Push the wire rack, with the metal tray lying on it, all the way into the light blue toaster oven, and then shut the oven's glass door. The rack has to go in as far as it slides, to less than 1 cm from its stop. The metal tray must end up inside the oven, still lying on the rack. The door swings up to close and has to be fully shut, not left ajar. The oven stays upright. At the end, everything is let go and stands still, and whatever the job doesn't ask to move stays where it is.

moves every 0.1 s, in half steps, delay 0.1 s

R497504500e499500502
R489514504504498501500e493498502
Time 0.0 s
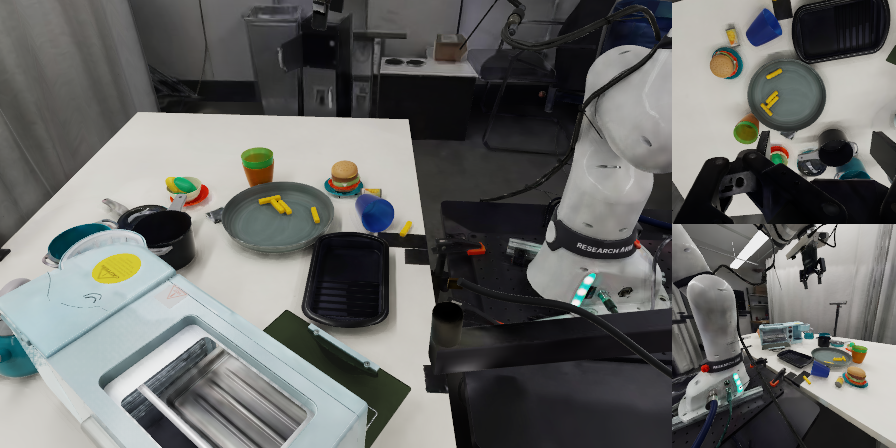C538 R495546434488599509473506404087e618481393

R475530505509494502500e486496507
R458550509515490505500e475496510
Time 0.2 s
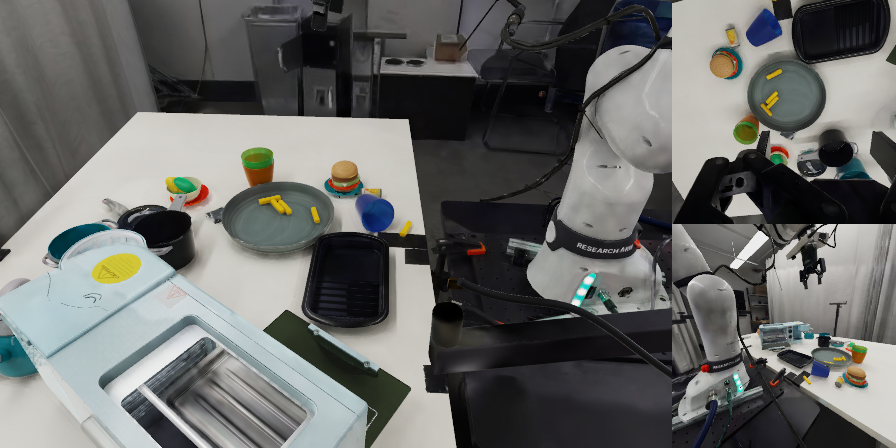C538 R494547434488599510473506404087e618481393

R444570507520486504500e466494516
R432588503523480507500e456492518
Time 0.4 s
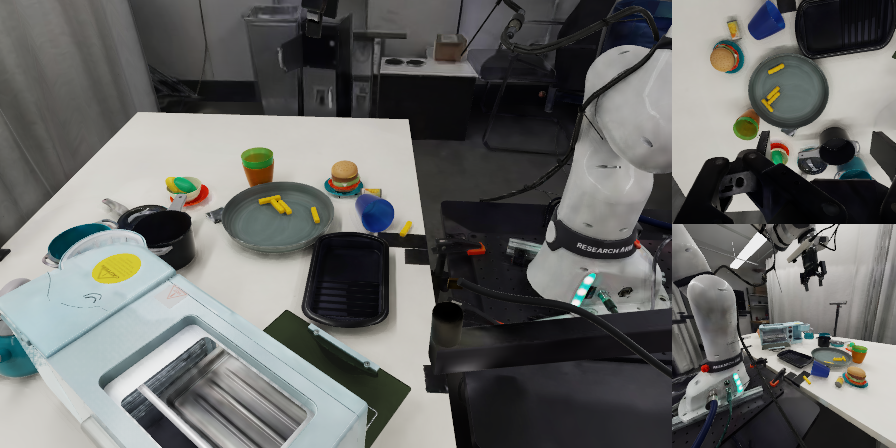C538 R491550435486598513476509403087e616481394

R424602490525476508500e448492518
R419612475526470509500e442494519
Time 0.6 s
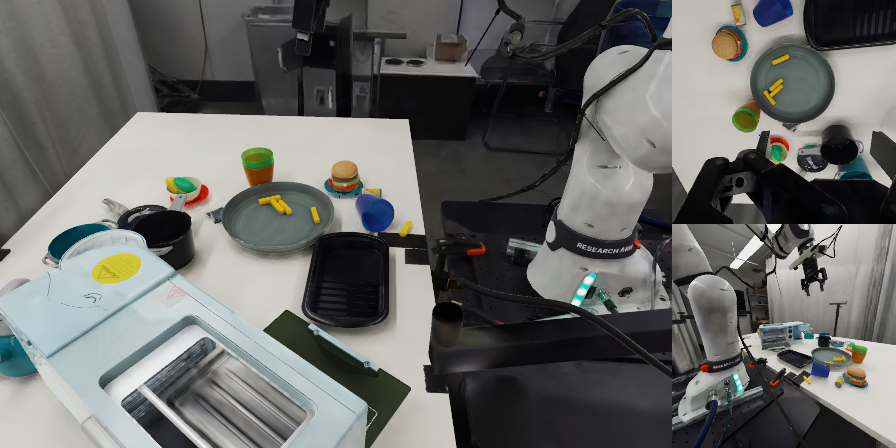C538 R486557435484597518481514403087e613480395

R419622457525464511500e438494518
R421630435522458514500e433496517
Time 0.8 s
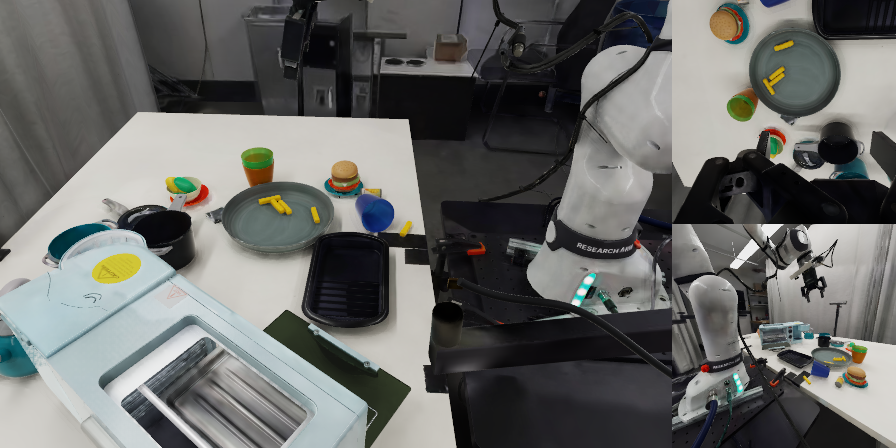C538 R481563434482596521486519403087e610480396

R430636412518450516500e431498513
R443640388514446514500e428502510
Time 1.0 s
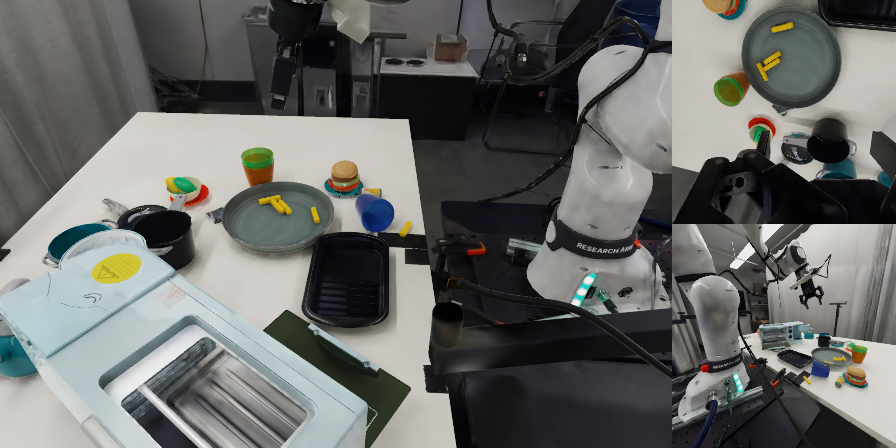C538 R473575428475593526499526404087e603479397

R464642364508440515500e428504504
R484640342501438514500e426506500
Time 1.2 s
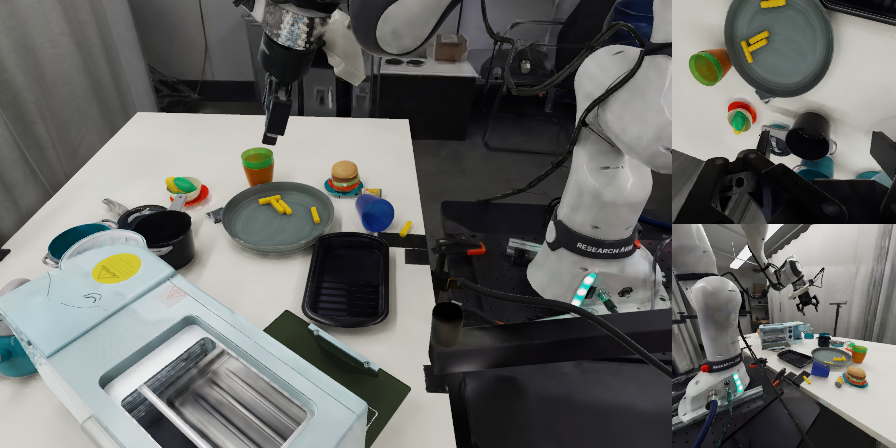C538 R469586419468591525512530406087e597480398

R510636328494436510500e429508494
R537630321488436508500e431510491
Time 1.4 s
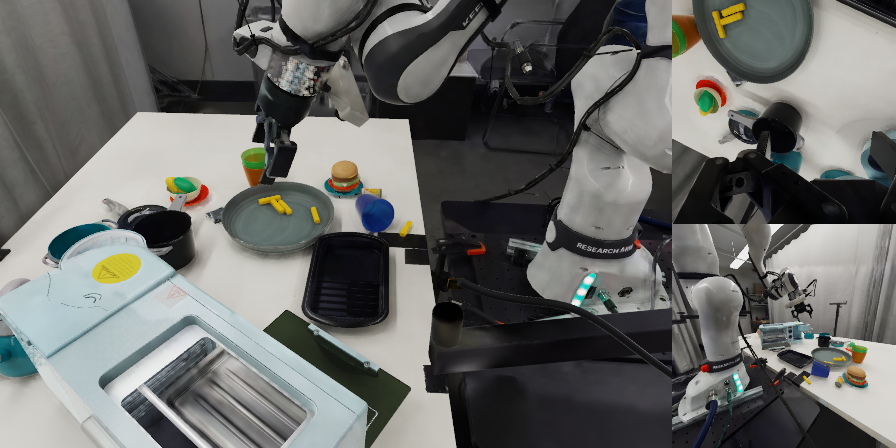C538 R467597406461590520527532409087e591480398

R561620318482438506500e435512490
R581606322479442503500e438514487
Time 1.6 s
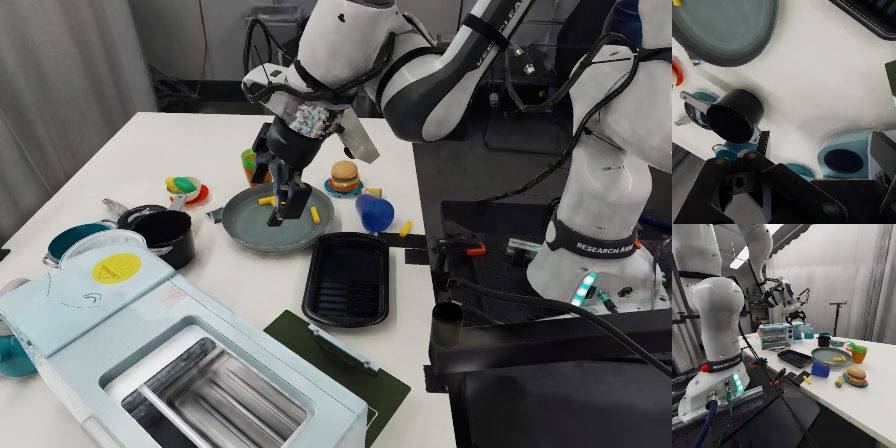C538 R470607392457590510542530414087e586481397

R597592330476446501500e444514486
R604574347476452498500e450514484
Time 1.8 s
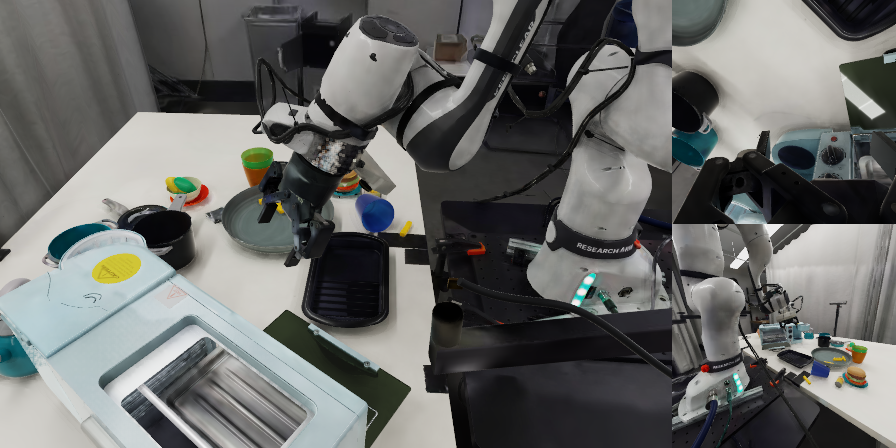C538 R476615379456590498555525420087e581482396

R603558367476460498500e458514485
R594542393477468496500e466512487
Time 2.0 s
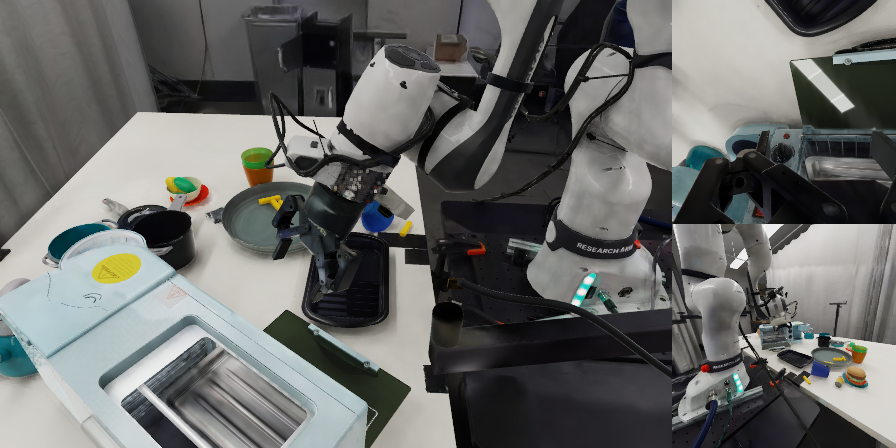C538 R484621367458590487565520427087e577483394

R577528421483474496500e475510489
R553514453487482497500e484506494
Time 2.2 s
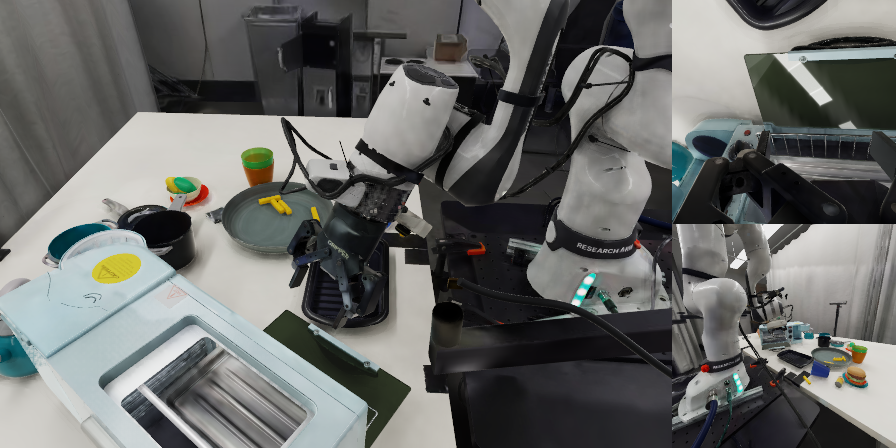C538 R489624359460589480570516430087e575484393

R528504476491492498500e493502499
R512498489494498500500
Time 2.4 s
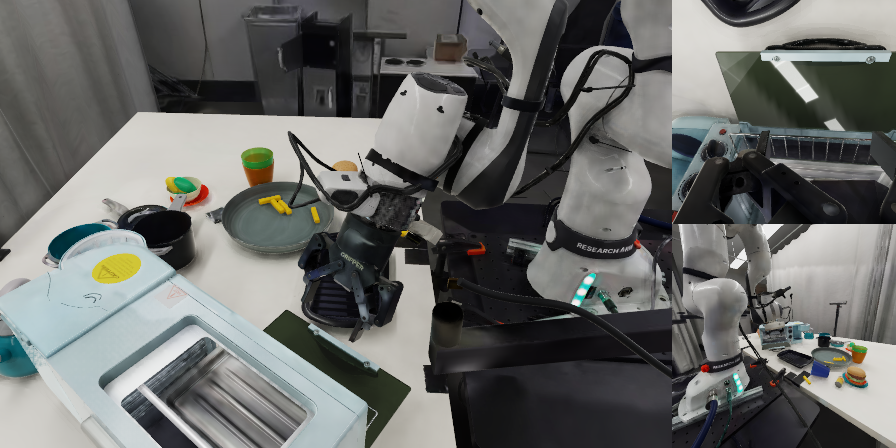C538 R495627354463589475575512435087e573485393

R504494495
R503494497
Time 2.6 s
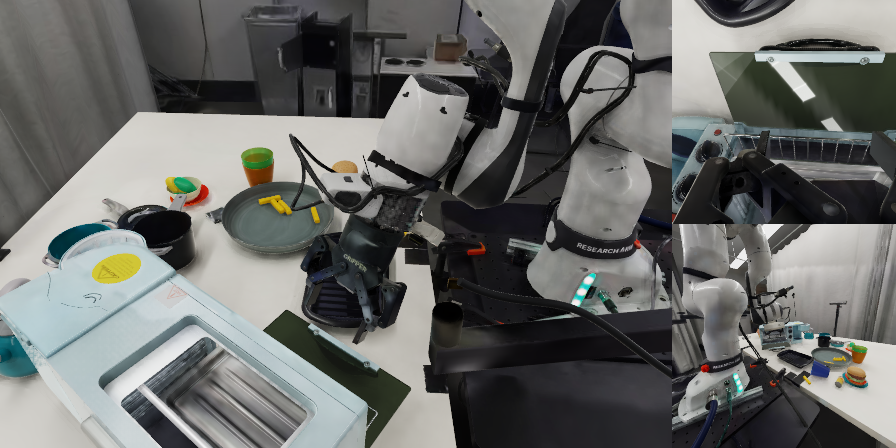C538 R496627354463589474575512435087e573485392

R501494498
R501496498
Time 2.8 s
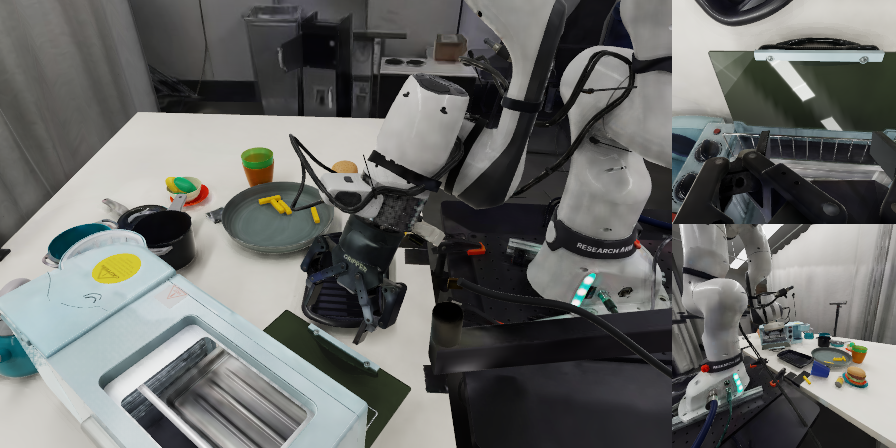C538 R496627354463589473575512435087e573485392

R503496500
R503498500
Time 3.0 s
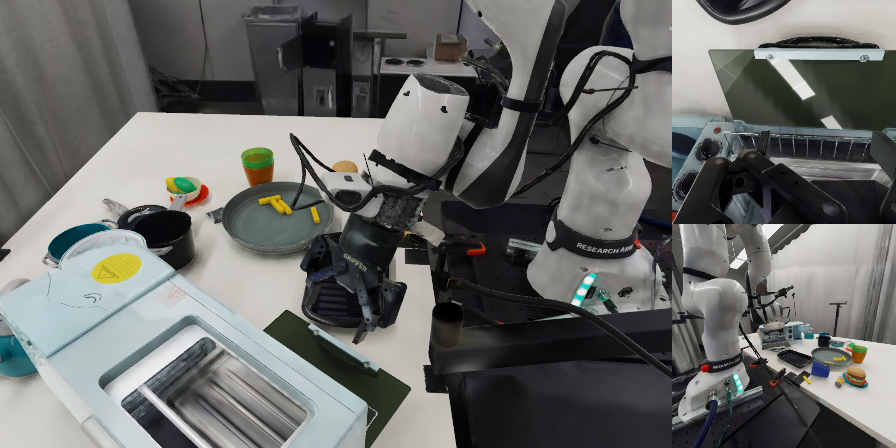C538 R496627353463589473575512435087e573485392

hold
hold
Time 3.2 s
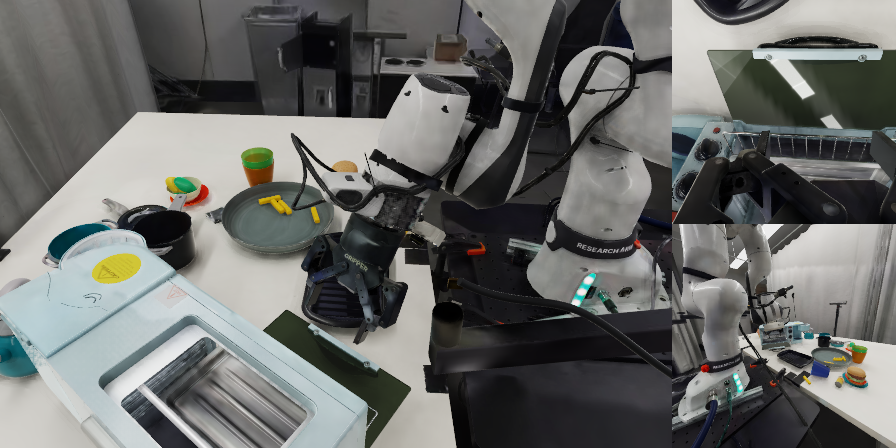C538 R496627353463589472575511435087e573485392

hold
hold
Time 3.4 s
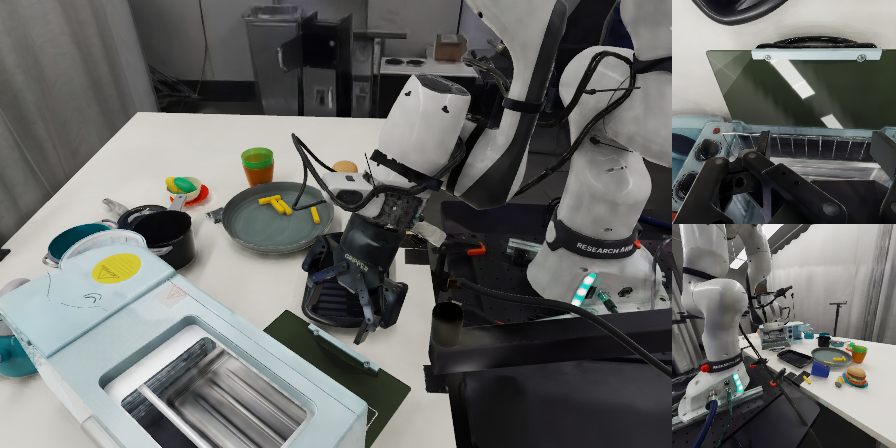C538 R496627353463589472575511435087e573485392

hold
R497524495503498497460
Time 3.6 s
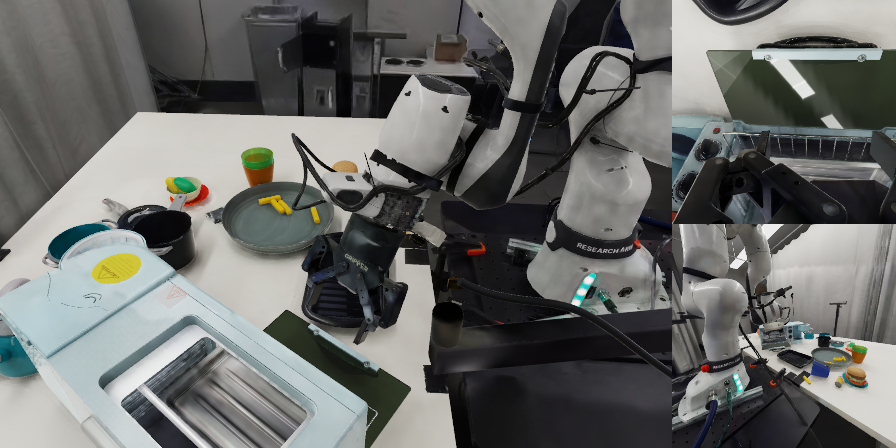C538 R496627353463589472575511435087e573485392

R496550489505498491460
R491568479505496488460
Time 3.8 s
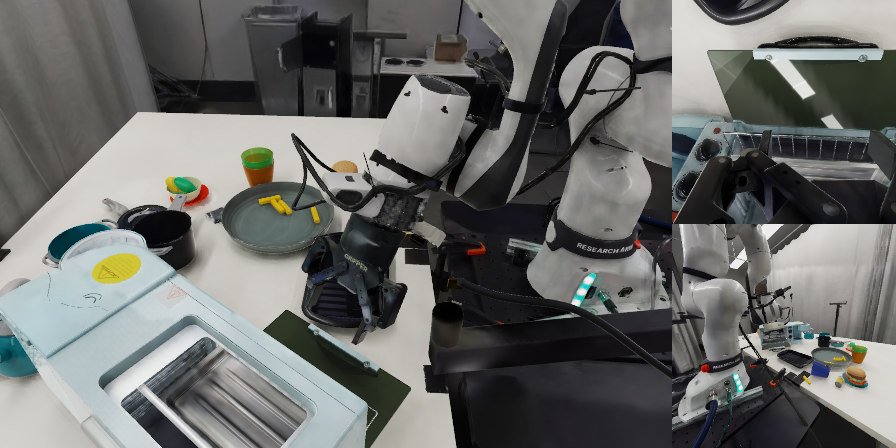C538 R496627353463589473575511435079e572485392

R482582472505496485460
R464568459501496490460
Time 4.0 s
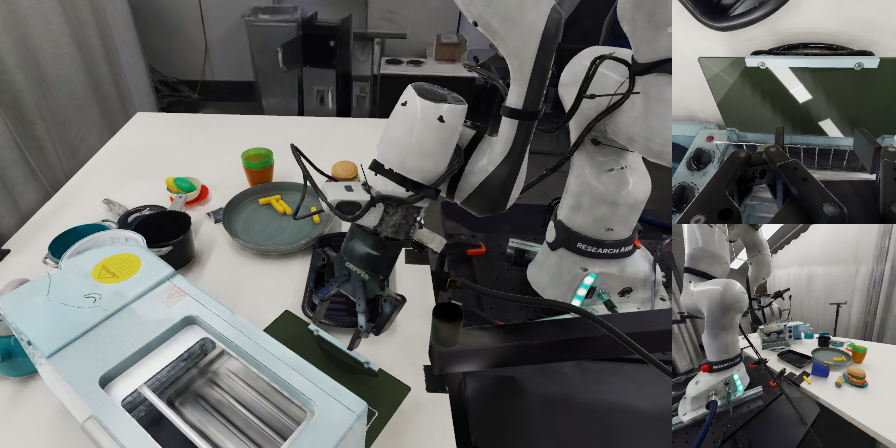C538 R497631353466590473576510436059e569486391

R452554446498498493460
R442536435494500498460
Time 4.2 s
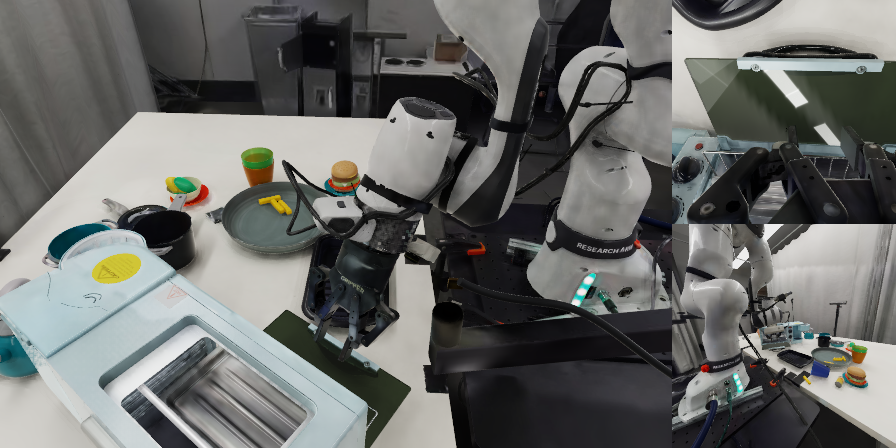C538 R496635350468591473577509437038e564489389

R437522428492502501466
R436516427490502502476
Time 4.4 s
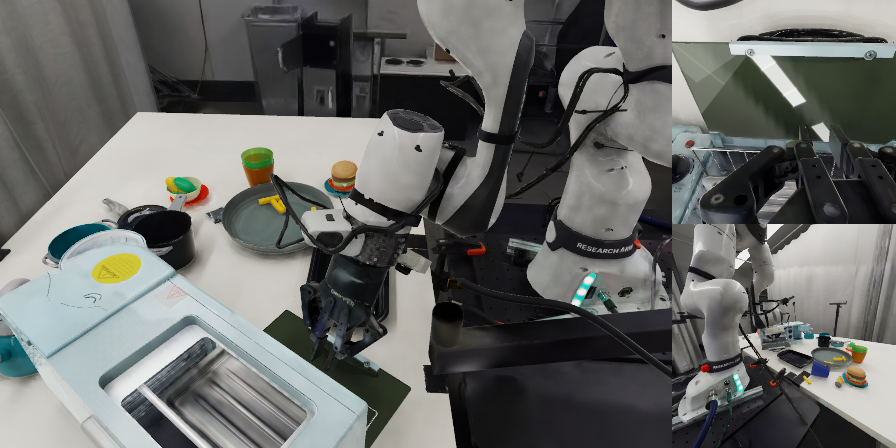C538 R492637346468591472578508438018e560491387

R439512424490502502486
R440510425487502502500
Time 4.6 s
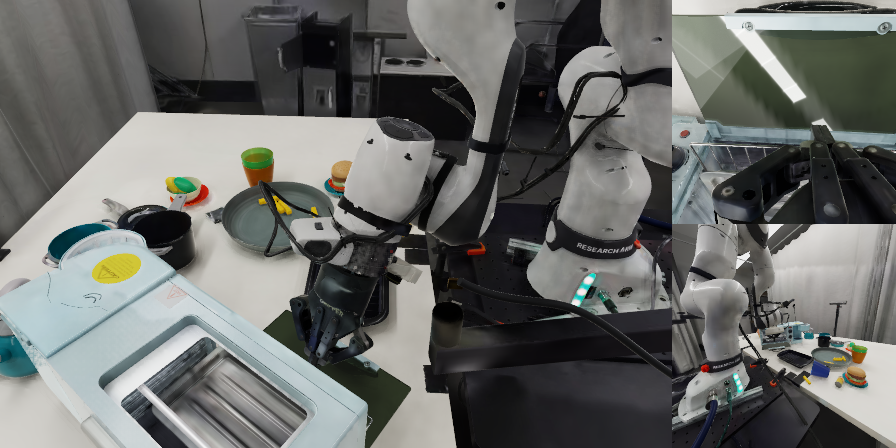C538 R489638342467590471578508438001e558493385

R445510429487502502500
R451510437489504501500
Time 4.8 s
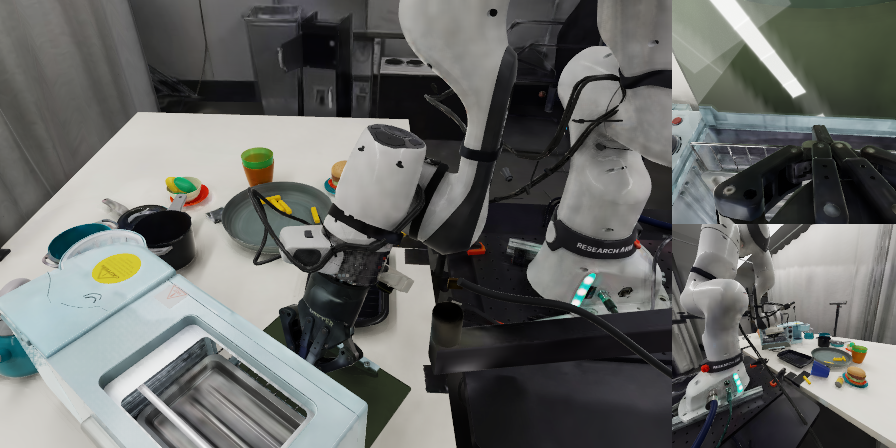C538 R485637338466589469578508438000e556494384

R465512455492504501500
R476510466493502499500
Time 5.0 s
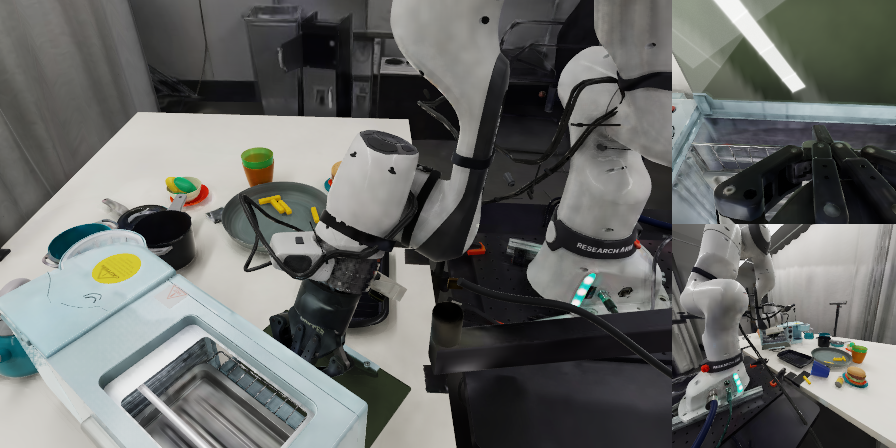C538 R483638335466588468578507438000e554496383

R491508482494502498500
R495504490
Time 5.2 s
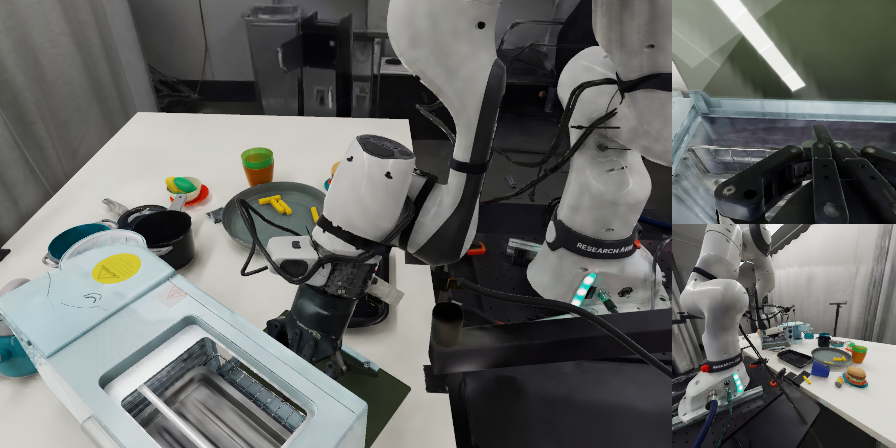C538 R482638334466588467577507437000e553497383

R501502496
R504502501
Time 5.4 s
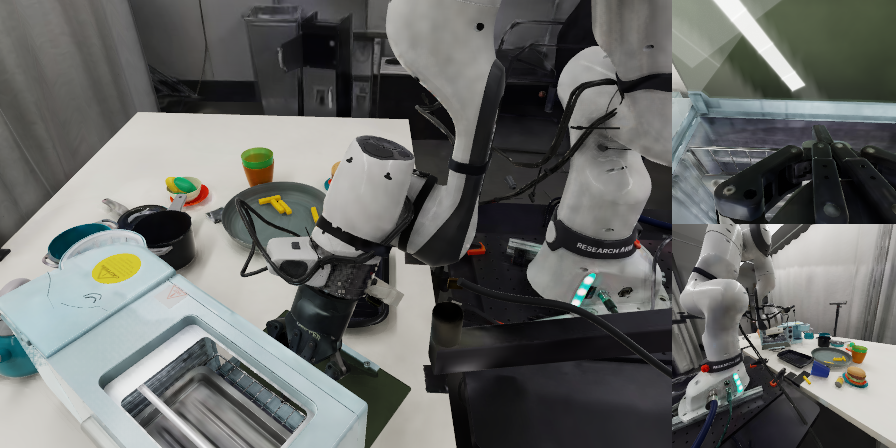C538 R482639334466588467577507437000e553497383

R508502506
R511502509
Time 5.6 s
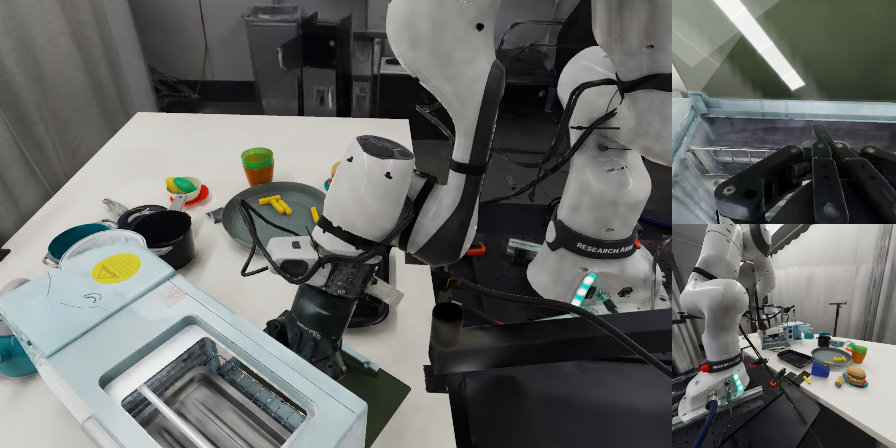C538 R482638334466588467577506437000e553497383

R514504514e497498521
R514504512500500497500e497498521
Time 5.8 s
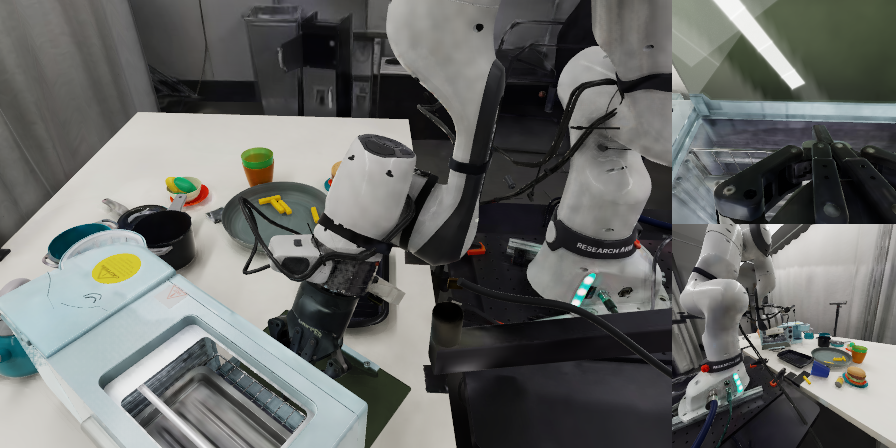C538 R482639335465588466577506437000e552497383

R511502509
R507500504
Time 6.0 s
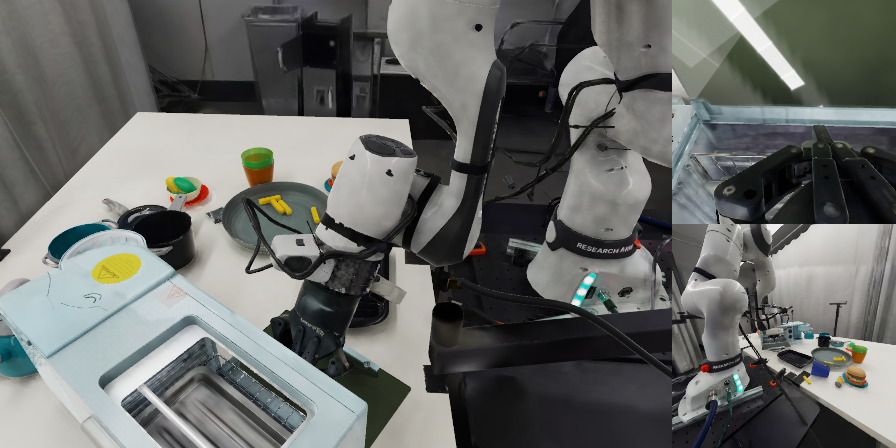C538 R483639336466588466577506437000e552497384

R504498501
R503496500
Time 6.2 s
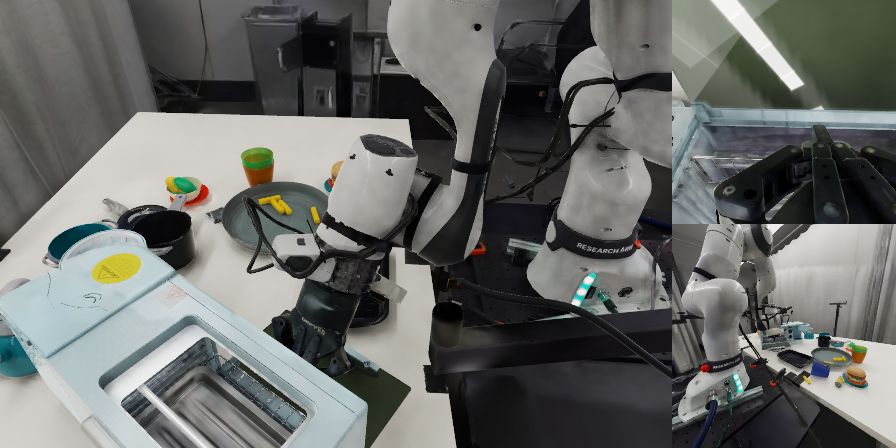C538 R483639336466588466577506437000e552497384

R504496501
R503498503
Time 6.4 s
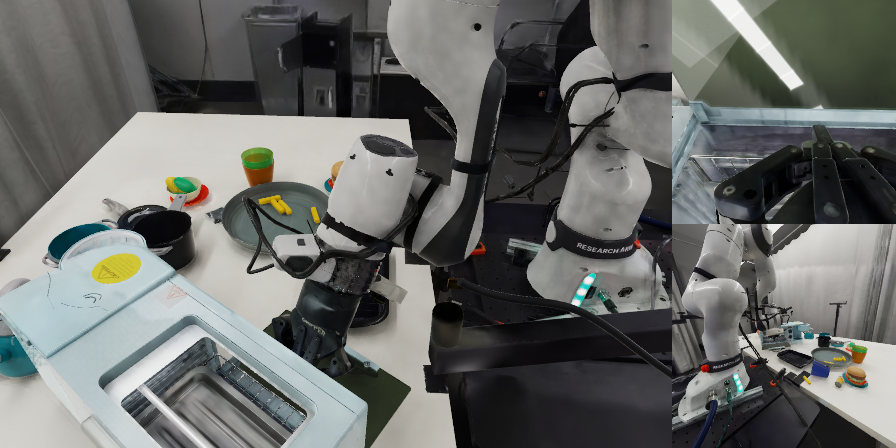C538 R483639336466587466577505437000e552497385

R502498504
R502498504
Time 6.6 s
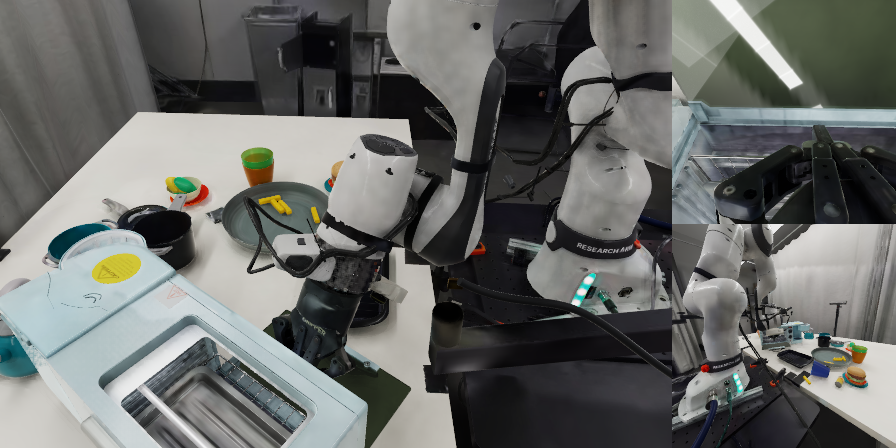C538 R483639336466587465577505437000e552497385

hold
hold
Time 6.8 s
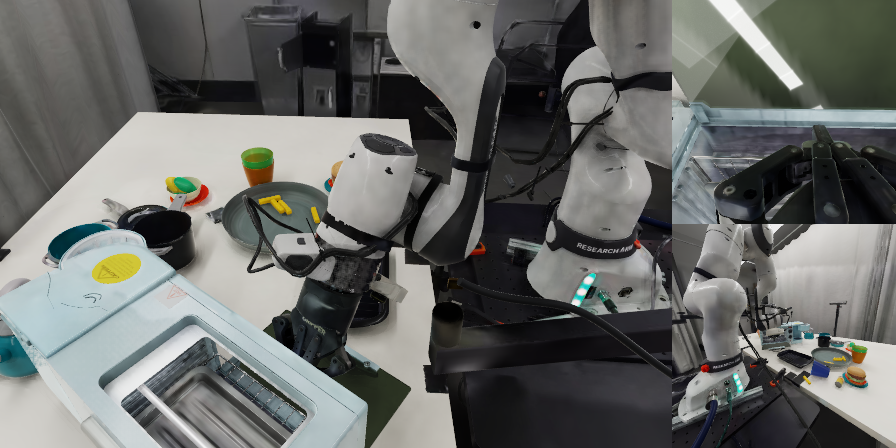C538 R483639336466588466577505436000e552497386

hold
hold
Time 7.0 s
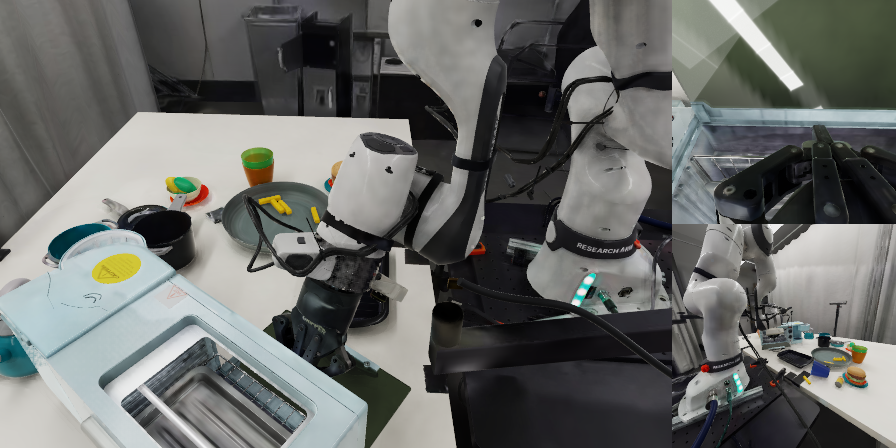C538 R484639336466588466577505437000e552496386

hold
hold
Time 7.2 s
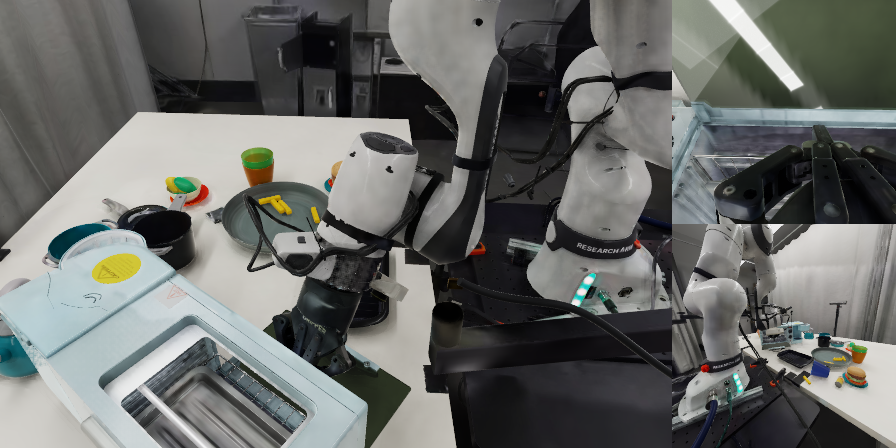C538 R484639336466588466577505437000e553496386

R522500514500498497500
R542500528
R567498539500498494500
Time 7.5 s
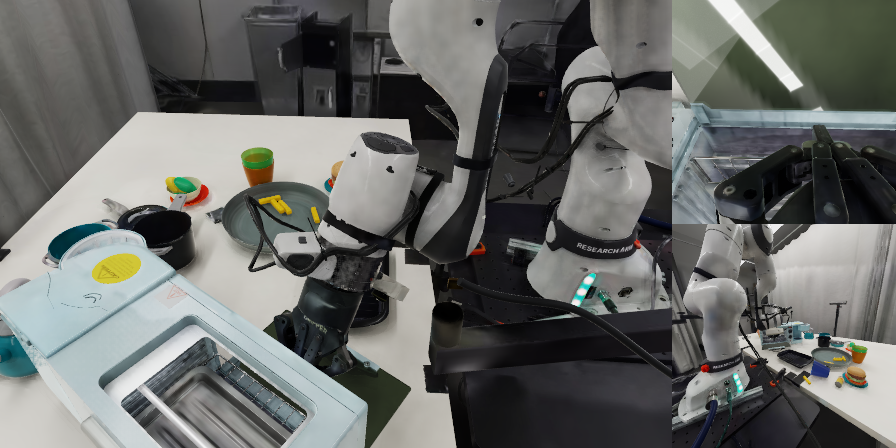C538 R485639337467588466577505437000e553496386

R583494542498496493500
R581488537497496495500
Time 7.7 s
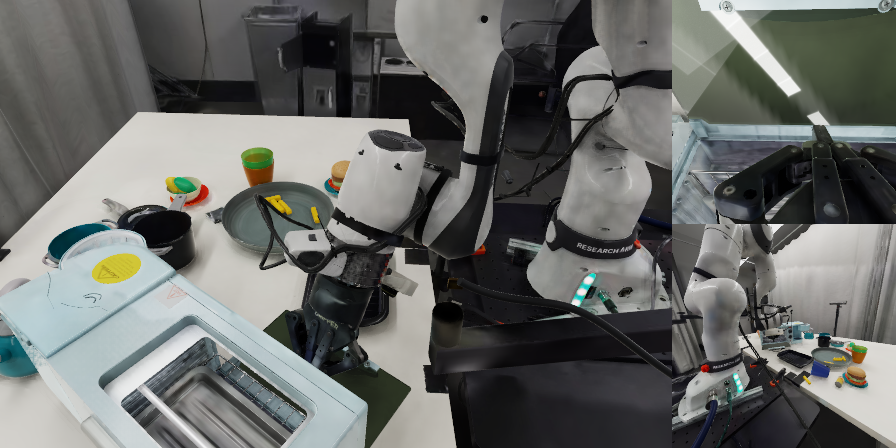C538 R490640340469589467578504437000e554495387

R582484536494496495500
R586484531492496494500
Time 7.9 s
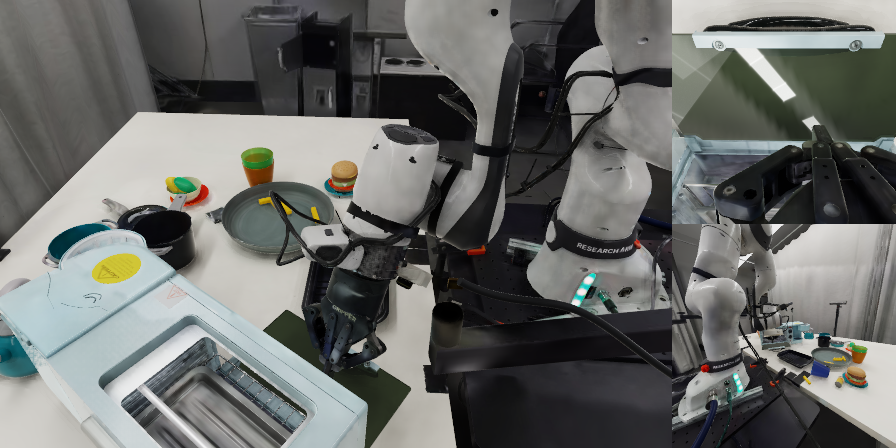C538 R496640343472590467579502438000e556493389

R588484530492496494500
R592484528491498492500
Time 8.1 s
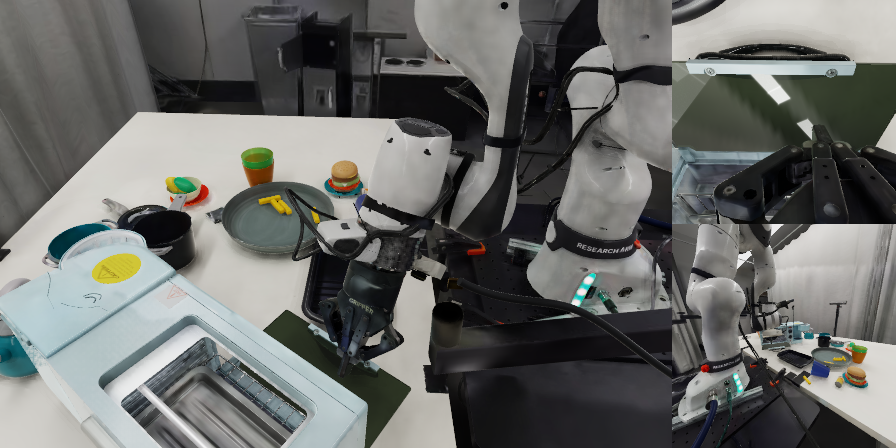C538 R503640345474590466580500440000e558492391

R591484525491498492500
R586484523491500492500
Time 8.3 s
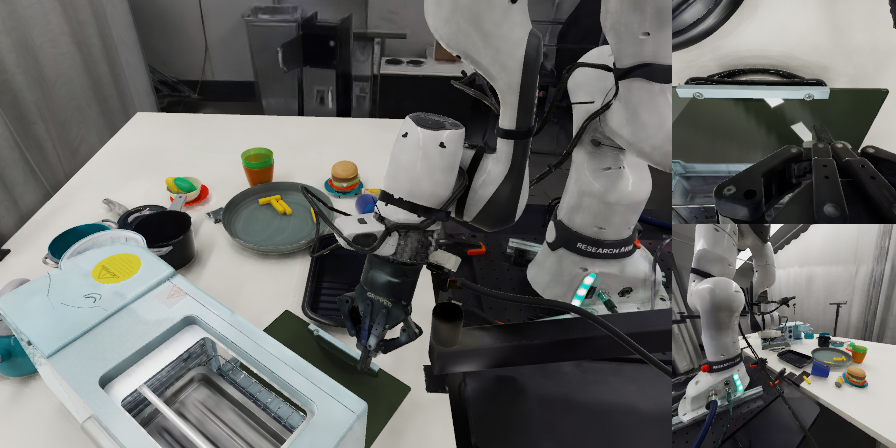C538 R508640347476591465581498441000e560491392

R583482523491500492500
R580482523491500492500
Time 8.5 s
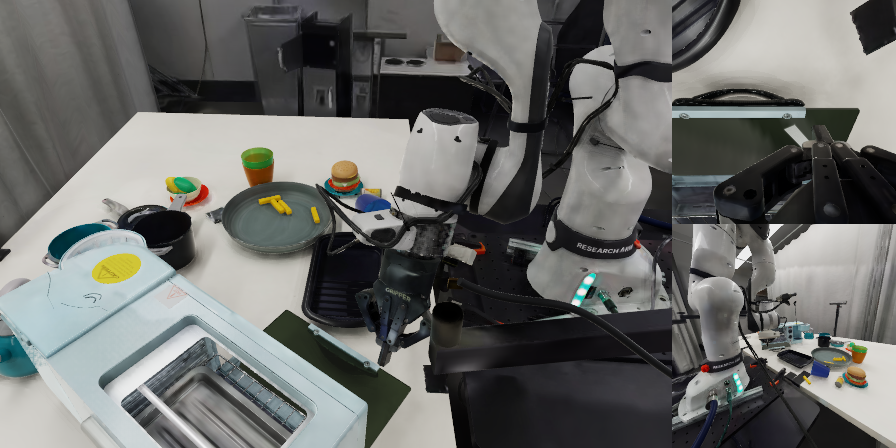C538 R517640350480591464582495442000e562489394

R560496519494500492500
R541512517496502489500
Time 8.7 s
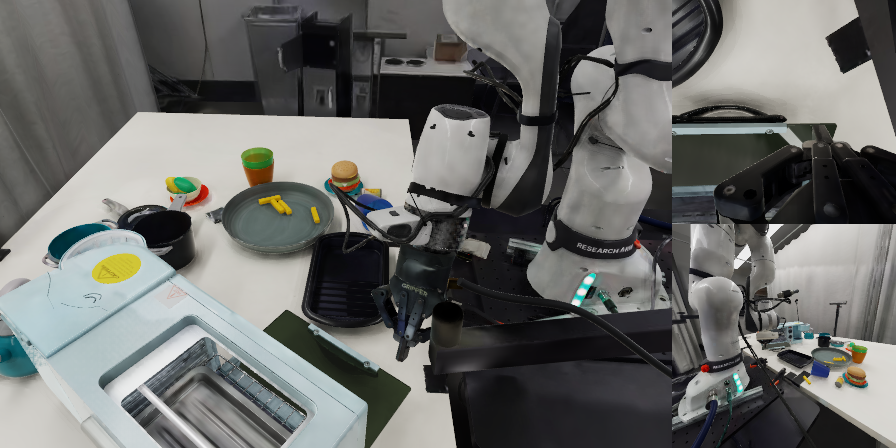C538 R523640352483591463582493443000e564488395

R518532507499502489500
R502550501500502487500
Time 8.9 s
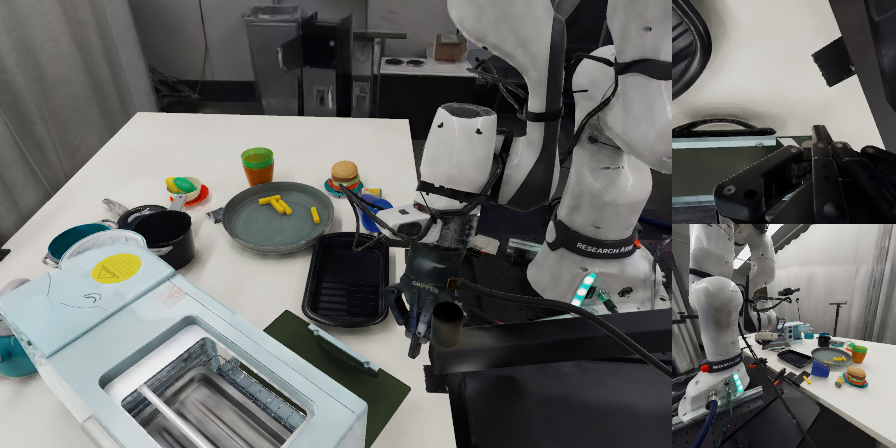C538 R527640353485592463582491444000e564488396

R492562494500500487500e423546508
R480572486499500486500e411556506
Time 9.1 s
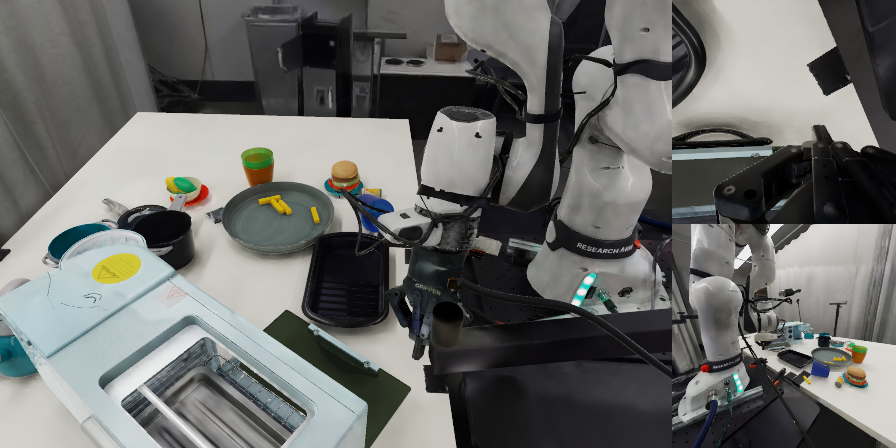C538 R529643353488593465582489443000e562489396

R470568474496500489500
R463564469495500490500
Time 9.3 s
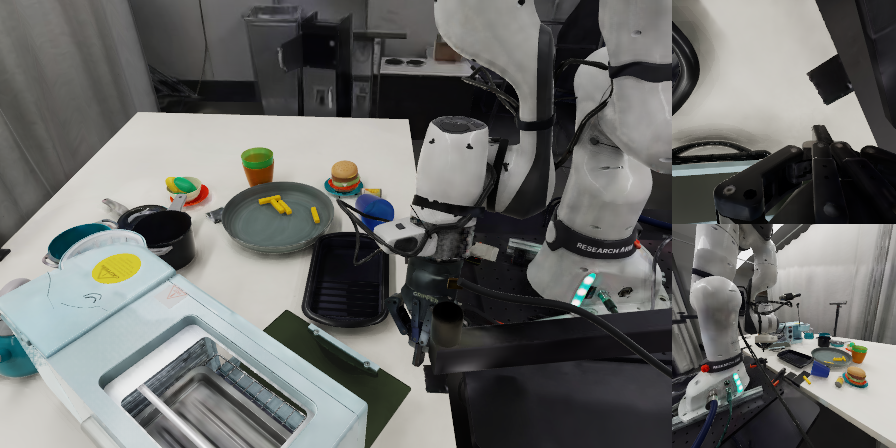C538 R529647353491593465582487444000e558492396

R463550466494500495500
R465536467495500496500
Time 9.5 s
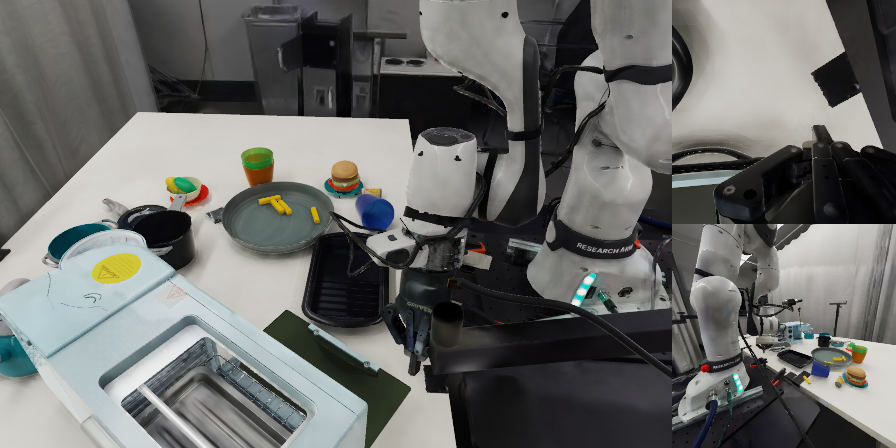C538 R528649352492593465582486444000e555494396

R468522470
R469512471
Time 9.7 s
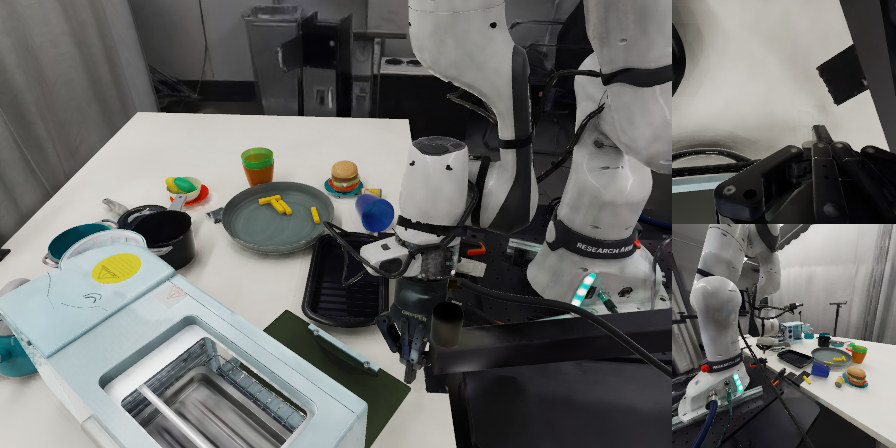C538 R526652350494593464582484445000e551497396

R473498477499504502500
R476488482
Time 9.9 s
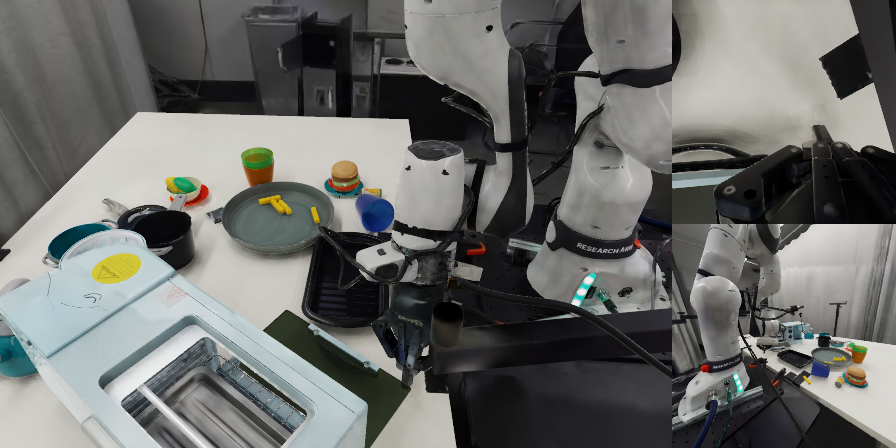C538 R524652348494593464582485445000e550497396

R479472485499506504500e520484507
R478456486496506507500
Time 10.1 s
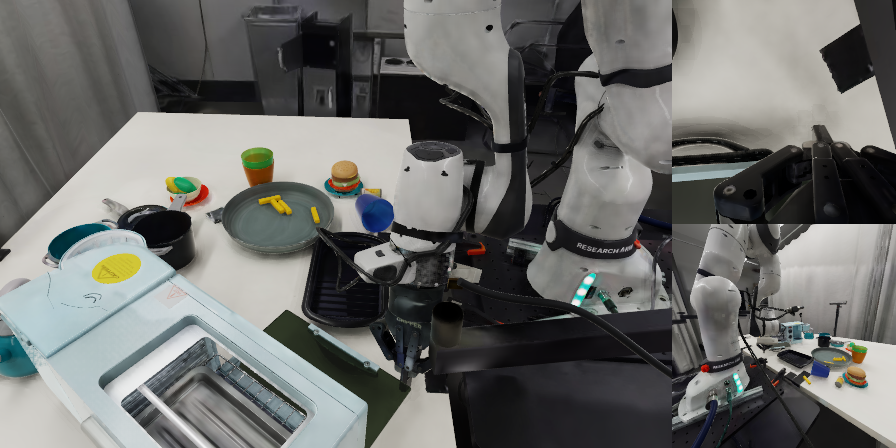C538 R524652347494593464582485445000e551497396

R475438486495506512500
R475422484493508515500
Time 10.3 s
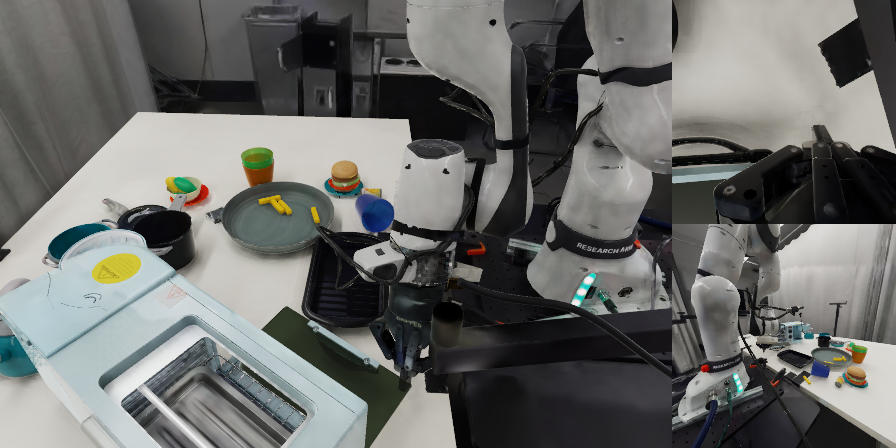C538 R523650346492593464582486445000e552496397

R476412479491508516500
R480404478489508517500
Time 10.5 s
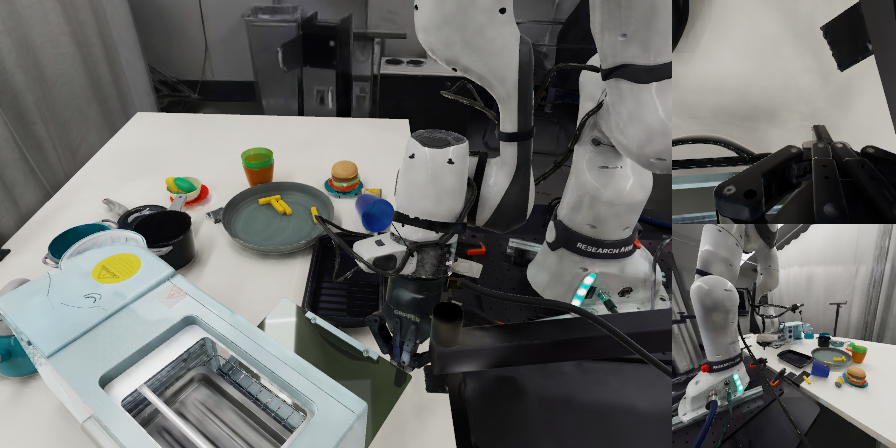C538 R521645345489592464582488444000e556493397

R481400479487506518517
R484400481486506517517
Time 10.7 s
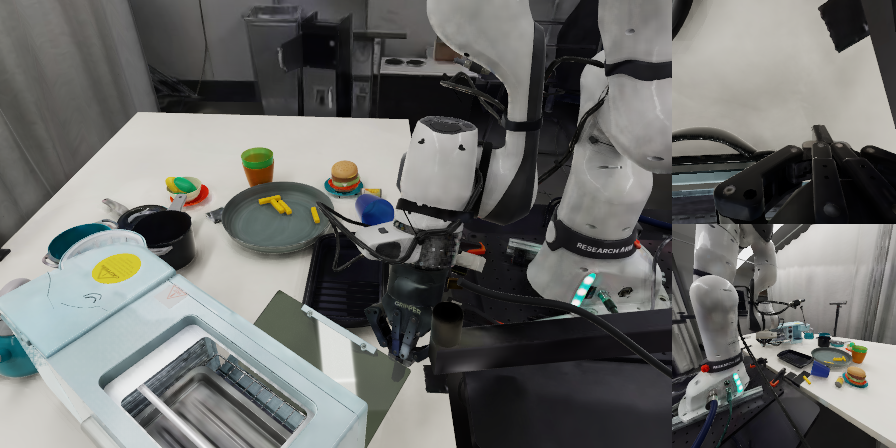C538 R520641344486592463582490444000e560491396

R492400491486508517540
R498398496486508517540
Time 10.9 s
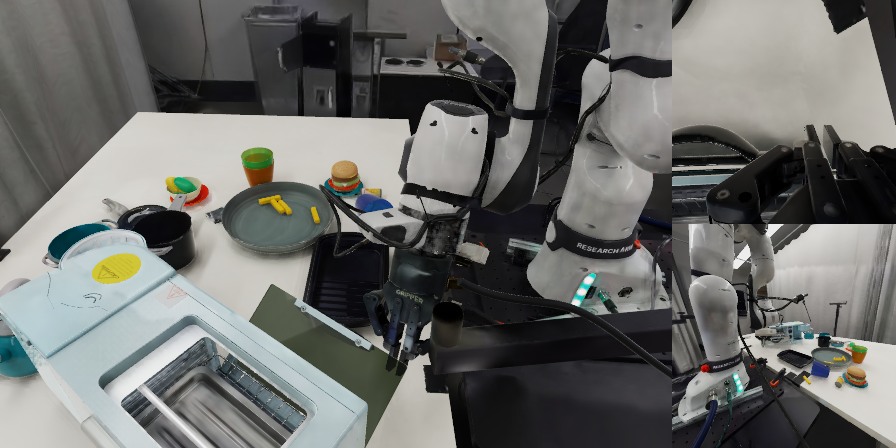C538 R518633342481590460582492444016e567487396

R509402508486508517540
R517404517486508517540
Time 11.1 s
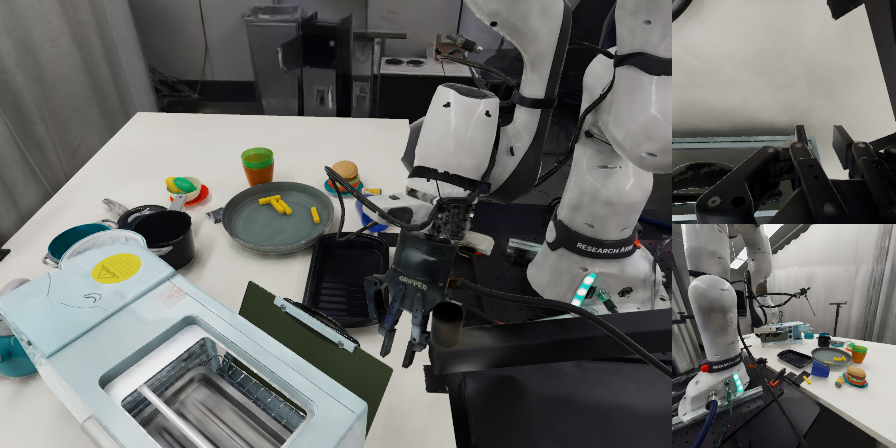C538 R518627342477588458582494443034e573484395

R515428516490506512540
R509450511491506508538
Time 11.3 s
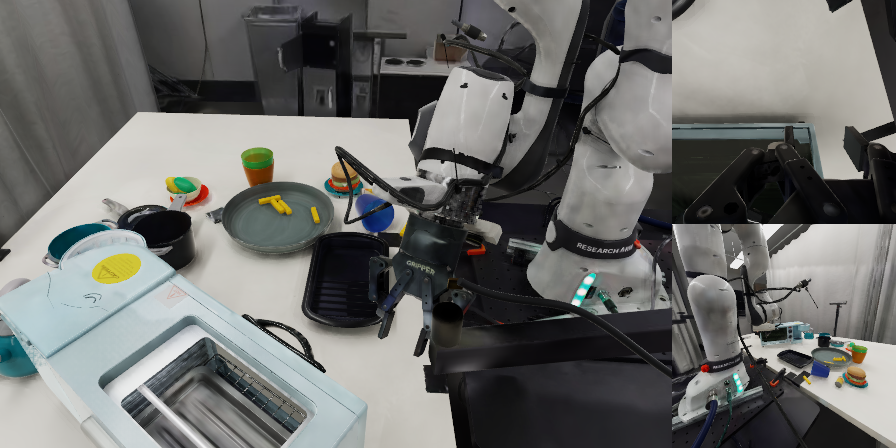C538 R519622344473586457582496442054e580482395

R503466503492504503529
R498476496492504501519
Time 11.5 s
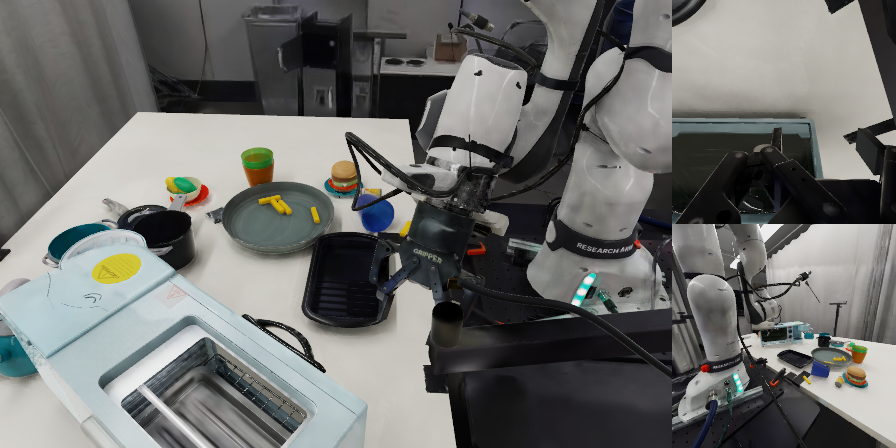C538 R520619345471586457581498442073e585481394

R497480495492502501510
R495482493492502501500
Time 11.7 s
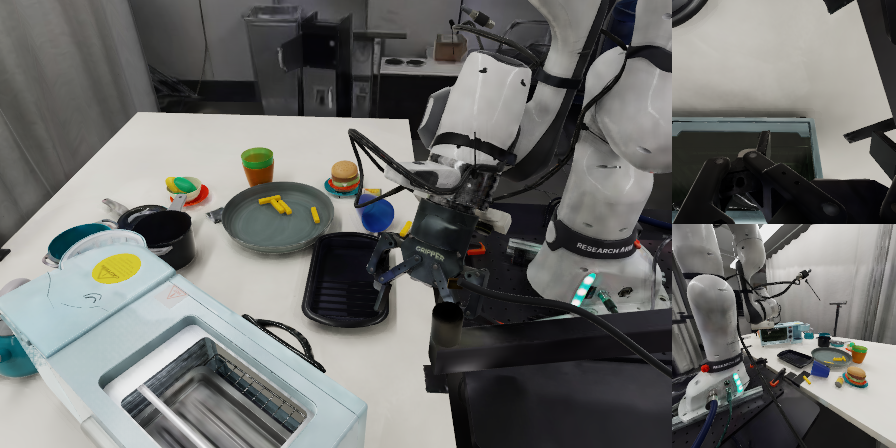C538 R521619345471585457581498441087e586481394

R494486495492502501500
R495490496
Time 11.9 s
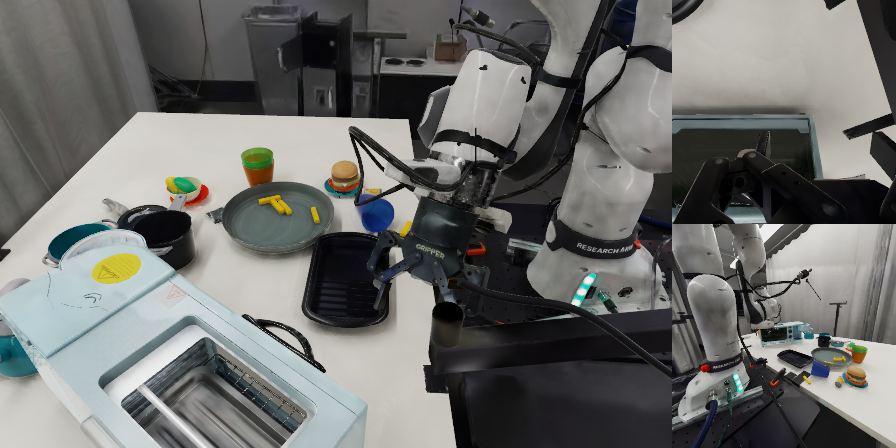C538 R521617345470585456581497441087e586481394

R497496497
hold
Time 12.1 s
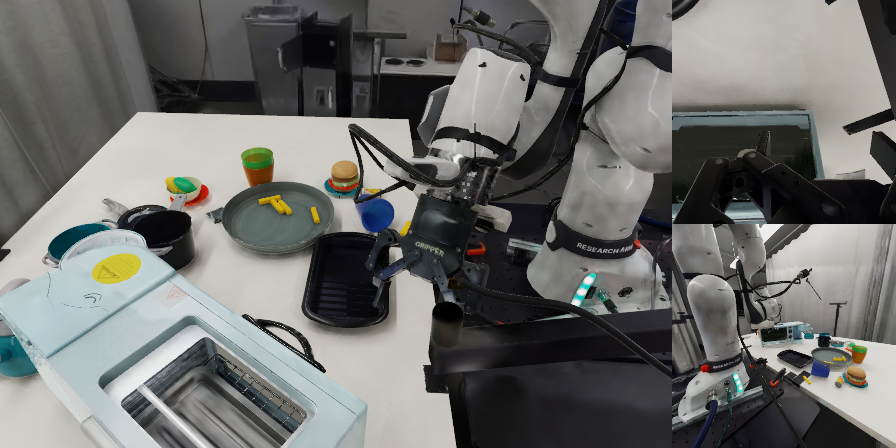C538 R520617345470584454580496441087e586481394

hold
hold
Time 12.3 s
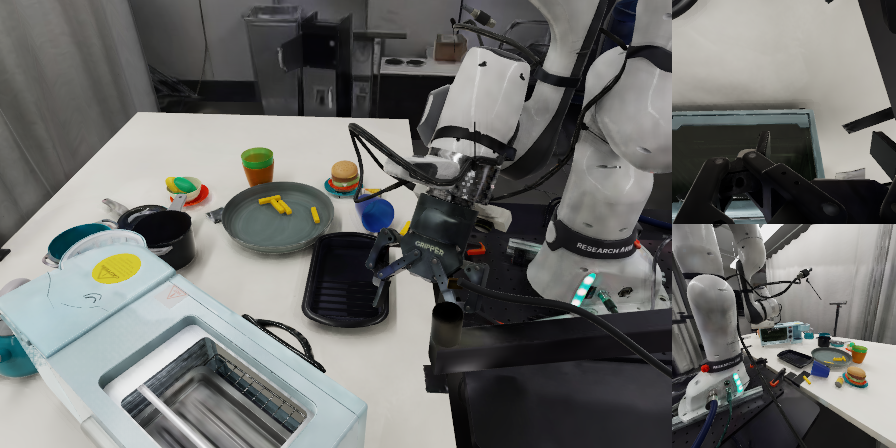C538 R520616345470584454580496440087e586481394

hold
hold
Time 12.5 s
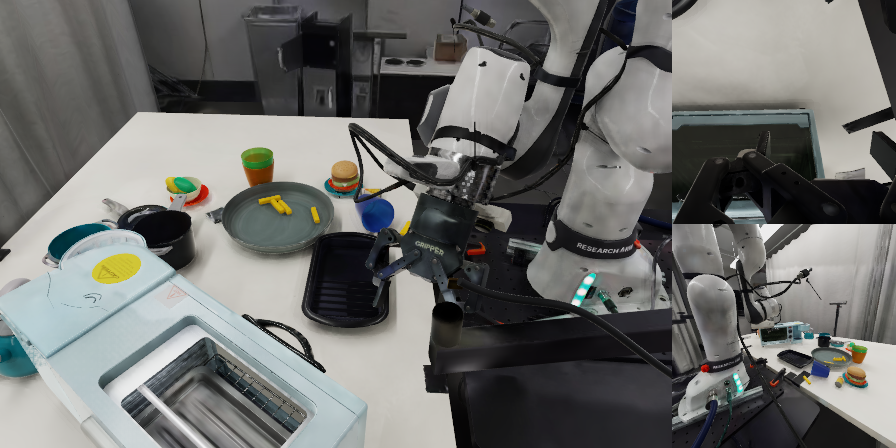C538 R520616345470584454580496440087e586481394

hold
hold
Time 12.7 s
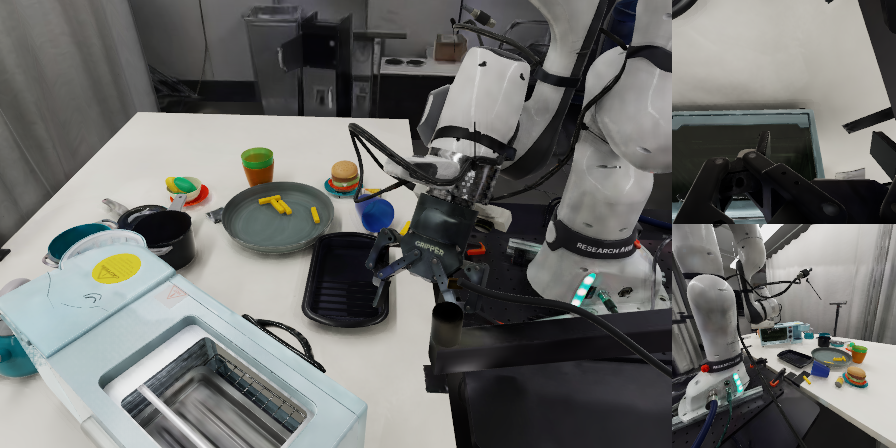C538 R520616345470584454580496440087e586481394

hold
hold
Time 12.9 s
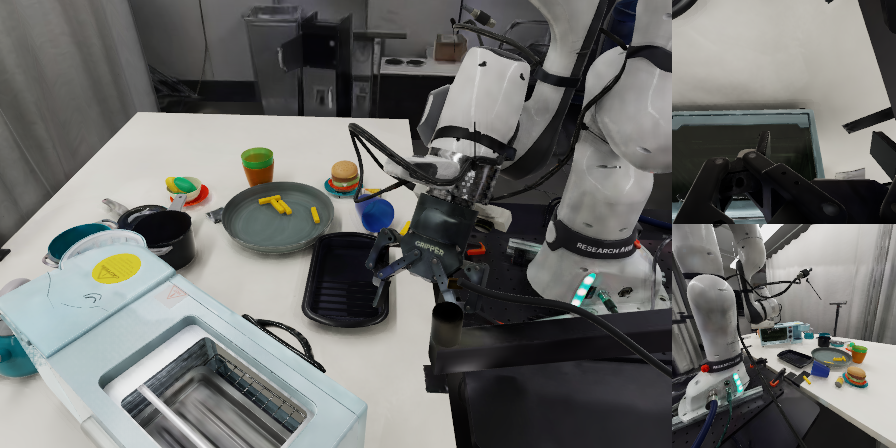C538 R520616345470584454580496440087e586481394

hold
hold
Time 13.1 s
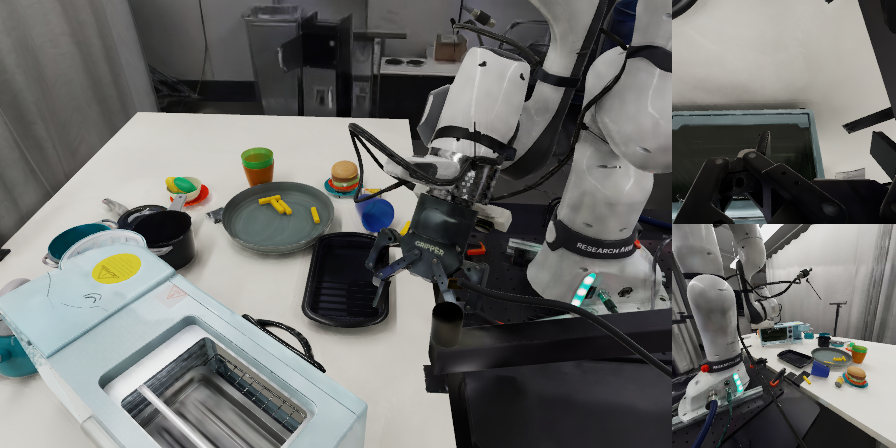C538 R520616345470584454580496440087e586481394

hold
hold
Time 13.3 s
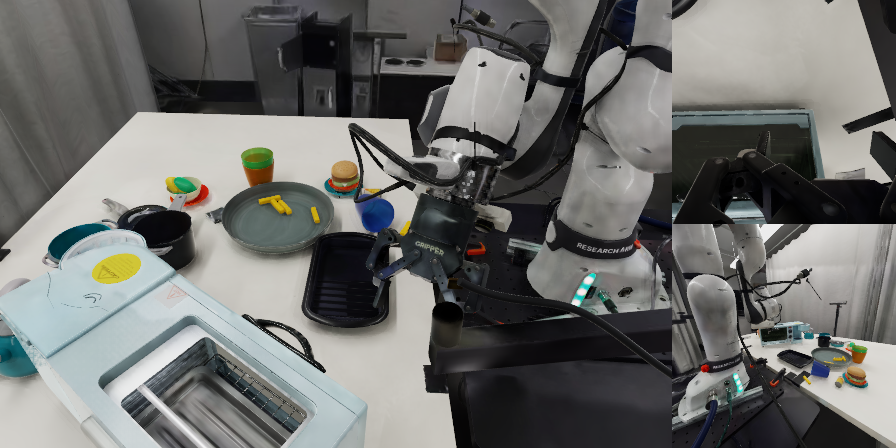C538 R520616345470584454580496440087e586481394

done
